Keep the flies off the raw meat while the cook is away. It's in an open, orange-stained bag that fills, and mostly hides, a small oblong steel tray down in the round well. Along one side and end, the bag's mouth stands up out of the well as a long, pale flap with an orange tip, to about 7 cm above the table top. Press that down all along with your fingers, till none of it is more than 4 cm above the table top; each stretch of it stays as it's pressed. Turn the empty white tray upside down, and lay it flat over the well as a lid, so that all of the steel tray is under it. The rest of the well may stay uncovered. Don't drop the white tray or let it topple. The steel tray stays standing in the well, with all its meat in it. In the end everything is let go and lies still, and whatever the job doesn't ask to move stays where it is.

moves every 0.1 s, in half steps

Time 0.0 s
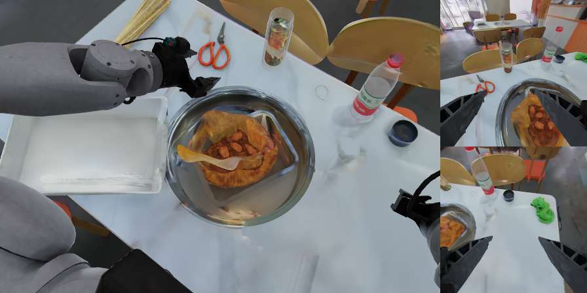C565 R595667296528583549588499452082e587621187 L493666374562558553563504422083e391592309

L508508479496504505460
L514518458492510510460
L524522443488514512460
L525524438488516515460
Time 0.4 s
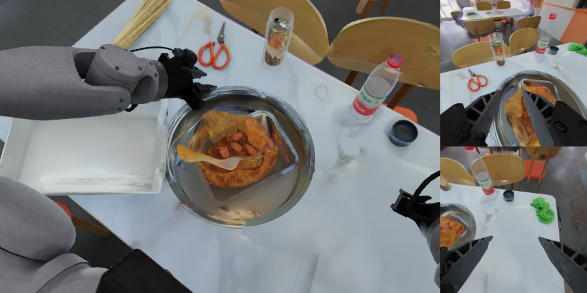C565 R595667296528583549588499452082e587621187 L496671366560567544557504418029e392594309

L527520441490516513463
L525522442488516515480
L527526441486516516500
L526518454490514511500
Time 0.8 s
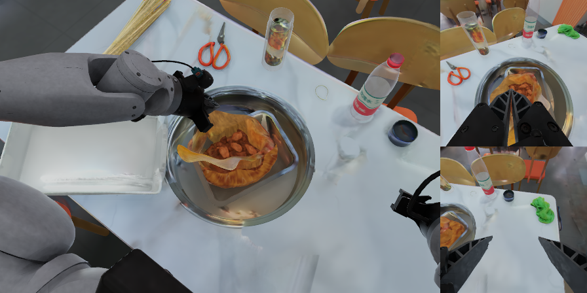C565 R595667296528583549588499452082e587621187 L500677354556577531547502412000e394601311

L526520454488516512500
L523530446483518518500
L520520464487512510500
L522520470490514511500
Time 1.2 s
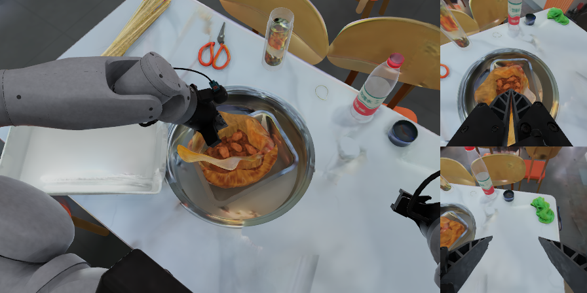C565 R595667296528583549588499452082e587621187 L503682344550585517536498407000e398609313

L516534462486518520500
L520520471490512511500
L519518481489512509500e532512522
L511528479486514516500e541506529
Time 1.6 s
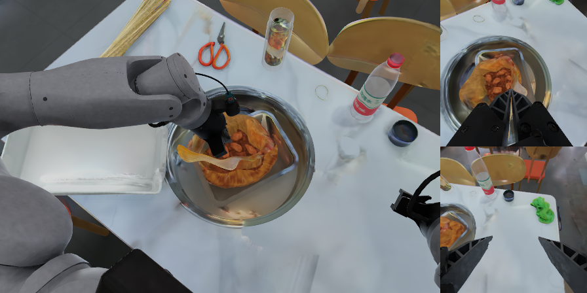C565 R595667296528583549588499452082e587621187 L505688338541591504527492404000e405615316

L514522484491512512500
L513516490492512510500
L508518490490512511500
L505516497493510511500
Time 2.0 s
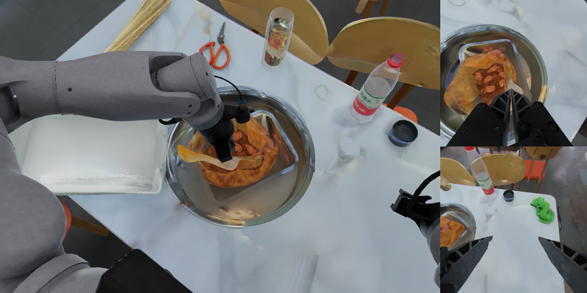C565 R595667296528583549588499452082e587621187 L507692335533594494520487403000e412613322

L505512497496508509500
L506510499497506507500
L505510497494506506500
L503512498494508509500
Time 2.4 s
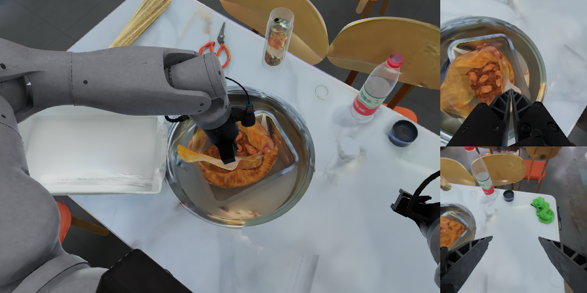C565 R595667296528583549588499452082e587621187 L508695334528595489515484403000e417610326

L503512501495508508500
L504506502499504506500
hold
hold
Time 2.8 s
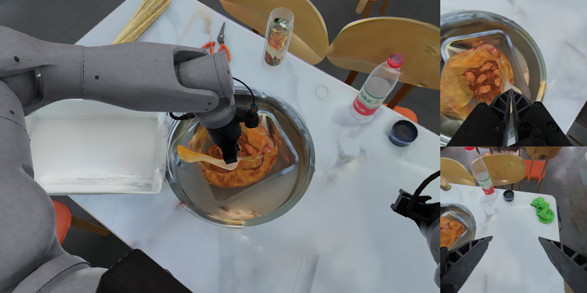C565 R595667296528583549588499452082e587621187 L508696334524596486513483402000e421609328

hold
hold
L501514494
L504528488
L503538486
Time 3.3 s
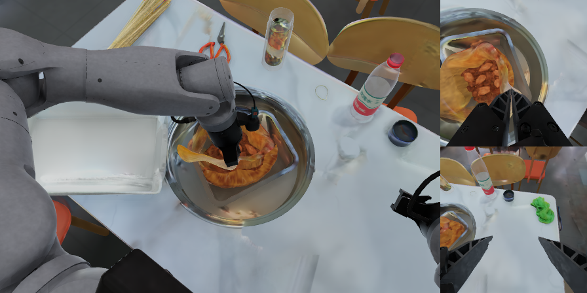C565 R595667296528583549588499452082e587621187 L509699333524596487513483402000e422610328

L501540490e517494508
L500540496e518490510
L499536498
L502532496
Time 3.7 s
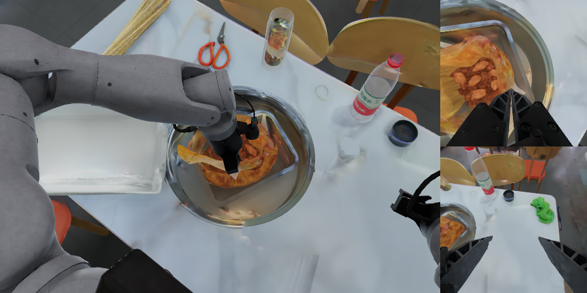C565 R595667296528583549588499452082e587621187 L510707332524596487514483402000e425610329

L500534493
L499534494
L499532494e518496506
L500526496e519490507
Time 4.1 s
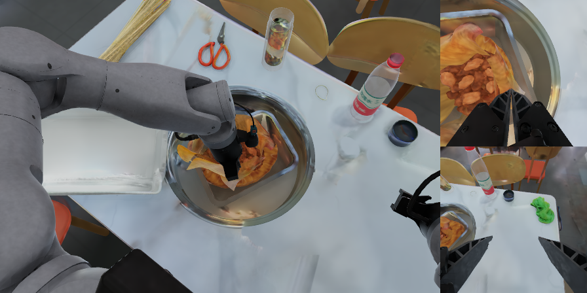C565 R595667296528583549588499452082e587621187 L510713330524596486514482402000e428611329

L498520501
L501514502
L500510500
L498464501
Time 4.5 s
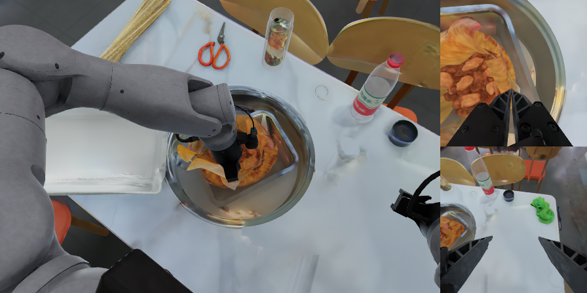C565 R595667296528583549588499452082e587621187 L509714330524596486514483402000e428610330

L498420504
L467404515504500502500e452436499
L430416520506502506500e435432490
L417458521508500509500
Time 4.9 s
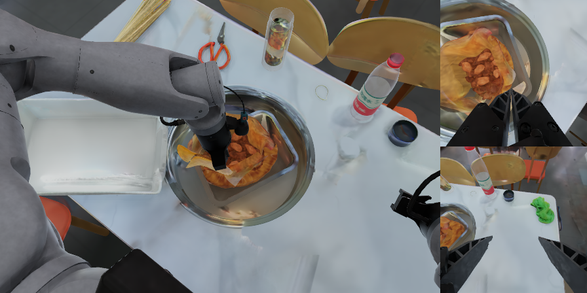C565 R595667296528583549588499452082e587621187 L500699333520597488513485402000e420601329

L426492517505500509500
L426510510504502510500
L455524507503500505500
L485536498
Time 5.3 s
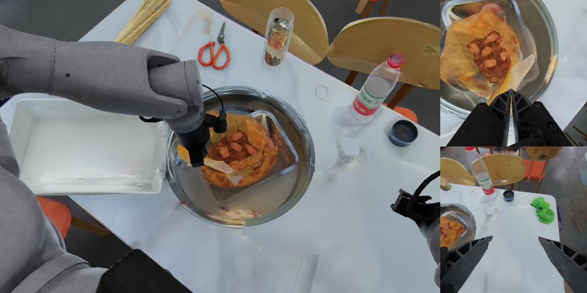C565 R595667296528583549588499452082e587621187 L490701335516598491513489401000e414598327

L496540493e521498511
L496538493e523496511
L496532498
L498532497
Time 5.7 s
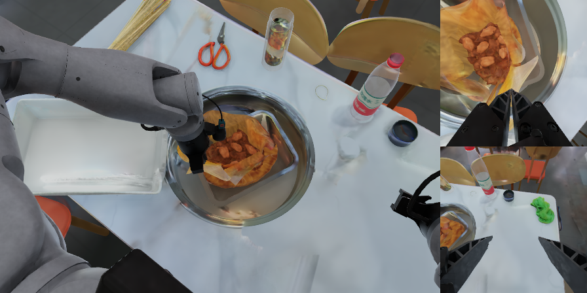C565 R595667296528583549588499452082e587621187 L489708334516598491513489401000e417599328

L498532492
L496530493
L497526495
L498524497
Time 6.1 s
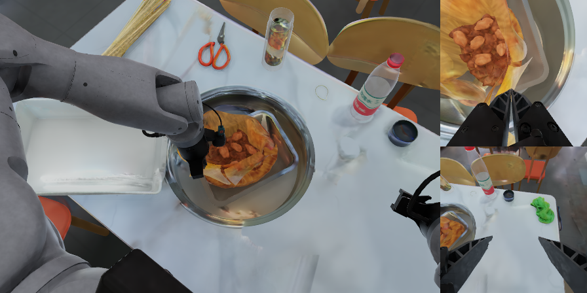C565 R595667296528583549588499452082e587621187 L489714333516598491513489402000e419601329

L499518498e516496507
L497512499e513494506
L500462504
L501416506
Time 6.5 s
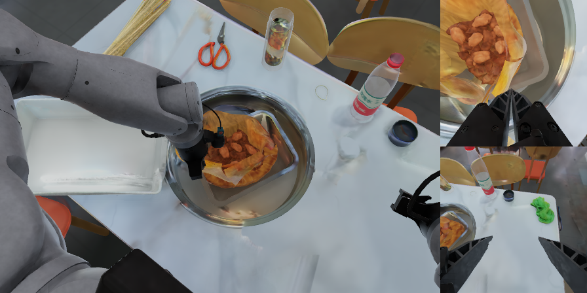C565 R595667296528583549588499452082e587621187 L488711333514599490513489401000e419599329

L491404515505498504500
L474416523511500510500
L465460524513500513500
L462496526514500515500
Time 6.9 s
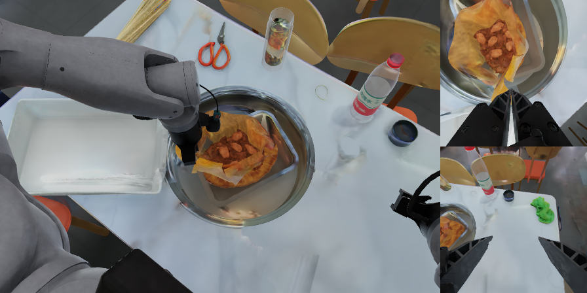C565 R595667296528583549588499452082e587621187 L482698337506600498514497401000e414593327

L473524510506500510500e517486508
L490538499e526488512
L494538501
L494534499
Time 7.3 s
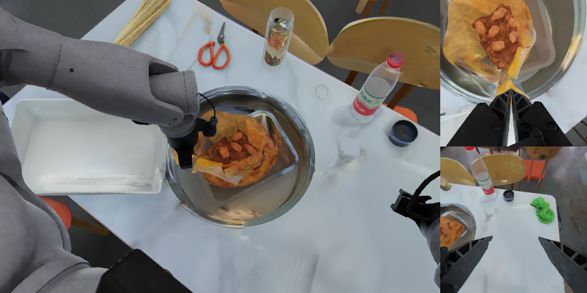C565 R595667296528583549588499452082e587621187 L480705338504600500514499401000e417593329

L493534493
L495534491
L495534491e525498510
L494532494e525494510
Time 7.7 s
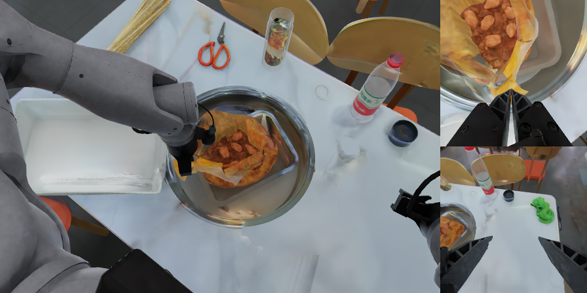C565 R595667296528583549588499452082e587621187 L479712336504600499514499401000e420594330

L494524501
L498520501
L498516497
L498512497
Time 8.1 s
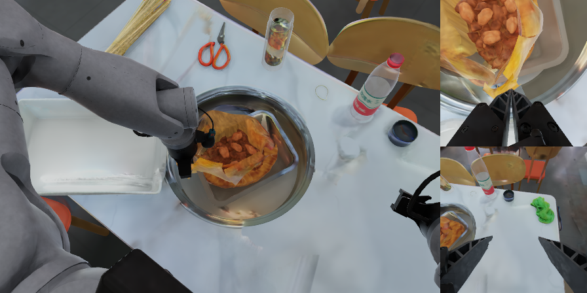C565 R595667296528583549588499452082e587621187 L479715337503600500513499401000e423595331

L501464502
L502420503e472454489
L509438506e480462494
L506478506
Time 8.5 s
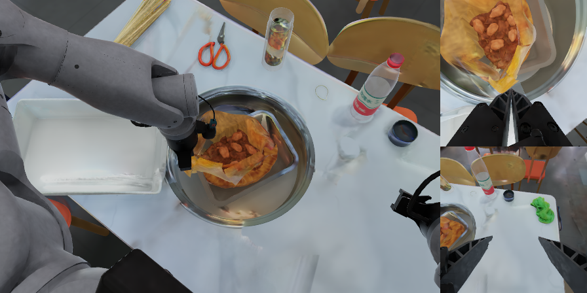C565 R595667296528583549588499452082e587621187 L480705338503600500513500401000e420589330

L496498498
hold
hold
hold
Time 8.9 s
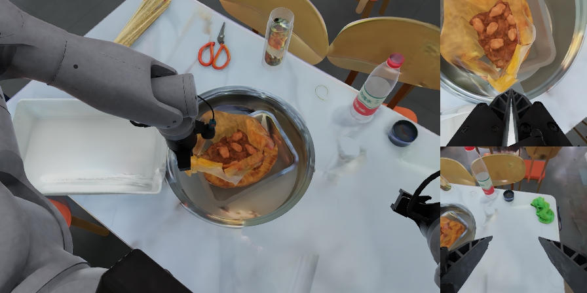C565 R595667296528583549588499452082e587621187 L479705337503600500513499401000e420589330

R480500503502496499462 L499470506504502491500
R462500507502490499462 L496442512506504480500
R456504506500488500476 L497438514508502479500
R445504510502486499494 L490442522508502479540
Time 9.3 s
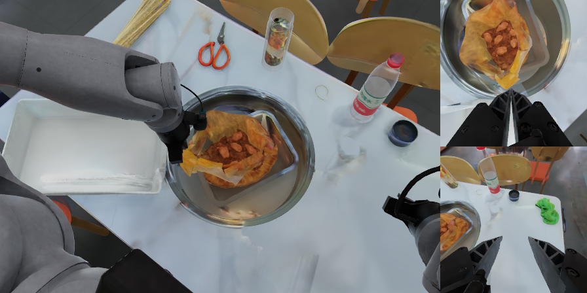C565 R589667298526582551590498457046e587622187 L478695339515599504510502401005e407588322

R430504512502482496500e504498510 L482442532507504477540
R420506511503480498500e506498513 L479442539509500476540
R453498508502488499500 L490462525507498484540
R455500507502488499500 L486470530505500485539
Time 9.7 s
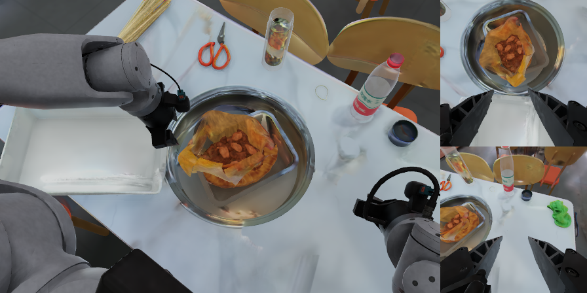C565 R577667299522581555594497467046e587622189 L474686345527596507508505400067e393592311

R437500513502482496500 L474464542506504482524
R420504511502480499500 L465458554506498480508
R449502508502488499500e505498516 L480472536506498487500
R449504508502486499500e506496517 L477478540505498490500
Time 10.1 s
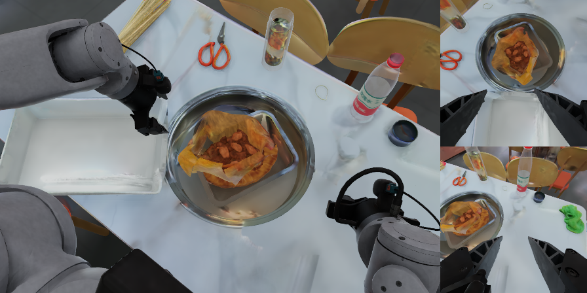C565 R565668301517580558597496477046e587624192 L469680352538592510508507401082e386598301

R441502511502482496500 L470474547505502485500
R423502512503478498500 L459472560507500484500
R449502508503486498500 L474484537504500491500
R449502508502486499500 L471488537505500492500
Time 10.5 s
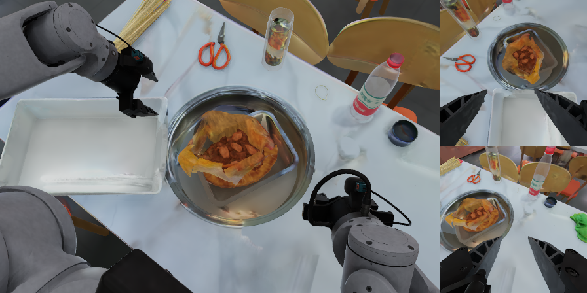C565 R554669303512578561599494489046e586626196 L464675361546588512506510401082e384600298

R435504509502482499500e502502529 L464484548505502490500
R420504511503478498500e503502536 L454482559504500488500
R451500509503486498500 L470488539505500492500
R449502508503486498500 L470488539505498492500
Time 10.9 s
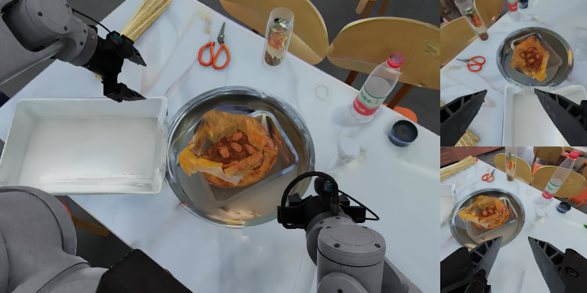C565 R543670305506577563600492500046e586627202 L457672370553584514506512401082e384600297

R438504510502482496500 L467486549504502488500
R419506510503476498500e497504542 L456484562504500488500
R449502508504484500500e505492532 L472492538
R453502508502484496500 L472494538502500496500
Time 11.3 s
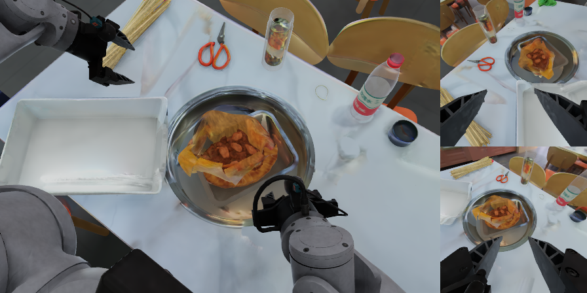C565 R531671306499576565599490513046e585628208 L451670379559580515506514401082e385599300

R441504511502480496500 L466490547504502491500
R424508509503476498500 L453490562505500492500
R452504506502486499500e501492537 L469496538
R451506504501486497500e502488541 L472496538502502496500
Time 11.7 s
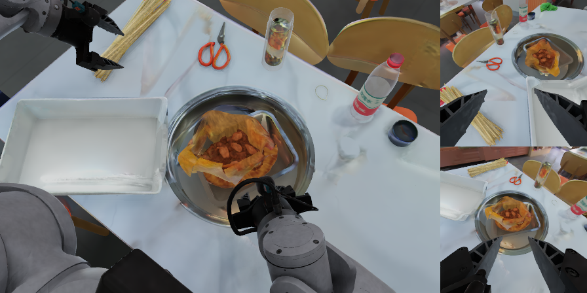C565 R519672307492575566596488525046e584630214 L444668388564575516506516401082e389595306

R441504511506480494500 L466494547504504491500
R424508509504474495500 L450498559504500495500
R451506504501484497500 L465504535
R452506506502484499500e497484544 L474508523499500503500
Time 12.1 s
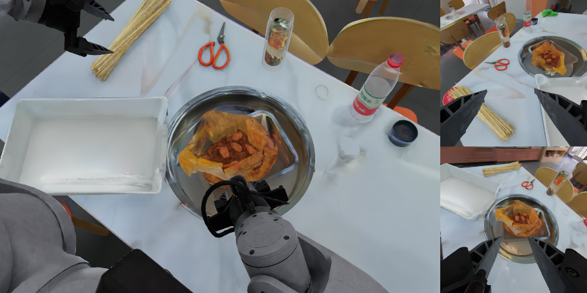C565 R509673309486574566592485536046e582630221 L438666396567572518507518402082e395590313

R439510507502478496500e496480554 L479502523501502497500
R431508510506474494500 L473506528502502499500
R425510508506472494500 L481510514
R424514507504472495500 L489512502
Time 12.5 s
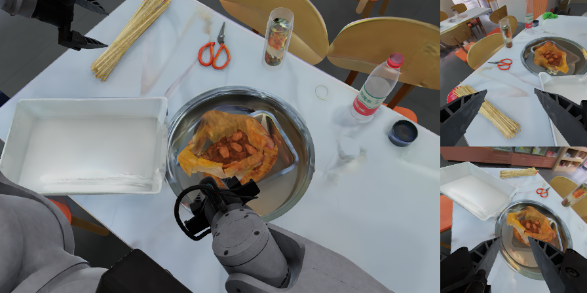C565 R494676310476573564583481553046e580627233 L435666400570570517507518402082e402590319

R431512507502474496500e480480559
R433512506504474495500e479472562
R430512508506472494500
R437512504504476495500
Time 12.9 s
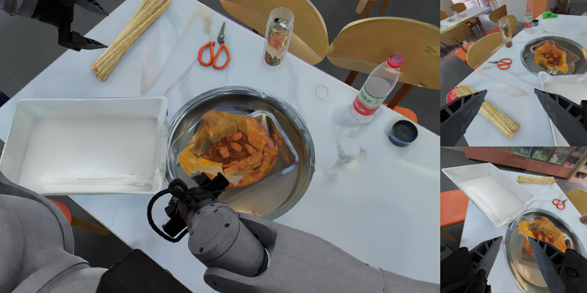C565 R480679311466572561571477567046e575624244 L435667400569570517506518402082e402590319

R437514504504474495500
R432518504506470494500e466474556
R445514506504476495500e469474549
R444514504504474495500
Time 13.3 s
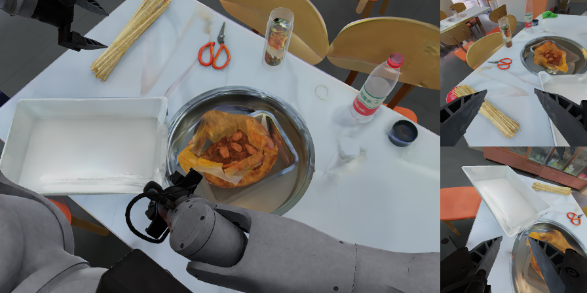C565 R468682311457572555557474578046e569620253 L435667400569570517506518402082e402590319

R434518503506470494500
R449514501504478495500
R449516501504476495500
R439522500506468494500
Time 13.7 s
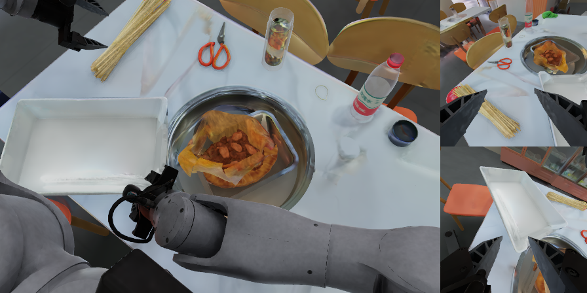C565 R456686311449572548540470587046e562617260 L435667400569570517506518402082e402590319

R456516501504476495500
R456516501506476494500
R451522500506472494500
R458518497504478495500
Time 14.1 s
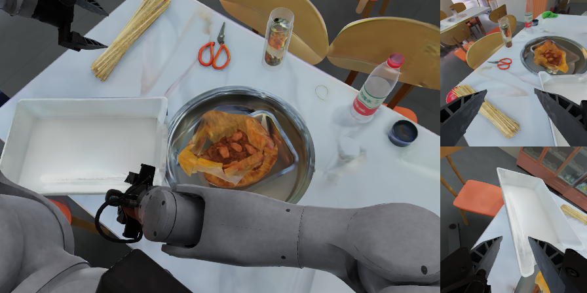C565 R447690311444572541523466591046e554614266 L435667400569570517506518402082e402590319

R467516499504482495500
R468516498502480496500
R471514499502482496500
R479510501503486498500
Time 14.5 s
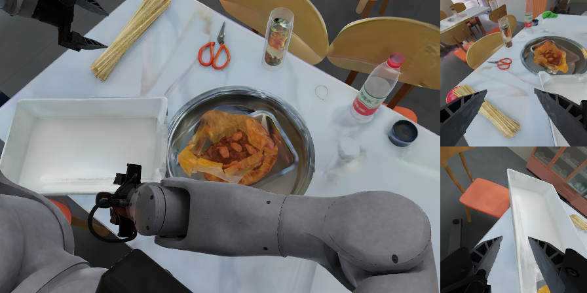C565 R441693311440573534510464593046e548613269 L435667400569570517506518402082e402590319

R483508499503490498500e485510502
R491506501501494497500e493516497
R489504497500496500500
R488504500502496499500
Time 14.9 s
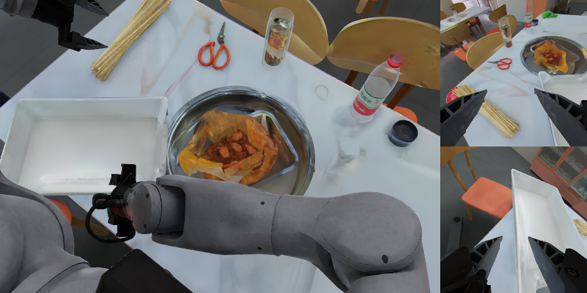C565 R439694311440573533506463593046e546614269 L435667400569570517506518402082e402590319

R487506498502494499500
R487506498500492500500
R489508497500492500500
R493506500502494499500e495514496
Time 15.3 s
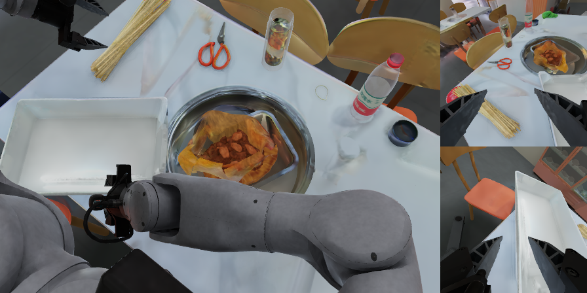C565 R437695310439573530500462593046e544614270 L435667400569570517506518402082e402590319

R497504499e500514496
hold
hold
hold
R490516513
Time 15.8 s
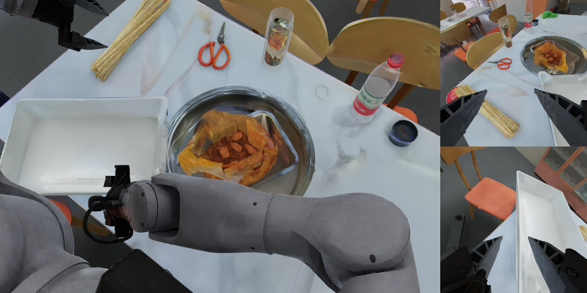C565 R436696311438573530500462593046e543616269 L435667400569570517506518402082e402590319

R478534525
R461548521500500500484
R452552518500500500484
R455542511500498500491e447546486
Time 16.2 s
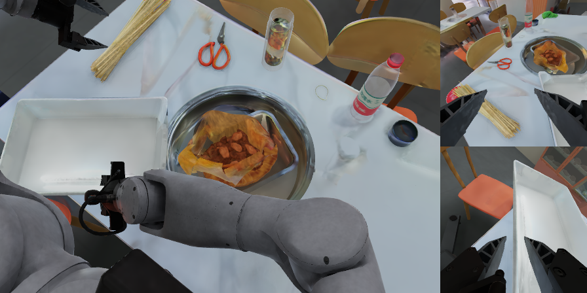C565 R430705316439573530500462592031e534622269 L435667400569570517506518402082e402590319

R463532509e456544482
R476520503
R483510499
R490502499500500500470
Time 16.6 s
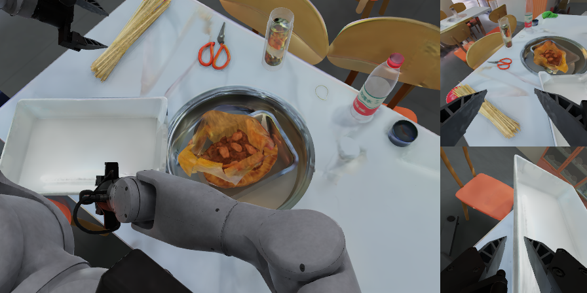C565 R426709317439573530500462593023e529627267 L435667400569570517506518402082e402590319

R494500499500500500470
R496500498500498500484e500508496
hold
hold
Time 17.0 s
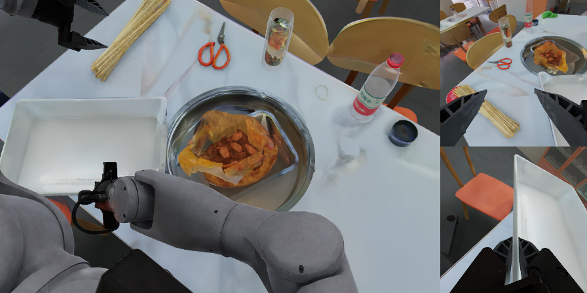C565 R426709317439573530499461592004e528628266 L435667400569570517506518402082e402590319

hold
R512482493
R523462488498500497497
R549436489495500496497
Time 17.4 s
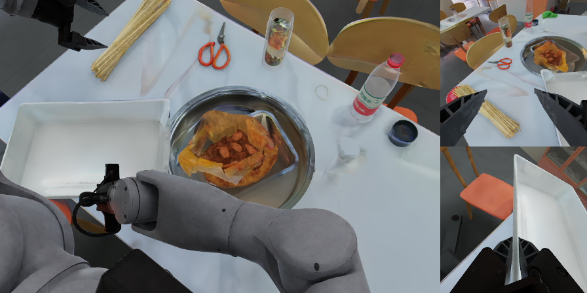C565 R429705314440575528499465594004e534625267 L435667400569570517506518402082e402590319

R564416489494500499497e587468500
R577412492493502500497e596466492
R584418491489502502497
R552450501
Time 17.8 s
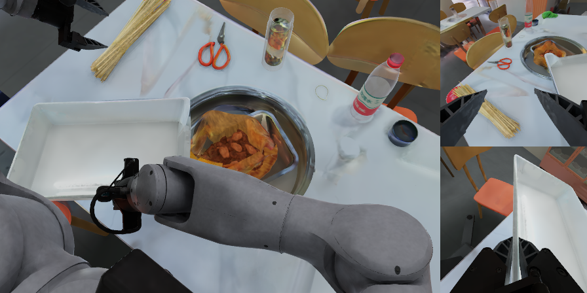C565 R442692309441578521499473596004e549619266 L435667400569570517506518402082e402590319

R519476512
R500490507
R496490505
R497490507
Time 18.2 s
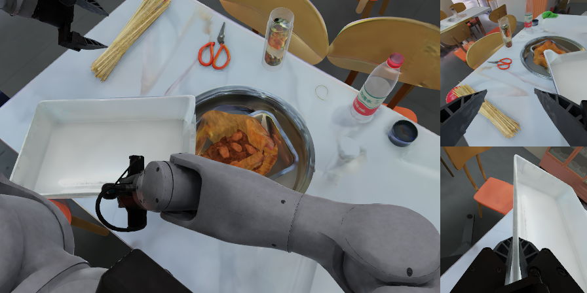C565 R445690310441578521499473596004e552617266 L435667400569570517506518402082e402590319

R497490507
R499494506
R498496504
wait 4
R523480495497502502497
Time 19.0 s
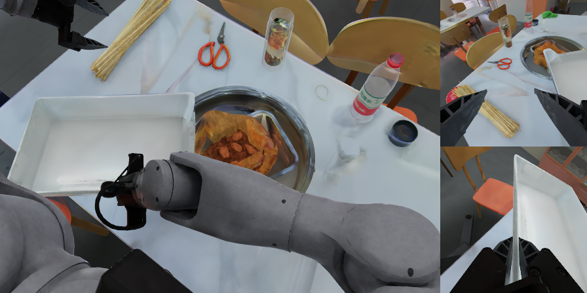C565 R445688311440577522499472596004e553616265 L435667400569570517506518402082e402590319

R545460489490502504497
R572444491483504506497
R585434493478506506497
R589428497476508510497
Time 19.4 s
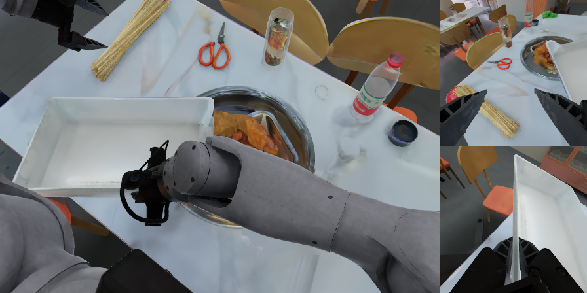C565 R456678307437577513501484599004e563611262 L435667400569570517506518402082e402590319

R588426498472508512497
R583430501472508515497
R578430504471510518497
R570436506470512521497
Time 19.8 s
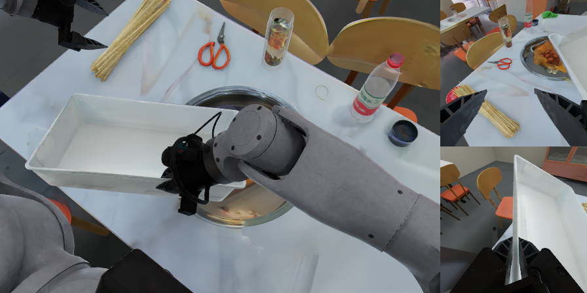C565 R471663305429570500506506600004e574605255 L435667400569570517506518402082e402590319

R564440508470512521497
R555444506471510522497
R549446507472510524497
R542450507472512524497
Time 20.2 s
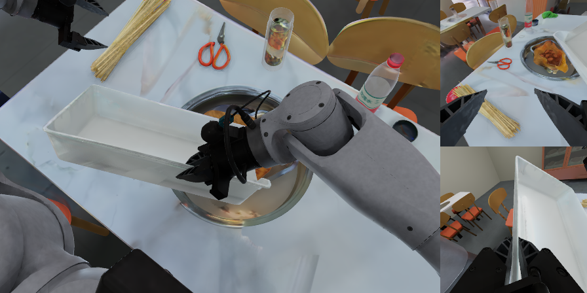C565 R482649306417555491509530595004e580604249 L435667400569570517506518402082e402590319

R539452506474512526497
R534454505473512528497
R530456507473512528497
R526460508476512529497
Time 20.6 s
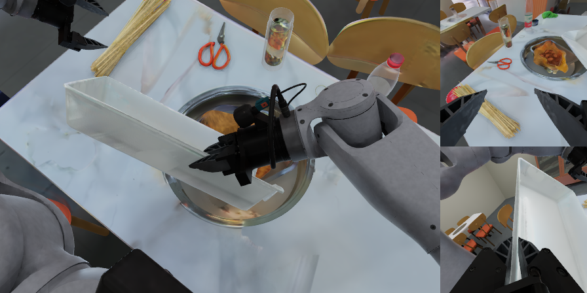C565 R488641307408538489509547588004e582606246 L435667400569570517506518402082e402590319

R521460508478512530497
R517460508479514531497
R515462509479514531497
R511466510480516533497
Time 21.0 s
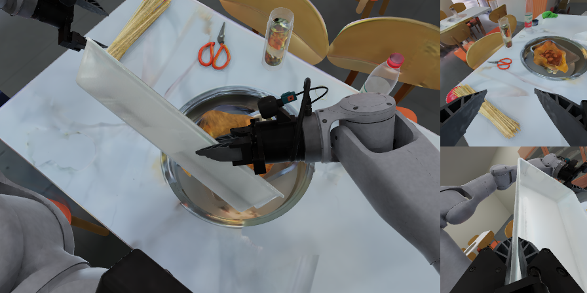C565 R491632310401514495505562579004e583612241 L435667400569570517506518402082e402590319

R507468512482518532497
R505472511485520533497
R501472513487520532497
R499478514488524531497
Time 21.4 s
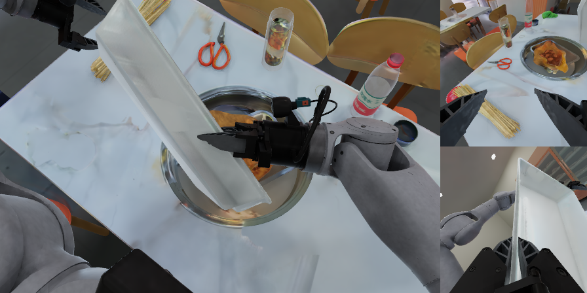C565 R492626314401492511503570572004e583620235 L435667400569570517506518402082e402590319

R498482515492526529497
R495488515491526527497
R494492518490528525497
R494494518490530522497
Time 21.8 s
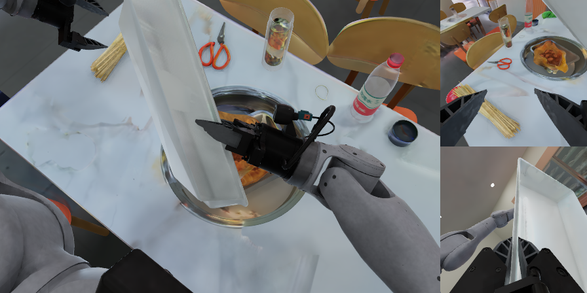C565 R491624320408478533506574567004e581628228 L435667400569570517506518402082e402590319

R493496516491530520497
R494498513490530518497
R494498513490530518497
R497500514489530516497
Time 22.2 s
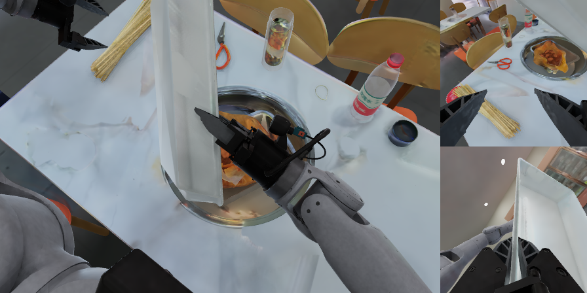C565 R491624324420472553513579561004e580634222 L435667400569570517506518402082e402590319

R496502512487530517497
R496504512487530517497
R494508513487530517497
R496510517487530517497
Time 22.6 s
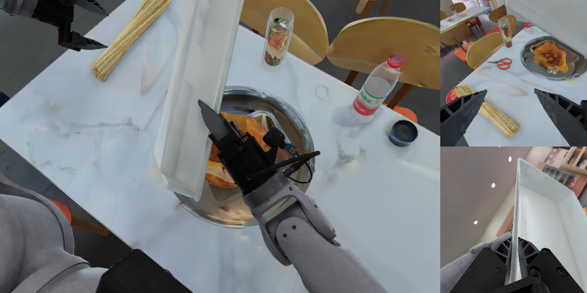C565 R492627330442471576519586547004e574641218 L435667400569570517506518402082e402590319

R497514518487528517497
R496520521487528517497
R497524523488528519497
R497528525488526519497
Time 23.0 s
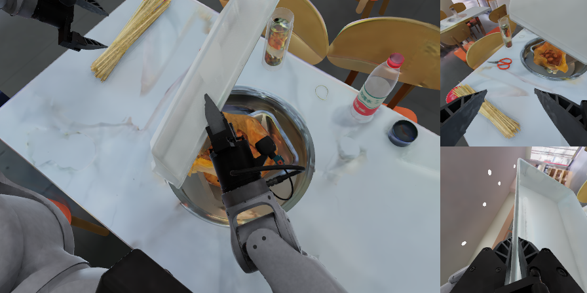C565 R495632336465474590518592534004e566648217 L435667400569570517506518402082e402590319

R499536529486526520497
R501540532486528520497e433538509
R503542536486528520497
R506542536489526521497
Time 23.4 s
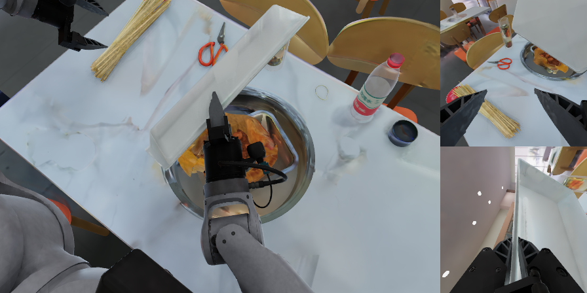C565 R498640342487480597513597521004e555654219 L435667400569570517506518402082e402590319

R504536533491522520497
R499524522494514513497
R497516518496512512497
R502516518496512512497
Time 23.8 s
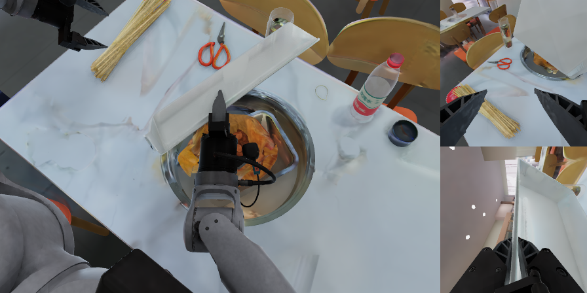C565 R500648348503486599506599514004e545657222 L435667400569570517506518402082e402590319

R498512515496510512497
R496508512498508508497e456510497
R496506509498506508497e456510494
R493504504499502506497
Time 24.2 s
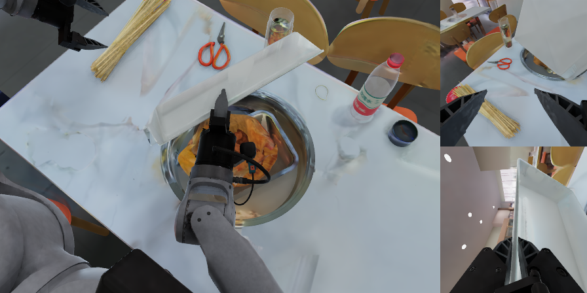C565 R502651351512491599500600510004e537659222 L435667400569570517506518402082e402590319

R492500502500502504497
R494500506
R494500506500502504497
R496500505500504504497e470504497
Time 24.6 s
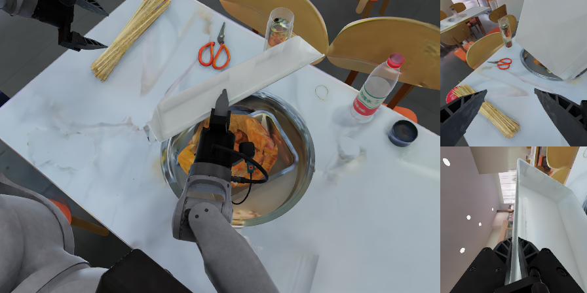C565 R503653352514492599498600509004e535659223 L435667400569570517506518402082e402590319

R494500506499504506497e466506495
R493502504
R491496501
R491492501
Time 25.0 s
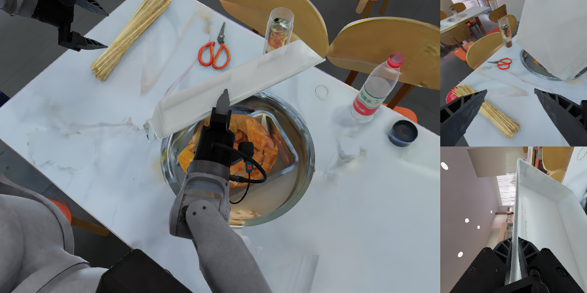C565 R503654353517494598496600507004e531660222 L435667400569570517506518402082e402590319

R490490499
R490490499
R490490499
R492492498
R494494499
R497498499
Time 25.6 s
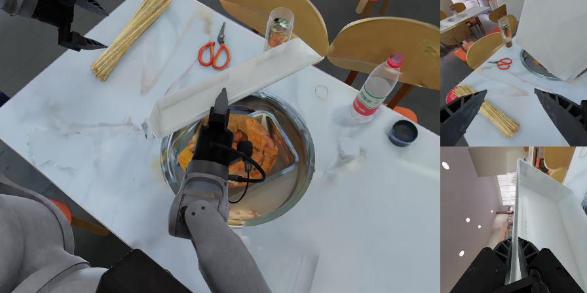C565 R502653353516493598496600508004e531660222 L435667400569570517506518402082e402590319

hold
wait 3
Re522494517
Re546484533
R501498502e558478542
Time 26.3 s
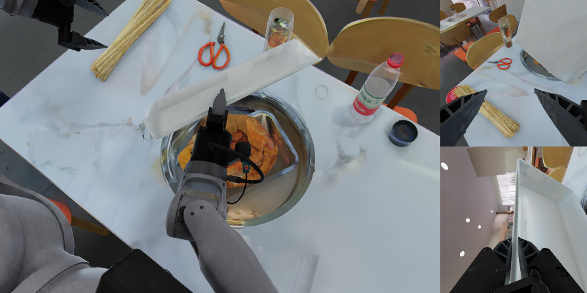C565 R502653352516493598494600508004e536658225 L435667400569570517506518402082e402590319

R504498502e559472546
R504500502
R507502500
R508510498
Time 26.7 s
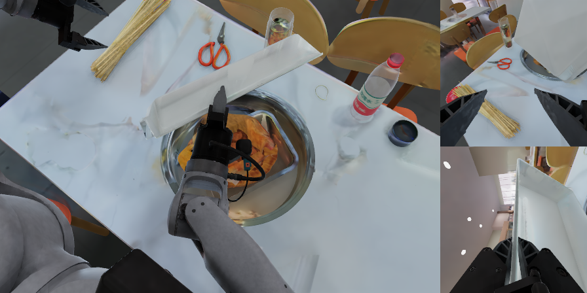C565 R502652353516492598496600509004e541656229 L435667400569570517506518402082e402590319

R503510498
hold
hold
hold
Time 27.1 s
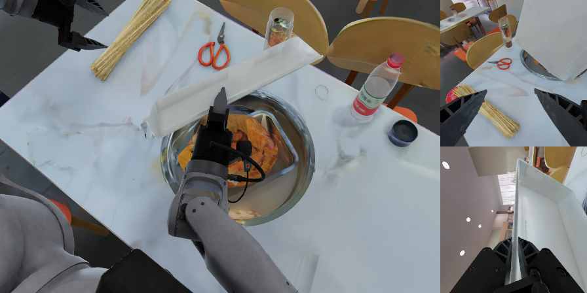C565 R502653353516493598496600508004e542655230 L435667400569570517506518402082e402590319

hold
hold
hold
hold
R503518489505506497497
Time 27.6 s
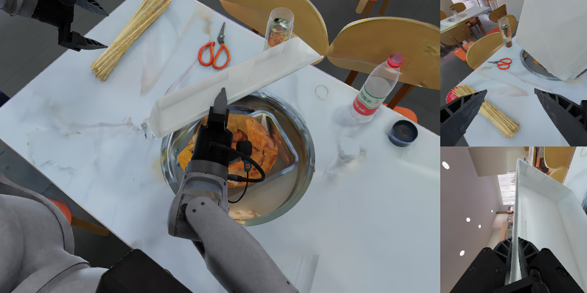C565 R502653353516493598496600508004e542655231 L435667400569570517506518402082e402590319

R506534480509510495497
R503544482504506500497
R501534490504502502497e457518465
R501522494e461516467
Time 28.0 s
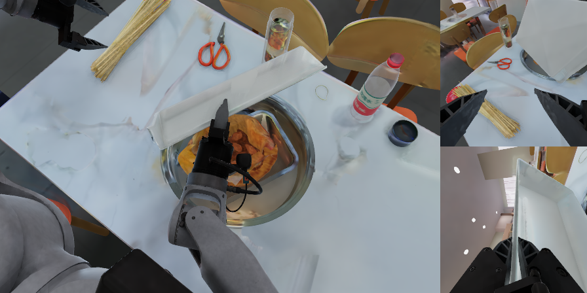C565 R504659350520486597499599514004e536658225 L435667400569570517506518402082e402590319

R503522493499502506497
R503506489494500506517
R505496485487498506517
R507502481478498495521
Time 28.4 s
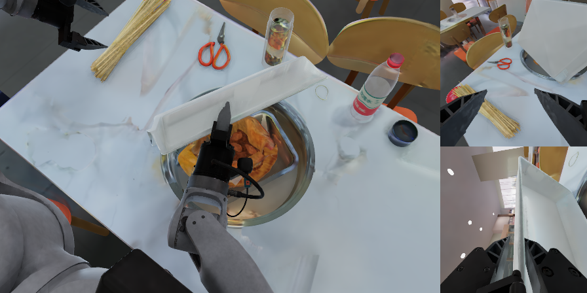C565 R504660348520491597495599510018e536659222 L435667400569570517506518402082e402590319

R511516479470500486511e532496487
R511522477466498483517e529496487
R514530473465500484513
R513528476466500483523
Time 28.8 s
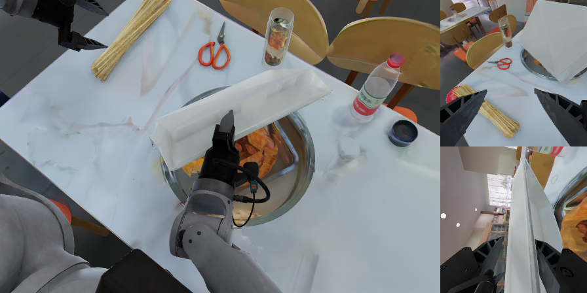C565 R507665343521515597509598483043e544658222 L435667400569570517506518402082e402590319

R509524480468500482517e520492506
R510526482468500482522e502500499
R510538478466500486514
R506540480466500486520
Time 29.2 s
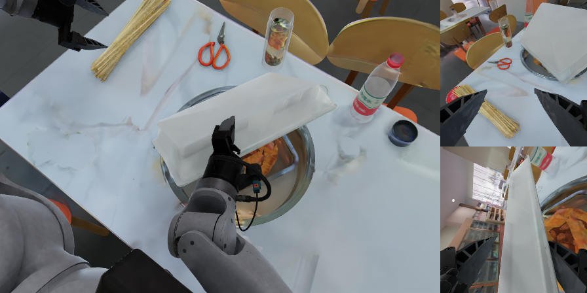C565 R509671339524535591521589460071e547656224 L435667400569570517506518402082e402590319

R507540484466500483514e488502507
R507544481469498484508e484504501
R509554476468498489500
R513554468474494495500
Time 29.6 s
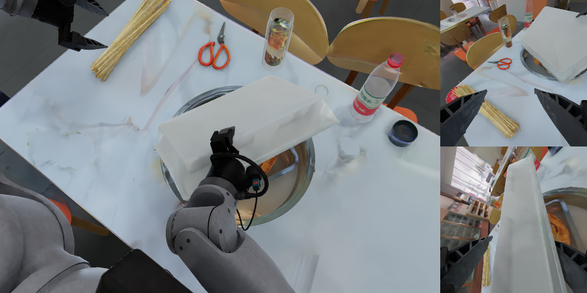C565 R511679335527550583530577444082e546656225 L435667400569570517506518402082e402590319

R517546466481492500500
R524546462488492503500
R524548462493490507500
R522554463498490513500
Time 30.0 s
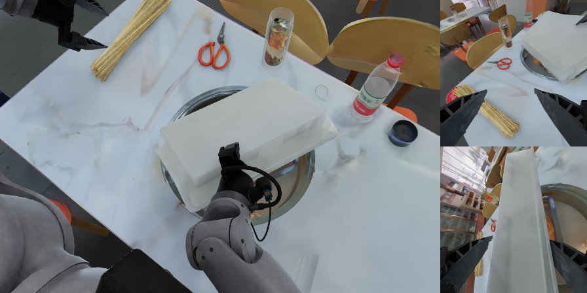C565 R513687329519556581533574441082e552656219 L435667400569570517506518402082e402590319

R521556466504492514500
R520560467508494514500
R515558472509496511500
R514550477504498507500
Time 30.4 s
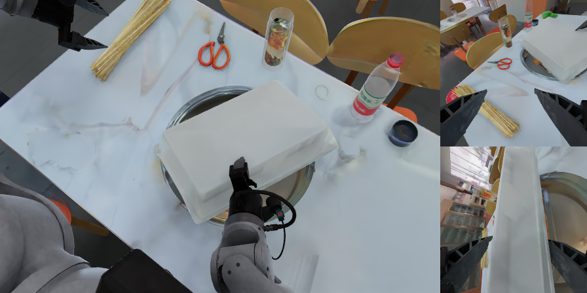C565 R516696325508550586528582450082e555655206 L435667400569570517506518402082e402590319

R508540483503500505500
R509534488503502505500
R506534487503502505500
R505530490502502503500
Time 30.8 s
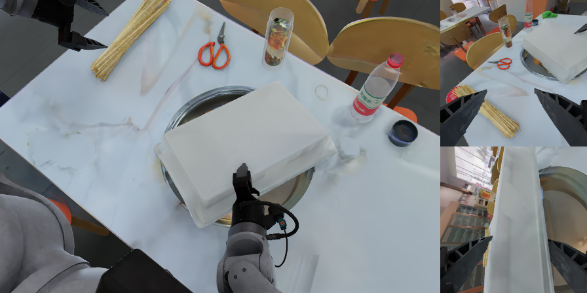C565 R517701324506545589526585455083e555656203 L435667400569570517506518402082e402590319

R505524490
R504520491499500503500
R502520492502500503500
R504522491
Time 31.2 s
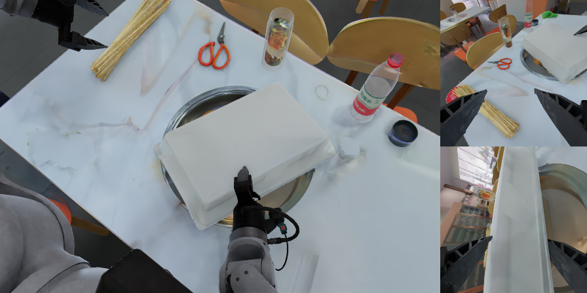C565 R517703323505543590525587457083e554656201 L435667400569570517506518402082e402590319

R504522491499502503500
R503520493
R503518493
R501514494
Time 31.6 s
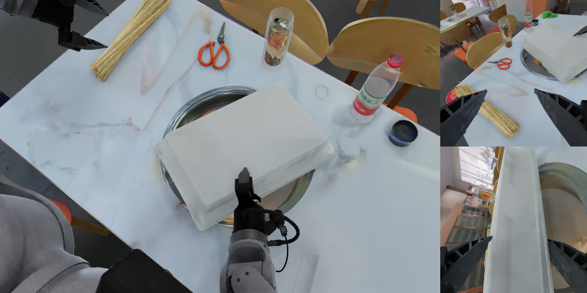C565 R517704323505541591524588459083e553656200 L435667400569570517506518402082e402590319

R500514493
R500514493
R500514493
R503512493
R503512493
R501512494
R501510494
R501510494
R502508496
R502508496
R502508496
R502508496
R502508496
R502508496
R502508496
R502508496
R511508479
R519506462
R527504448
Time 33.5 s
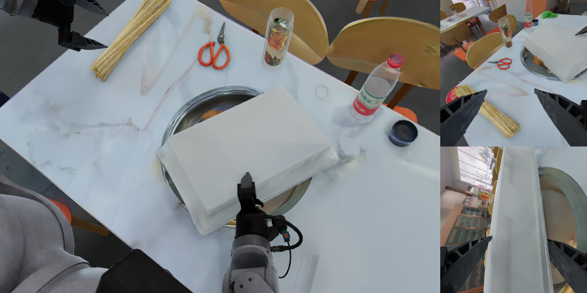C565 R519704319505542590523588458083e555655197 L435667400569570517506518402082e402590319

R531500443
R537486442
R540472443
R527476464
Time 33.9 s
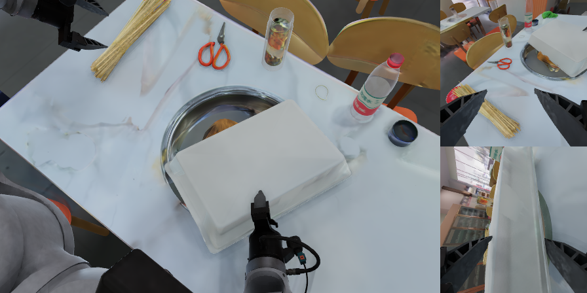C565 R525703309505545589523587455083e561650188 L435667400569570517506518402082e402590319

R527460472
R533430473507498500500
R536424478509498499500
R528432485506498499500
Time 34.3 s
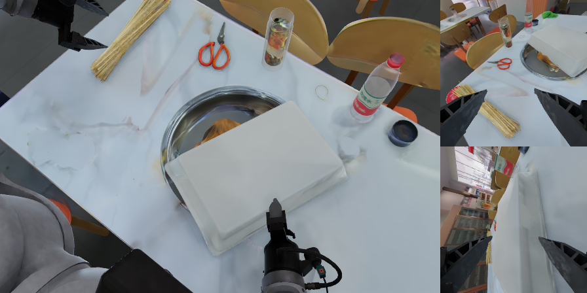C565 R532694301506545589522586455083e567643181 L435667400569570517506518402082e402590319

R511454495
R502472503506498499500
R497482507506500499500
R496482509507500500500
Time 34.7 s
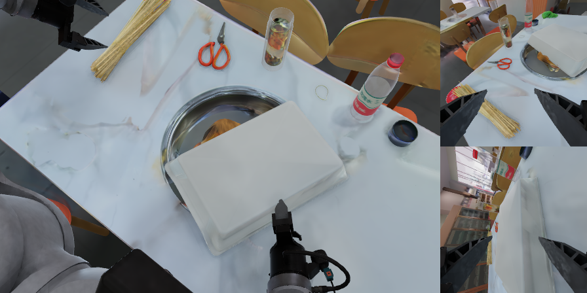C565 R534692300506545589523586455083e569641179 L435667400569570517506518402082e402590319

R494482509506498501500
R494484509
R497486507
R499490506
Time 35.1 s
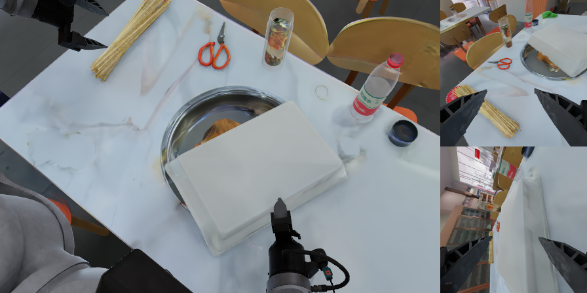C565 R533690301505544590523587456083e569641179 L435667400569570517506518402082e402590319

R499494503
R499496503
hold
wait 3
R502500496499494494500
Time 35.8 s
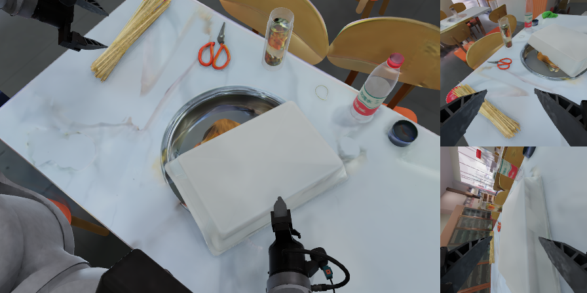C565 R533689301505543590524587457083e570640179 L435667400569570517506518402082e402590319

R503498493496486490500
R507502489492478484500
R510502487489474479500
R512504485489472479500
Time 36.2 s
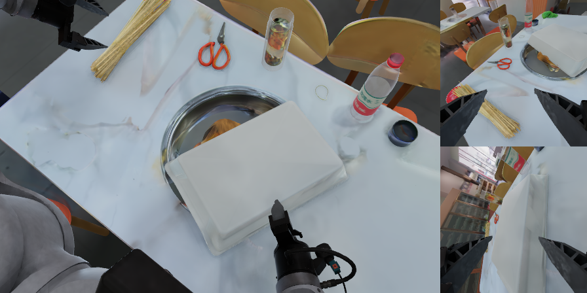C565 R533689300495548588540581458083e574635179 L435667400569570517506518402082e402590319

R513504487491470477500
R513508487490472476500
R514508489490472476500
R511508491489472479500
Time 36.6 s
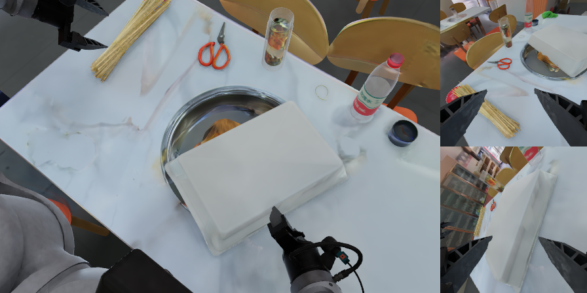C565 R534691297485556582561570464083e579629180 L435667400569570517506518402082e402590319

R514510492489472479500
R512512493491472477500
R513514494491472477500
R510516494489472479500
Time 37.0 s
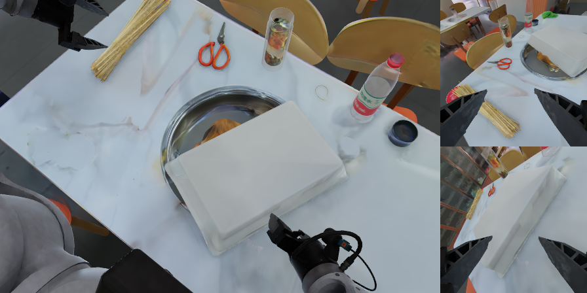C565 R535693296477564573578557475083e583626182 L435667400569570517506518402082e402590319

R511516495491472477500
R512518497491472477500
R509518499490472480500
R506518501490472480500
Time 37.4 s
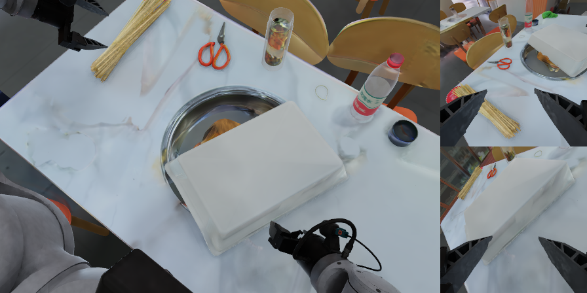C565 R536697295473573562590542489083e585625186 L435667400569570517506518402082e402590319

R506518501491472477500
R504518502492472479500
R502518503490472480500
R502518503490472480500
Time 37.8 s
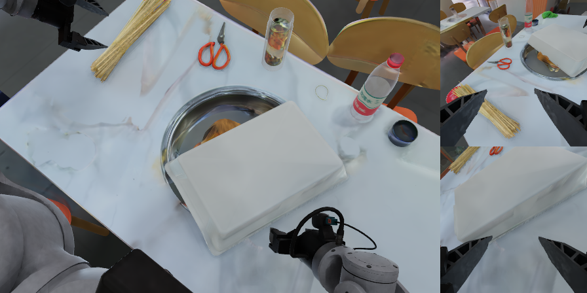C565 R537701294474582551596527506083e586626193 L435667400569570517506518402082e402590319

R501518506492472479500
R501520506490470480500
R499518506490470480500
R501516509492472479500
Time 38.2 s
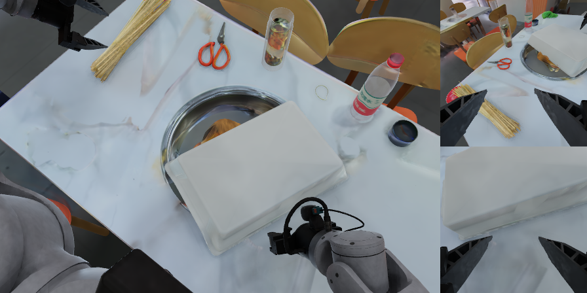C565 R538704295476588541596515523083e587627200 L435667400569570517506518402082e402590319

R497518507490472480500e510484562
R498518508489470479500e511476568
R504516510491470477500
R497524518495478484500
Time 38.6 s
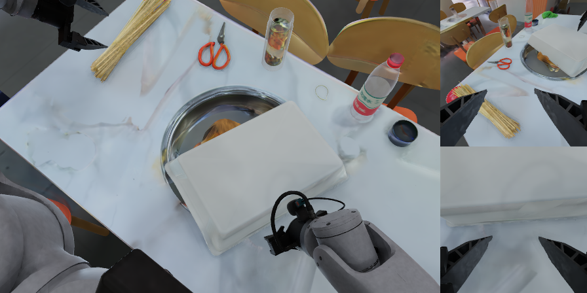C565 R537709296483594530590502544083e588624214 L435667400569570517506518402082e402590319

R492534521496486490500e494490562
R491526520497494495500e496484554
R495508522
R494502520
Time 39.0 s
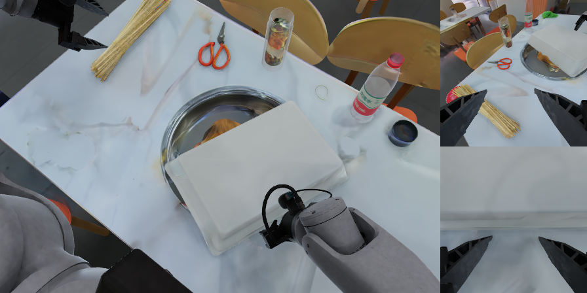C565 R535713300485595528588500548083e587622223 L435667400569570517506518402082e402590319

R491506515
R492506514e498484534
R492504517e499478536
R496502524
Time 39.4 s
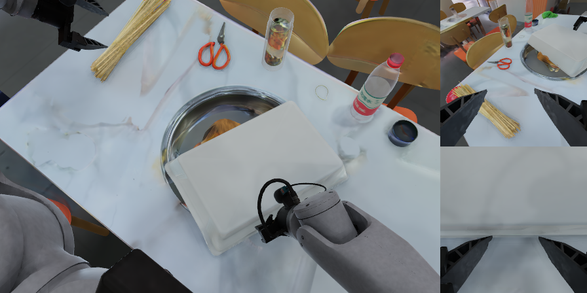C565 R534714303485595527588500548083e586620228 L435667400569570517506518402082e402590319

R491500527
R486502527
R481498538503502501500e488486542
R500500500500500500500
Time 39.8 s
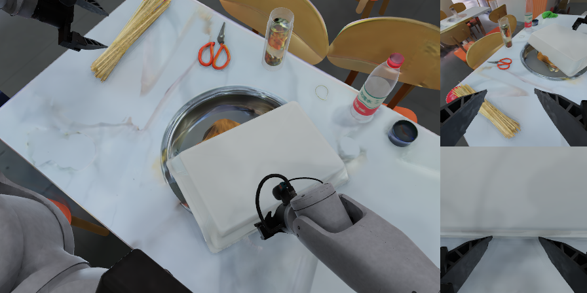C565 R534715304487596523588500547083e585619232 L435667400569570517506518402082e402590319

R500500500500500500500
R498504501
hold
hold
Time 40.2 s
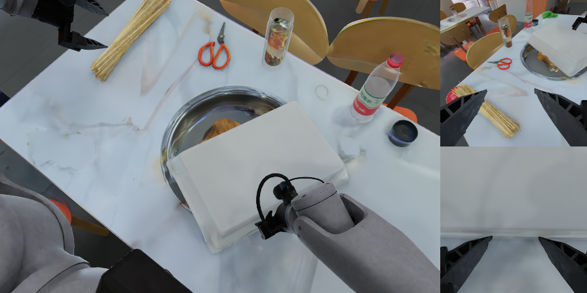C565 R534714304487596524588501547083e585620231 L435667400569570517506518402082e401590319

Re501492506
R501494494501502502500 L500504477
R505482492504502500500e512486488 L500506451501496497500
R505482490 L505504436499494491500
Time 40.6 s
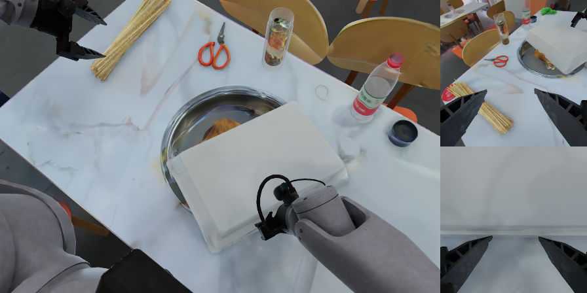C565 R534713303487596525589500546083e586619230 L433669395567572517506517402082e396591314

R505486490504502502500 L513502433502494487500
R506488491 L514502435502494487500
R506492494e509474504 L510498459501496490500
R503496498e506472513 L507502458500496493500
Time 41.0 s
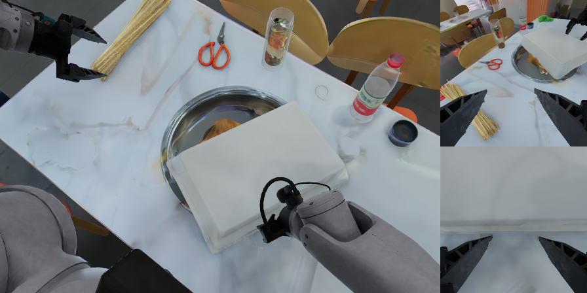C565 R535711302486595527589501545083e588616228 L435670382571567519511517402082e384601297

L509510443500496493500
L507518428498494492500
L502512454
Re502482511 L506512456500496496500
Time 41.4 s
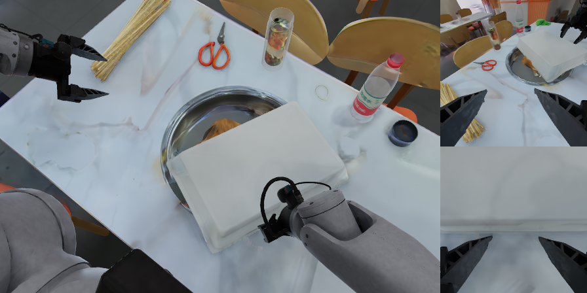C565 R535710302486595527589500545083e588614229 L437673372573565520514515402082e380605286

Re501480513 L512516443501496494500
L512522427499494494500e484500435
L505514455498496497500e490494461
L508516453498498497500
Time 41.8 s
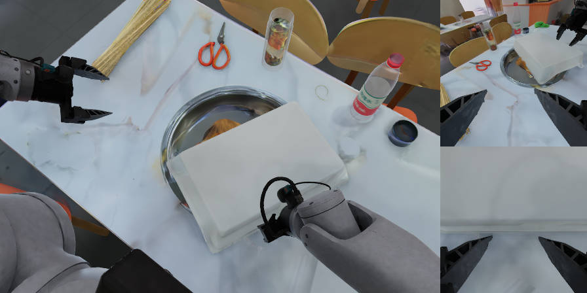C565 R535710302486595527589500546083e588612231 L439676361575563523517515403082e378606276

L515520444499496494500
Re501482513 L517528428498494492500
Re499480514 L509518454498496497500
L512518455497496495500
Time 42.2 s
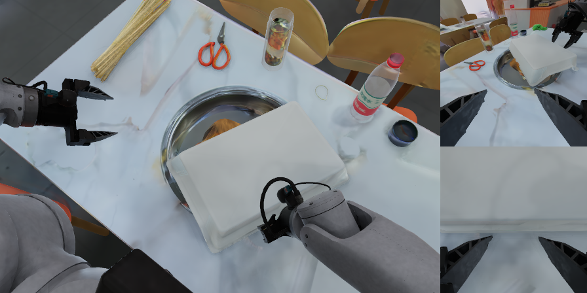C565 R535710302486595527589500546083e588610232 L442680351576560524520514403082e377607267

L520522448499494494500
L524530431498494492500e499492456
L515518456500496496500e499490475
L515524456498496497500
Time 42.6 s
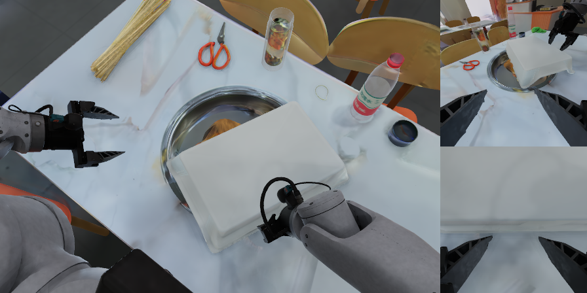C565 R535710302486595527589500546083e588610233 L446684341578557528525513404082e377607259

L524528448499494494500
Re499488510 L528534436495494491500
Re499486510 L517520459497496495500
L519520462499496494500
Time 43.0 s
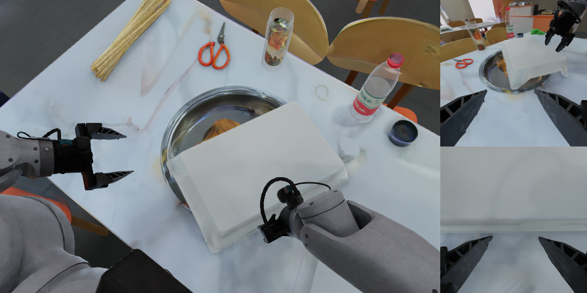C565 R535710302486595527589500546083e588608234 L450689331579554530529510405082e378608253

L530528453499494491500
L535536443496492490500
L524520466499496494500e504504488
L528520469498494492500e505508492
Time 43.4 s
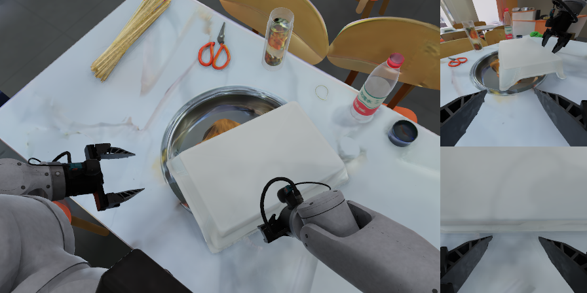C565 R535710302486595527589500545083e588608234 L456695323580550533533508406082e379611249

L536532459499492491500
L543538448497492488500
L526522470498494492500
L526524477498494492500
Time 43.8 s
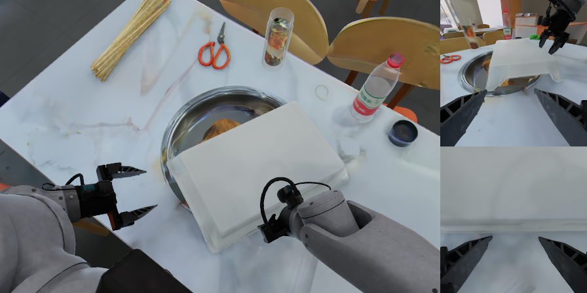C565 R535710302486595527589500545083e588608234 L461700316581546535537505407082e381614246

L533530477499492491500
L534532475498492489500
L529522482498492489500
Re500490507 L522518486499494494500
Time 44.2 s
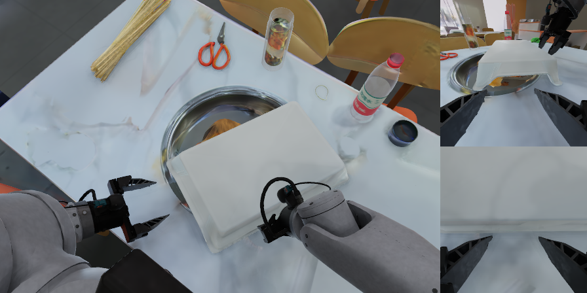C565 R535711302486595527589501545083e588608234 L468706311582541539543501410082e385621242

Re500490507 L518516491
L517514497
L514510501501498497500
L512508500
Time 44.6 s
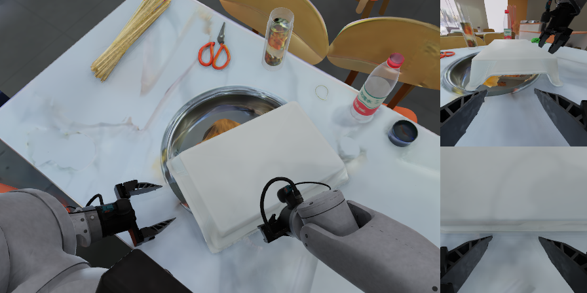C565 R535710302486595527589500546083e588607235 L471709310582540540543501410082e387624242

L511508498
L511508498
L509508499
L509508499
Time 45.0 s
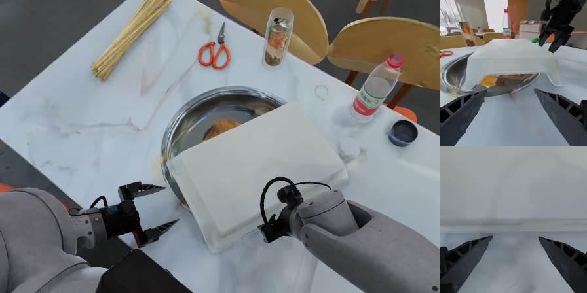C565 R535710302486595527589500545083e588607235 L472710310583539540544501410082e388626242

L506504499
hold
hold
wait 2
L515502498
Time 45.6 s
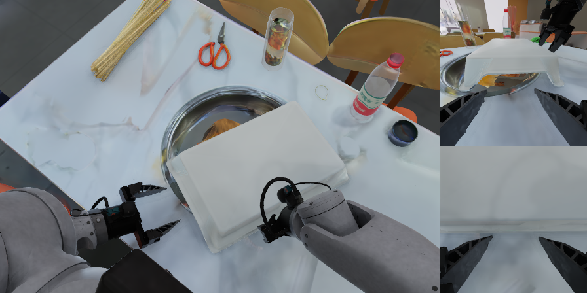C565 R535710302486595527589500545083e588607235 L473711309582540541544501410082e389627241

L530502496
L539500499
L542500503
L539498509
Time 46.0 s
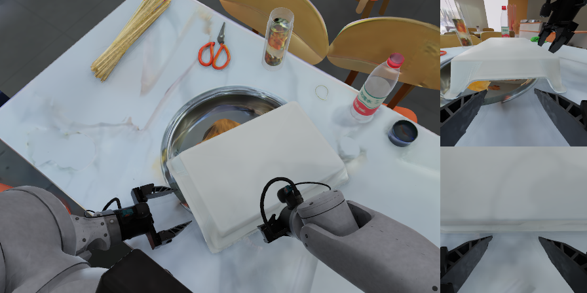C565 R535710302486595527589500545083e588607235 L479712309582540541544501410082e391630241

L533496512
L527496514
L523496511
L514488508
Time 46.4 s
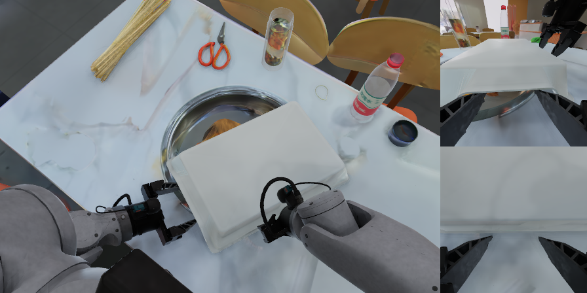C565 R535710302486595527589500545083e588607235 L485711311582540541544501410082e393633242

L508482505
L502480503
L501476502
L501476502
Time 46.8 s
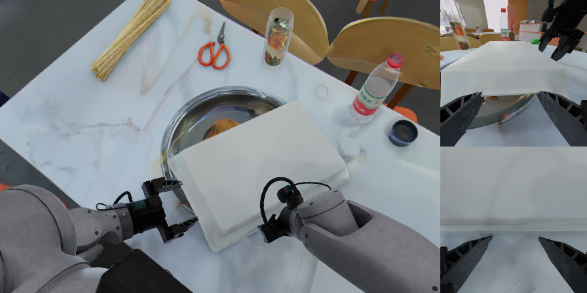C565 R535710302486595527589500545083e588607235 L486708312582540540544500410082e392632242

L502478503
L502486503
L501492502
hold
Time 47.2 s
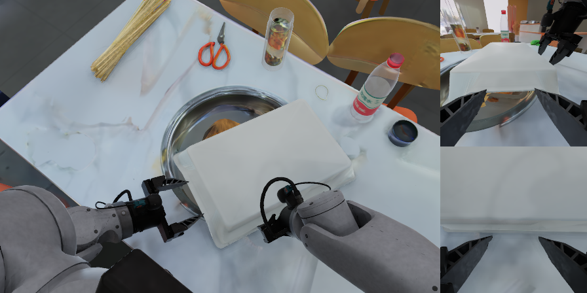C565 R535710302486595527589500545083e588607235 L486706312582540540544500410082e391631241

hold
hold
hold
hold
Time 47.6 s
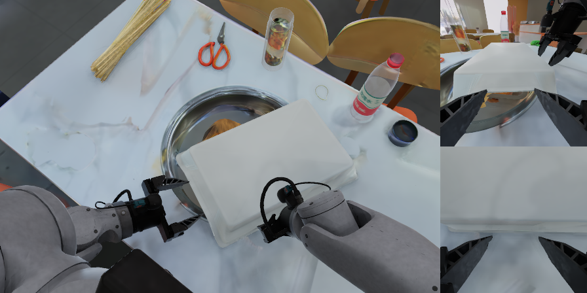C565 R535710302486595527589500545083e588607235 L487705312582540541544501410082e391630241

hold
hold
hold
R508500505 L489486502498498501460
R515500509 L478470502497498502460
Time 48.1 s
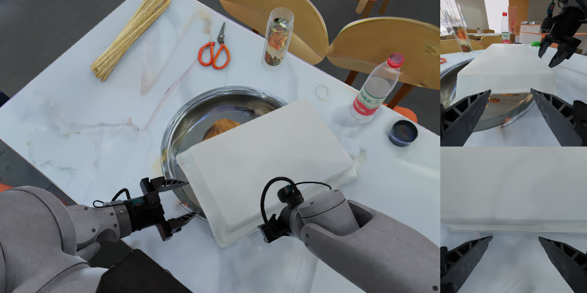C565 R535710302485595526589501546083e588606235 L485703312582540541545500411059e390629242

R522500512 L478458521497500507460
R522500512 L484452538496502509460
R514500508 L493464530499502506464
R514500508 L501480537500502504481
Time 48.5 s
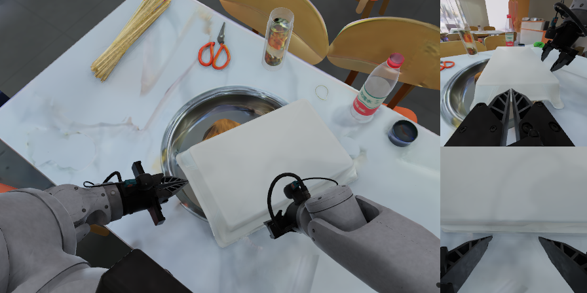C565 R538710304486595527589501546083e588606235 L482696318580545540545500411001e387625244

R514502508 L505486553497500507500
R517500508 L509480560
R514500508 L514488557500502504500
R514500508 L516500553497502507500e503522555
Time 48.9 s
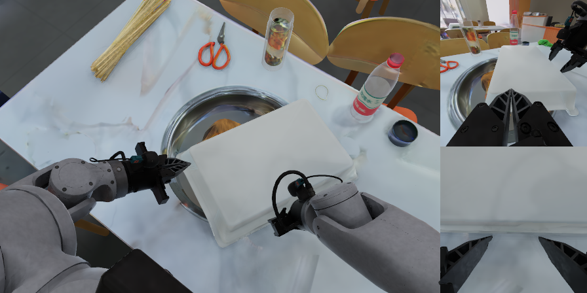C565 R541710305486595527589501546083e588605235 L484694329578549539545500411000e387628251

R514500508 L518498552
R510500505 L511500533499500503500
R507500503 L510506524
L511510521
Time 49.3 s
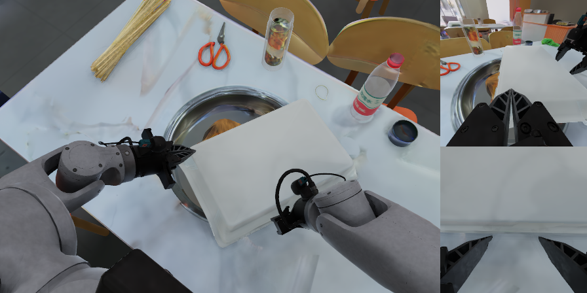C565 R542710306486595527589501545083e588605235 L486694336577550539545500411000e388631258

L510512520
L508510514
L504512507
L501512502
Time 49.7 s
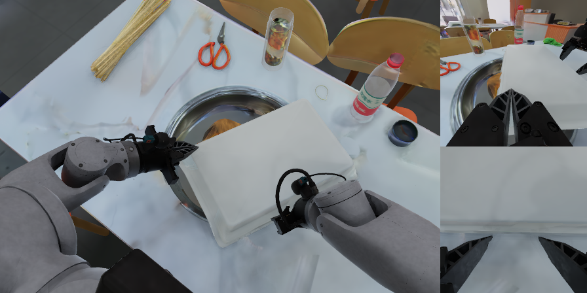C565 R542710306486595527589501546083e588605235 L487696339577550539545500411000e389633260

L502510499
L502510499
L502510499
L502510499
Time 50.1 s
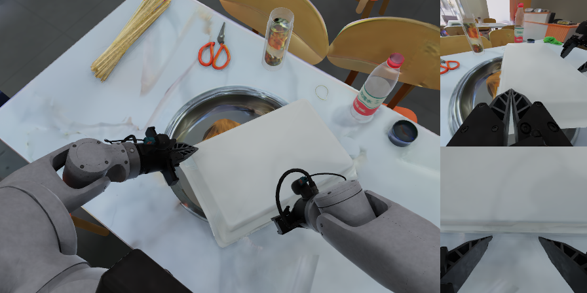C565 R542710306486595527589500546083e588605235 L487698339577550539545500411000e389634261

L502510499
L502506499
hold
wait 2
L502504499
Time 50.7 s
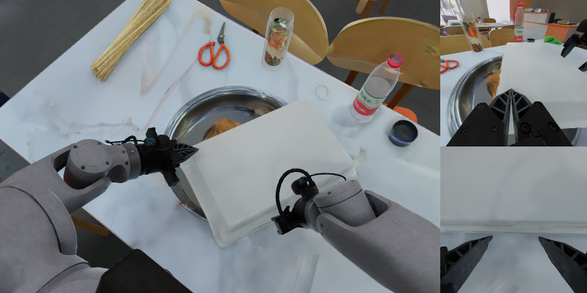C565 R542710306486595527589500546083e588605235 L487699339577550539545500411000e390634261

L502508499
L500508500
L500506500
hold
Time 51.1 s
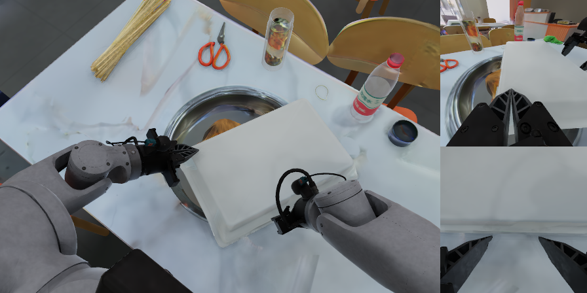C565 R542710306486595527589500546083e588605235 L487700339577550539545500411000e390635261

hold
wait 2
R499500503 L499504498
R497500507 L500506500
R494500509 L500504500
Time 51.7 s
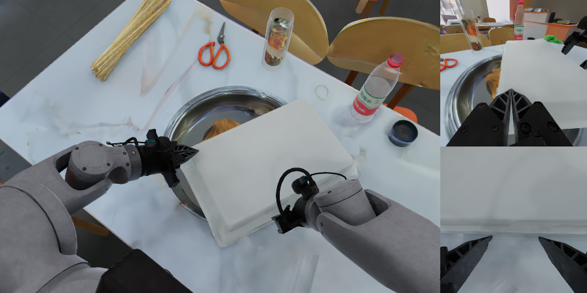C565 R543711307486595527589500545083e588605235 L487701339577550539545500411000e390635261

R492500510
R492500510
R491500508
R491500508 L498500504
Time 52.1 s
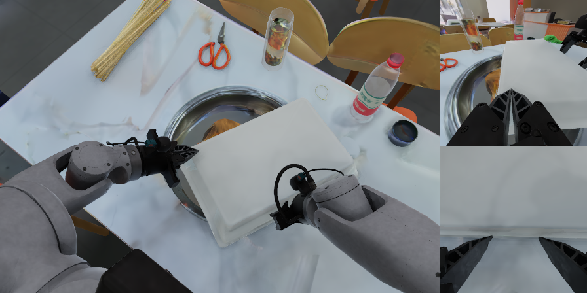C565 R542710309486595527589500545083e587605237 L487701339577550539545500411000e390635261

R492500510 L495500508
R492500510 L495500510
R490500511 L494500513
R491500505 L496500509
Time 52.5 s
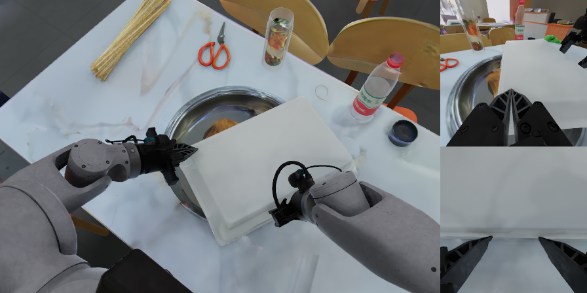C565 R541711310487595527589500545083e586605238 L487701340578550538545500410000e390635262

R492498502 L496500505
R494498501 L498498504
R494498501 L498498504
R494500501 L498500501
R496500500
R496500500
hold
R494500506 L497500507
R493500511 L495500510
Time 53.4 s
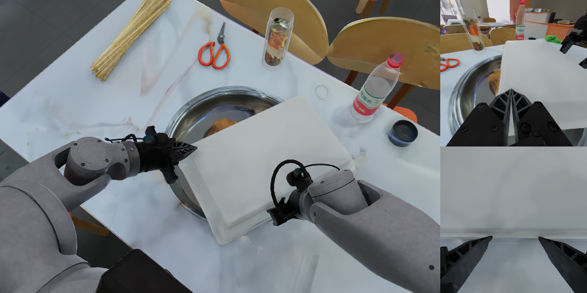C565 R540711311486595527589500545083e586606239 L486701341577550539545500411000e390635262

R492500514 L492498514
R494500513 L493496516
R496500512 L493482516
R496500512 L492468514
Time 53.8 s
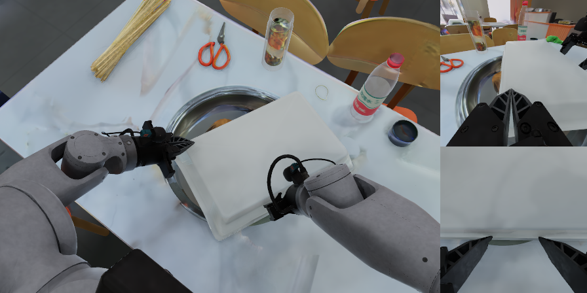C565 R539710313486595527589500546083e584606241 L484699344577550539545500411000e390634264

R496500512 L484458517502502499529
R497500511 L475460517500502500529
R498500508 L481476512501500502520
R499498510 L483484510501500502537
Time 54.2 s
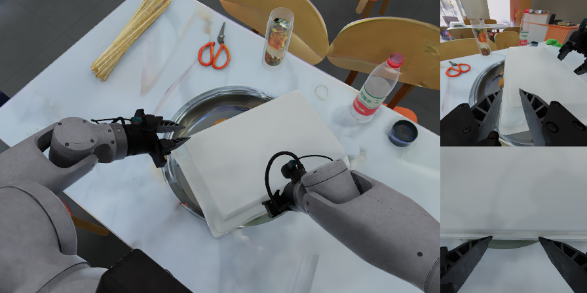C565 R538711315486595526589501546083e583607243 L481692347577550538544500410035e387631264

R500500507 L480486513500500500534
R501500506 L479486515502500499520
R500500504 L481490512
Re498490508 L488494507
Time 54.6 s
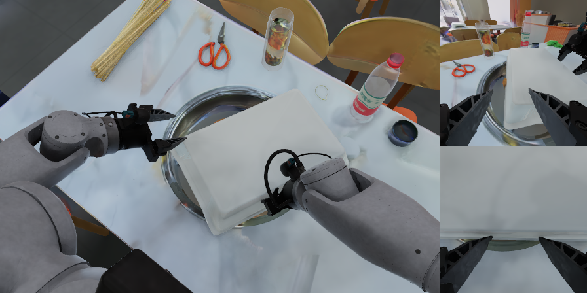C565 R537710316485595527589501545083e583607244 L477690349578550539544500410062e386630264

R501500502e498490508 L491496508500500500521
R505500504 L493496507500500500521
R503500505 L491496508500500500512
R502500503 L491498505
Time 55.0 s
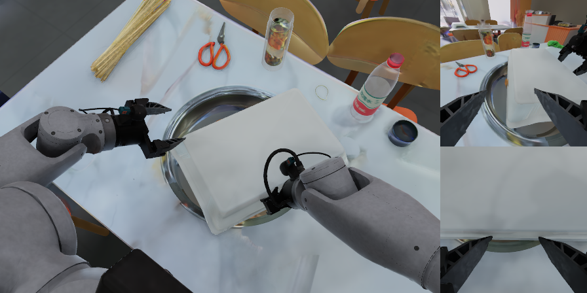C565 R537710316486595527589501546083e582606245 L476689351578550538544500410082e386629265

L490498506
R502500503 L490496506
L493498504
hold
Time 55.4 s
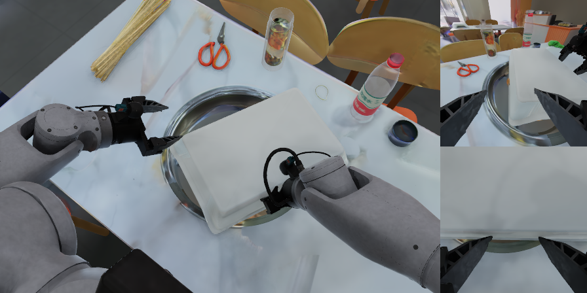C565 R537711317486595527589500546083e582606245 L474689352578550538544500410082e386629265

hold
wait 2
R498500504
R497500507
R495500508
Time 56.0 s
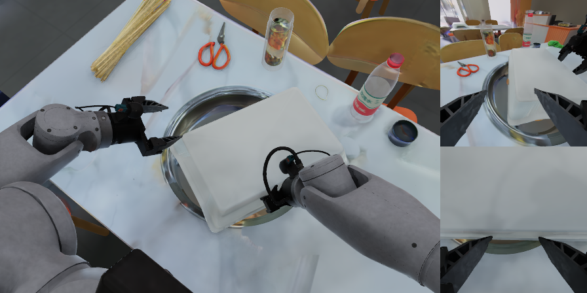C565 R537711318486595527589500545083e582606246 L474689352578550538544500410082e386629265

R494500509
R493500511
R492500510
R495500503
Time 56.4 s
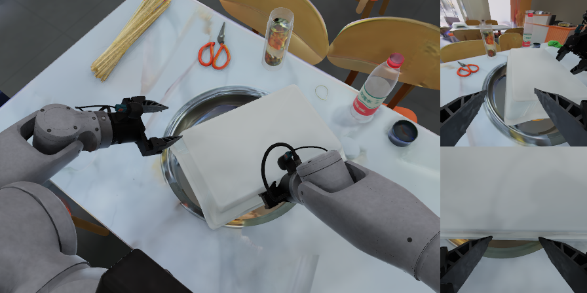C565 R536710320486595527589500545083e581606247 L474689352578550538544500410082e386629265

R497500499
R497502499
hold
R494500506
R491500512
R490500518
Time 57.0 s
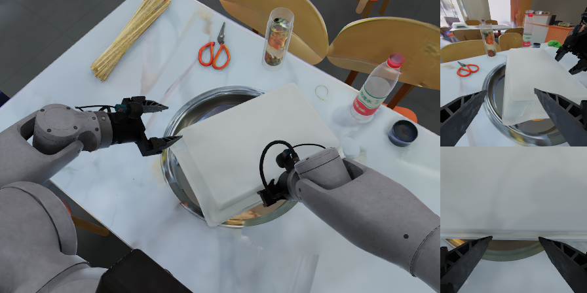C565 R535710321486595527589500545083e580606248 L474689352578550538544500410082e386629265

R491500515
R493500511
R494500509
R494500509
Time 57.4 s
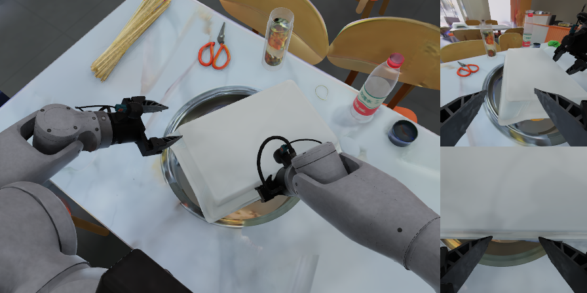C565 R534710323486595527589500545083e578607250 L474689352578550538544500410082e386629265

R493500511
R493502511
R492502510
R494500509
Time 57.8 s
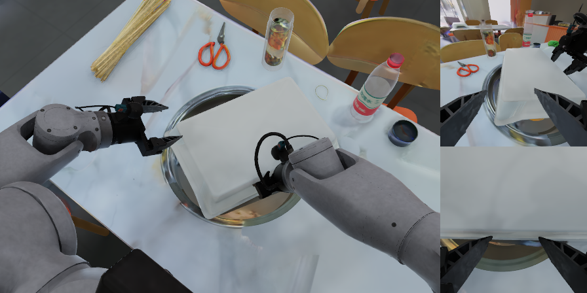C565 R533711325486595527589500545083e577607251 L474689352578550538544500410082e386629265

R496500505e494490509
Re497490507
hold
hold
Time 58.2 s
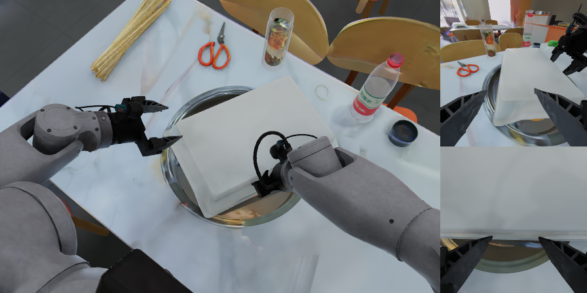C565 R532711326486595527589501545083e576606252 L474689352578550538544500410082e386629265

hold
R503500482502502499481
R502500466502502499481
R496506455498502501489
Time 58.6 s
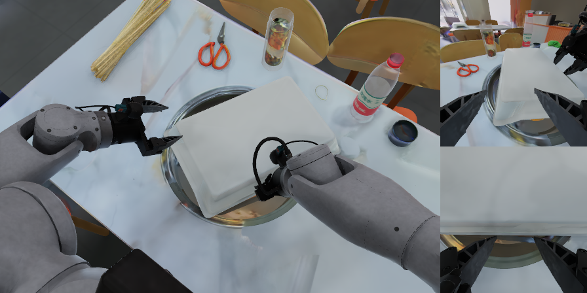C565 R532710322487595528589499545065e578606250 L474689352578550538544500410082e386629265

R494510459
R491510463
R494508475
R495510484
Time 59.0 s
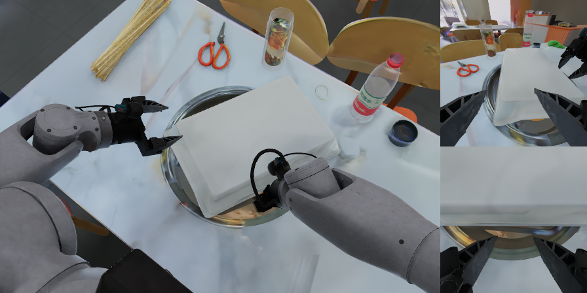C565 R531712317487595527590500545064e580607248 L474689352578550538544500410082e386629265

R496514486
R494514483
R496512486
R495510489
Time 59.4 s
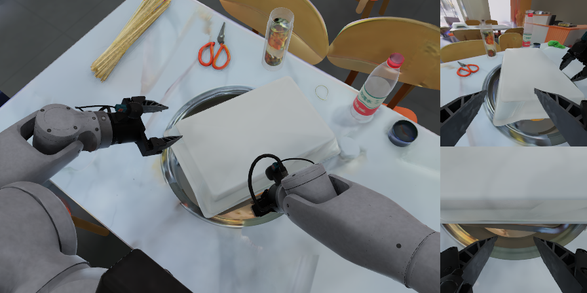C565 R530714315486595527590500544064e580608247 L474689352578550538544500410082e386629265

R498510492
R498512492
R499514494
R500510496
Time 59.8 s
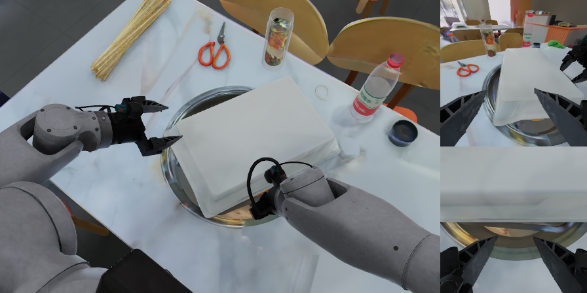C565 R529716314486595527590500544064e580609247 L474689352578550538544500410082e386629265

R499506498
hold
hold
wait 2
R501508497
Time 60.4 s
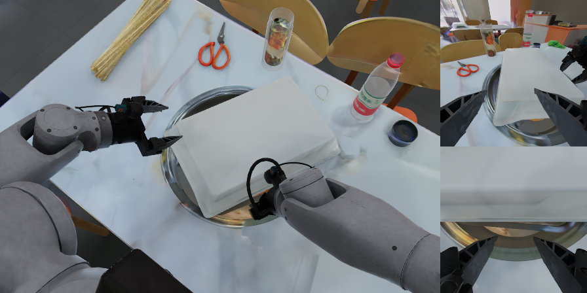C565 R529716314486595527590500544064e580610247 L474689352578550538544500410082e386629265

R500516500
R500520500
R498518501
R496516505
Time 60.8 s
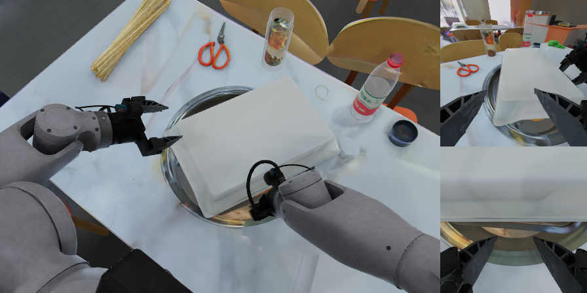C565 R529720314487595527590500544064e578611248 L474689352578550538544500410082e386629265

R494514509
R492508510
R493504511
R492500514500498500500
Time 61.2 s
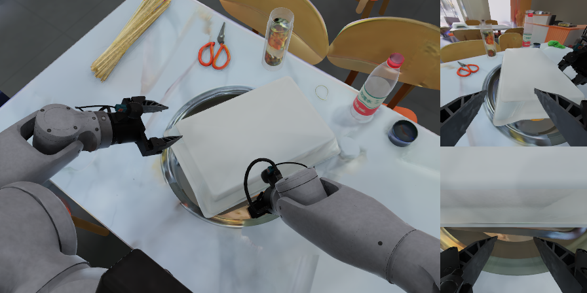C565 R528721316487595527590500544064e576613250 L474689352578550538544500410082e386629265

R491500515
R488498519501498502500
R489496516
R492496514
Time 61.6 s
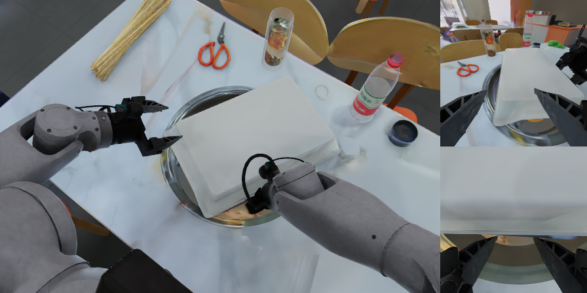C565 R527722319486595527589500545064e574613251 L474689352578550538544500410082e386629265

R491496512
R491498512
R492498510
R492496510
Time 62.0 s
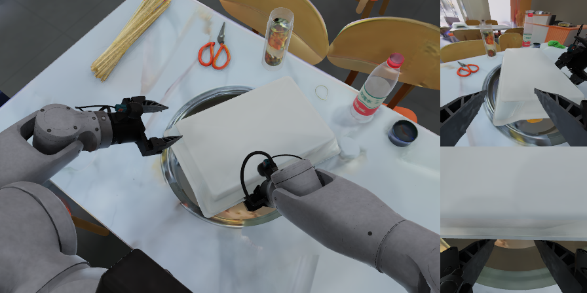C565 R527722320486595527589500545064e573613252 L474689352578550538544500410082e386629265

R491496512
R492496510
R493496507
R493496504
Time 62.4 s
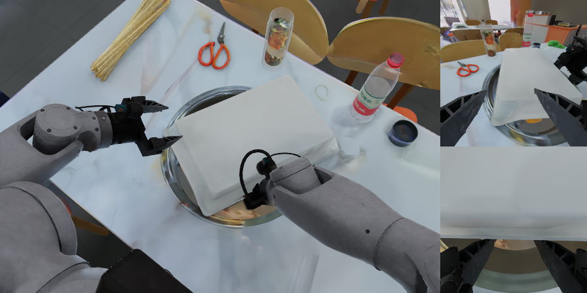C565 R526722321486595527589500545064e573614253 L474689352578550538544500410082e386629265

R495496503
R495496503
R495496503
R495496503
R497498502
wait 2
R496498505 L526500505496500509500
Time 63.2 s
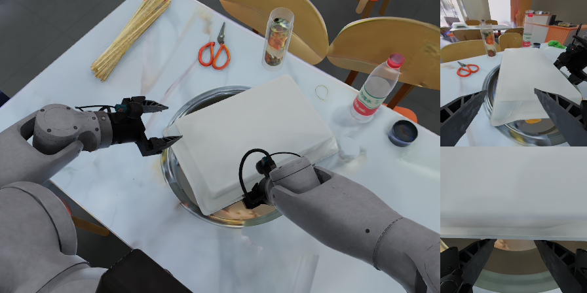C565 R526721322486595527589500545064e572614253 L474690352577552538545500411082e386629267

R495498508 L551500511491500520500
R496500509 L570488515493502519500
R498502508 L573486516493502519500
R500502504 L572490514493502519500
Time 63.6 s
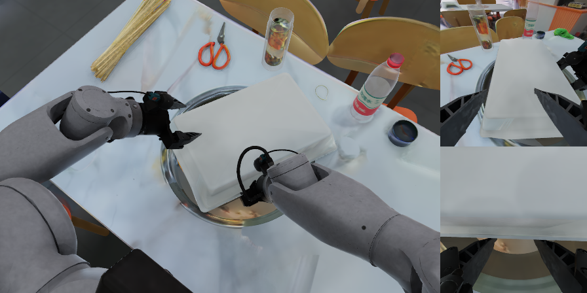C565 R524721323486595527589501546064e572614254 L486690354567566534545500411082e390632278

L572488517493504519500
R506498491 L576494512496502509500
R511496484 L578496513
R515498482 L566504504e537522534
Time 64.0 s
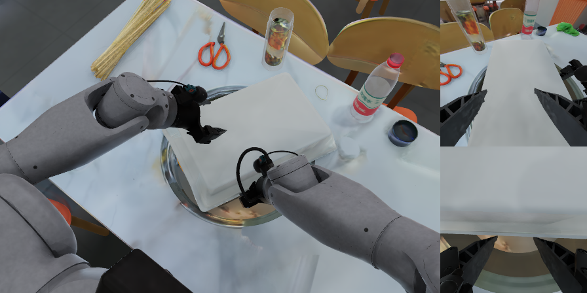C565 R524720322485595528589501546064e573613253 L500690356563571532545500411082e398638288

R522488475 L564508505e539520533
R524476466 L567518506
R522482475 L549512503
R524472471499500498510 L534510502
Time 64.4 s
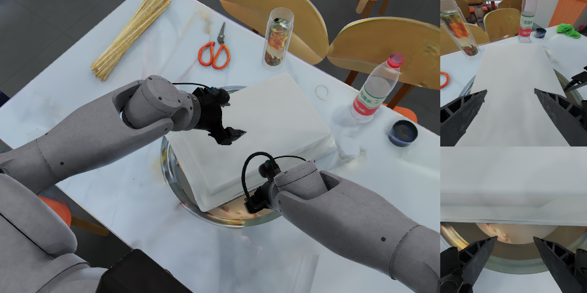C565 R527716317485595528589501546066e578610249 L511693357563571531544500410082e406642293

R525454461499500498510 L528516504
R527458467499500498506 L526514500
R528458466499500498510 L517508501e508500514
R530454458499500498509 L510508501e503494512
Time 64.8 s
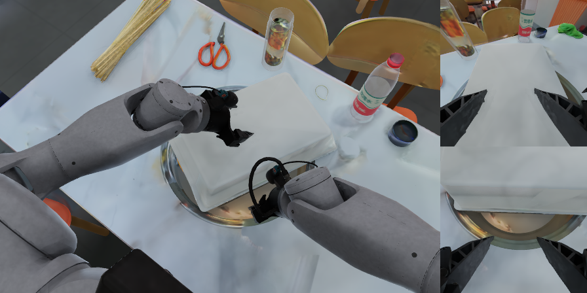C565 R529708311485595527588501547077e583605244 L515696357563571531545500411082e409643294

R532450457499502498505 L506510501
R532454457 L504510502
R529460459 L502506503
R527466464 L503506501
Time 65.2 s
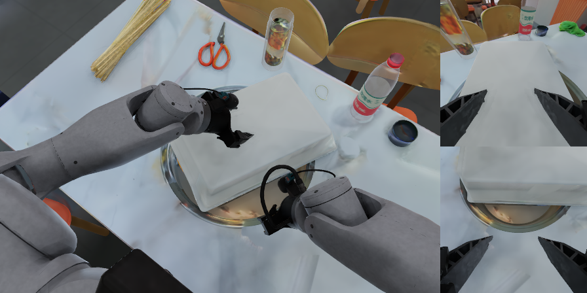C565 R533698304485595528588501547081e589598235 L515698357563571532545500411082e409643295

R521478473 L503504501
R519484477e508474483 L503504501
R517488478e506474487
R517488482 L503502498
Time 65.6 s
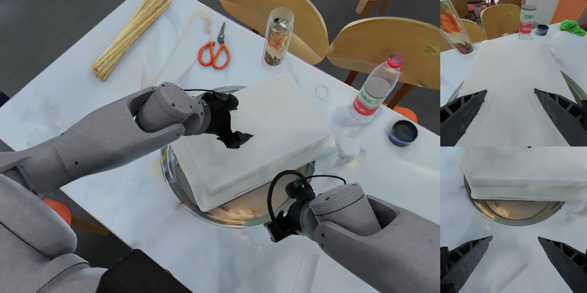C565 R536694299485595528589500546081e591593231 L515699357563571532545500411082e409643295

R514490484 L503502501
R511492484 L502502499e496492509
R509496485 Le496492509
R510496487 L501500502
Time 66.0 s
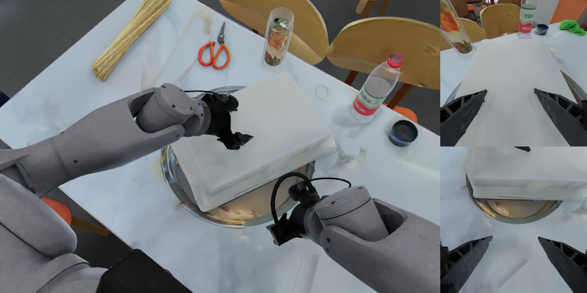C565 R537691297485595528589500546081e592591229 L515699357563571531545500411082e409642296

R510496487 L501502502
R510496487e501482494 L501502502
R509500488e501482497 L503504501
R507500493
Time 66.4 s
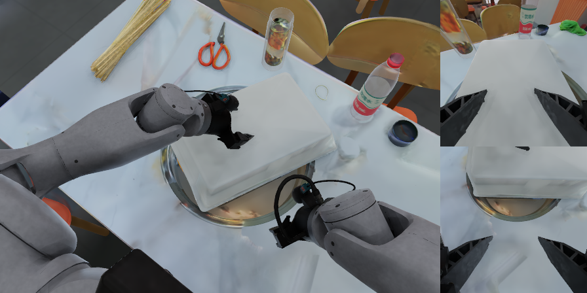C565 R538690296485595528589500546081e593589228 L515699357563571532545500411082e409643296

R503502493
R503504493
R504504495
R504504495
R504502495
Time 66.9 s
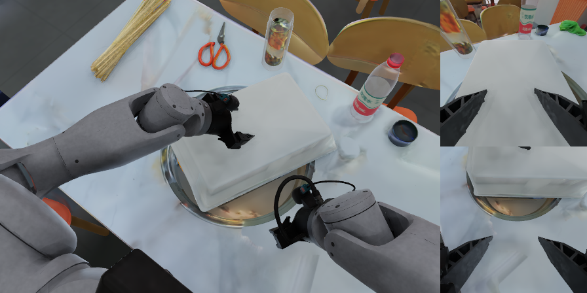C565 R538691296485595527589500546081e592589228 L515699357563570532545500410082e409643296

R503502498
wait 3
L497504499
L497506499
L498508497
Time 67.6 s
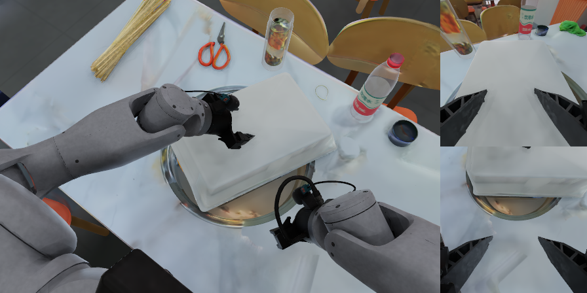C565 R538691295486595527589500546081e593589228 L516699357564570532545500410082e409643296

L497508495
L494508490
L492508484
L491508482
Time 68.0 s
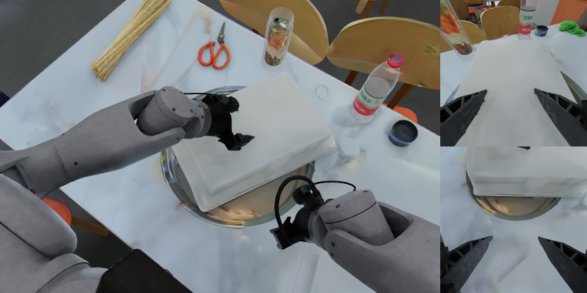C565 R538691295486595527589500546081e593589228 L516699356564570533545501411082e409643295

L491508482
L491508482
L491508482
L492508486
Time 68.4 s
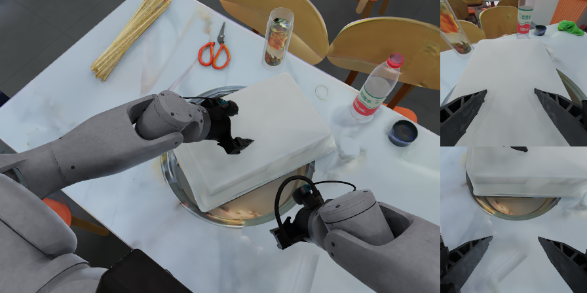C565 R538691295486595527589500546081e593589228 L515699354564570533545501411082e408643294

L494508490
L493508493
L494508494
L494508494
L494508494
L494508494
L494508494
L494508494
L494508494
L494508494
L494508494
L494508494
L493492500497500502484
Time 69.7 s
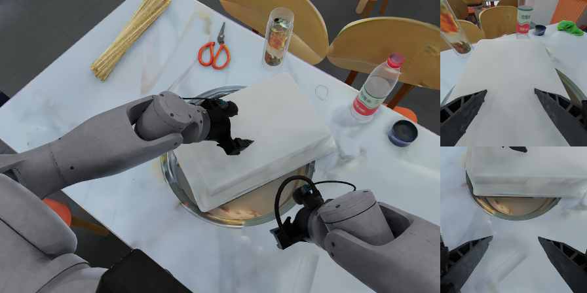C565 R538691295486595527589500546081e593589228 L515699354564570533545501411082e407643294

L493474504497500502484
L496468531492502502460
L501466556489502502460
L499466583489498505460
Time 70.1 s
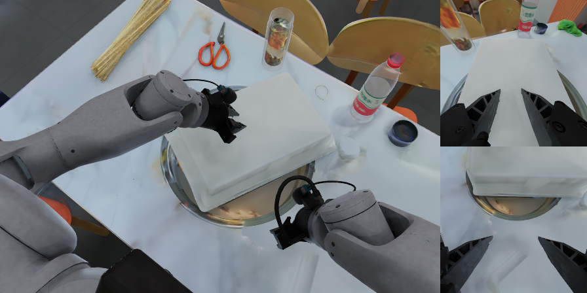C565 R538691295486595527589500546081e593589228 L513697359561575525544494410029e409640300

L502470583486498504465
L502472572491498501478
L501478570489498502500e529464559
L501486574484500505500e541458566
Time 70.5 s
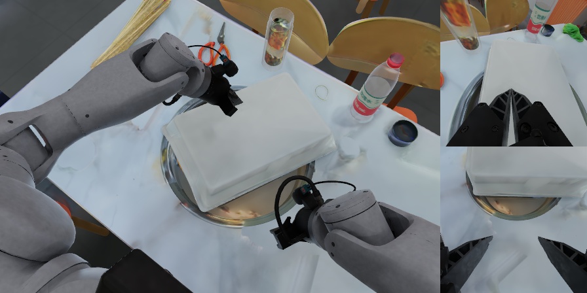C565 R538691295486595527589500546081e593589228 L513695371559580515544484412000e417636310

L497482575491500505500
L500488573489498505500
L503502571482500504500
L506500567486498504500
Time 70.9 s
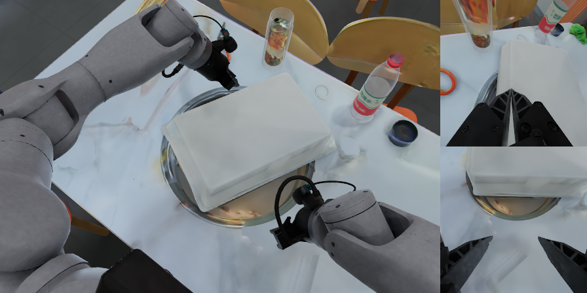C565 R538691295486595527589500546081e593589228 L511696382555583506545476414000e427630320

L509514560489498502500
L511534552485500502500
L505526539490498504500
L512520523
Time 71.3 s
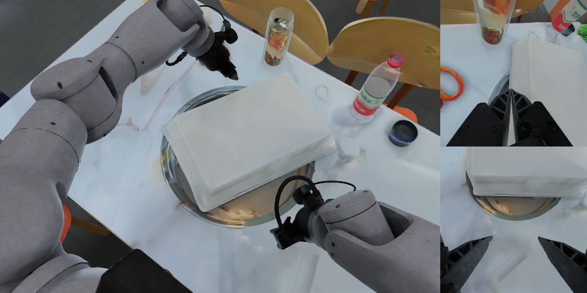C565 R538691295486595527589500546081e593589228 L511703391552585498547470417000e445624327

L514534508
L510528489
L511506479
L506494480
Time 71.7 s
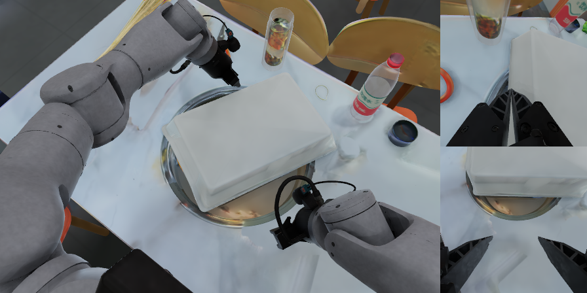C565 R538691295486595527589500546081e593589228 L513708389552585499547470417000e447627325

L504494479
L505492481
L504494479
L504494488
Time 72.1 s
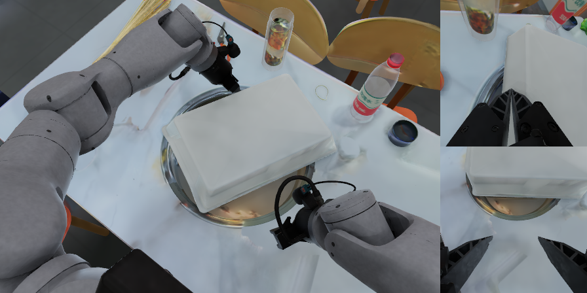C565 R538691295486595527589500546081e593589228 L513708385552585499547470417000e440629323

L504494488
L505492490
L504494488
L505494492
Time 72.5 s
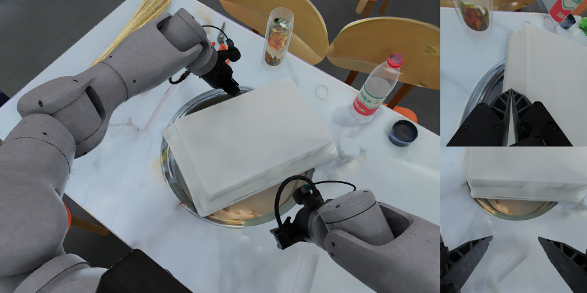C565 R538691295486595527589500546081e593589228 L513708382552585499547470417000e437630322

L505494492e490494504
L505492492e488494503
L502492492
L504492495
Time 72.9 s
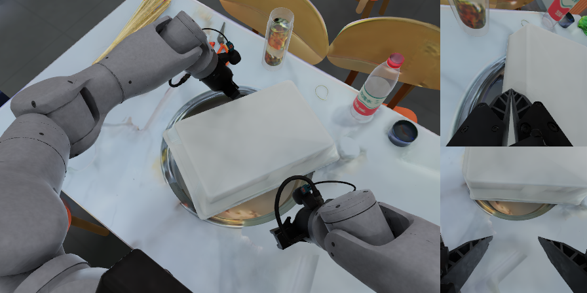C565 R538691295486595527589500546081e593589228 L513708380552585499547470417000e435630322

L504494500
L504494502
L504494502
L504492502
L504492502
L504494502
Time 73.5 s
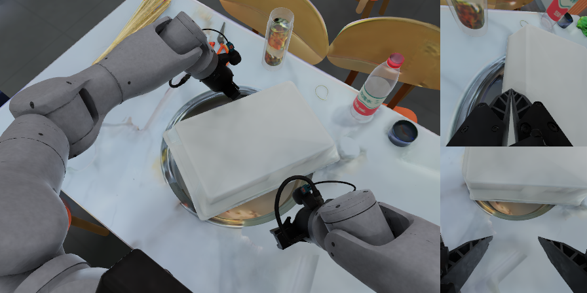C565 R538691295486595527589500546081e593589228 L513708380553585499547470417000e434630322

L502496503
L501498502
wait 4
L497500495
L494500490
L492502491
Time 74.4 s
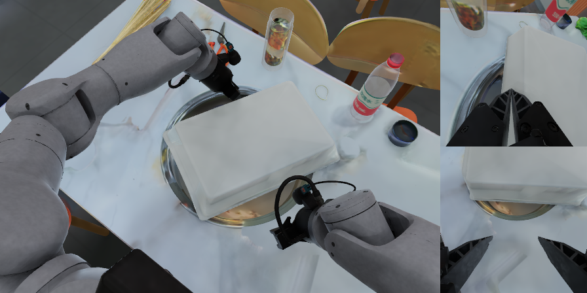C565 R538691295486595527589500546081e593589228 L513707379553585499546470417000e433631321

L491502489
L492502486
L491504485
L492504484
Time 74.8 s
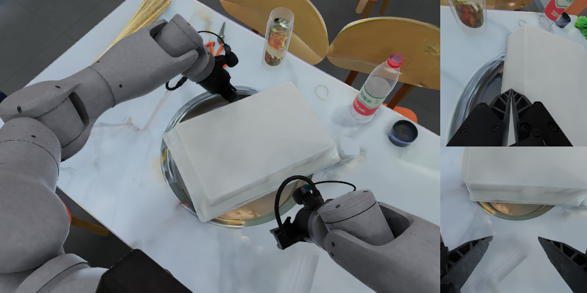C565 R538691295486595527589500546081e593589228 L512707378553585500547470417000e430631321

L492504484e485492502
L494504487e489490505
L494504494
hold
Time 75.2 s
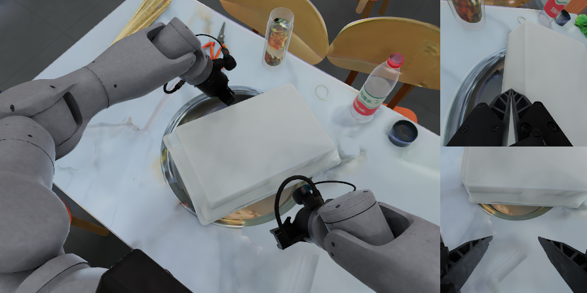C565 R538691295486595527589500546081e593589228 L510708376553585499547470417000e428630321

hold
hold
L490492513
L479484527
L458464547501500502525
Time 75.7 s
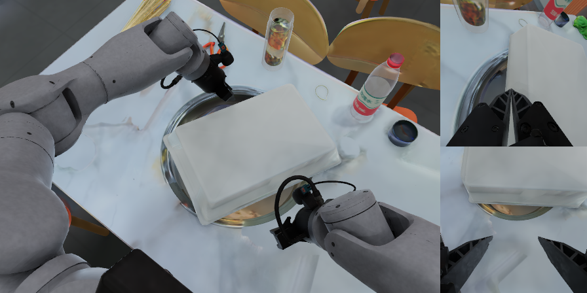C565 R538691295486595527589500546081e593589228 L508705379553585498546469417004e428627322

L447448551501500502525
L435434554501498502540
L427428549501498502536
L426430541501498502540
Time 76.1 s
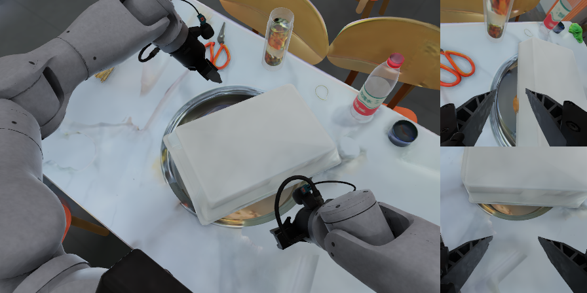C565 R539691295486595527589500546081e593589228 L496692388553585498546469417058e423619325

L428432532501498502532
L439444523501498502518
L448452518502498499505
L464470510
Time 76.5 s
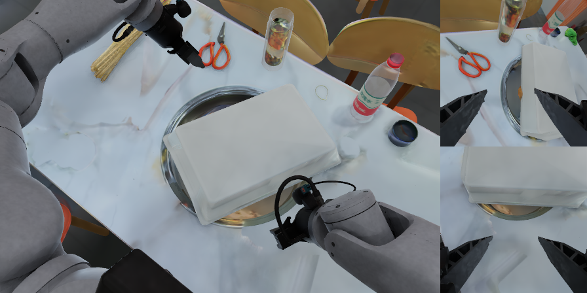C565 R539691295486595527589500546081e593589228 L484681392553585498546469417082e417613325

L472480508
L488490503
L495496503
hold
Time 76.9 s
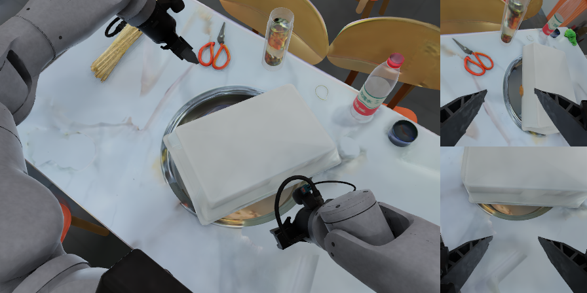C565 R539691295486595527589500546081e593589228 L482679392553585499547469417082e415612324

hold
hold
hold
hold
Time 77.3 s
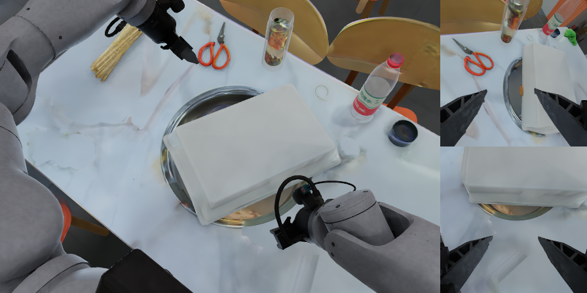C565 R539691295486595527589500546081e593589228 L482679392553585499547470417082e415612324

hold
hold
hold
hold
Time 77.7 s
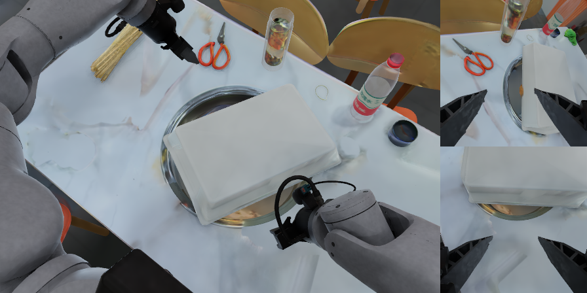C565 R539691295486595527589500546081e593589228 L482679392553585499547470417082e415612324

hold
hold
hold
hold
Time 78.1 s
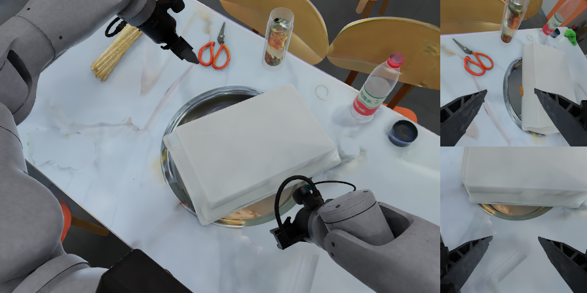C565 R539691295486595527589500546081e593589228 L482679392553585499547470417082e415612324

done
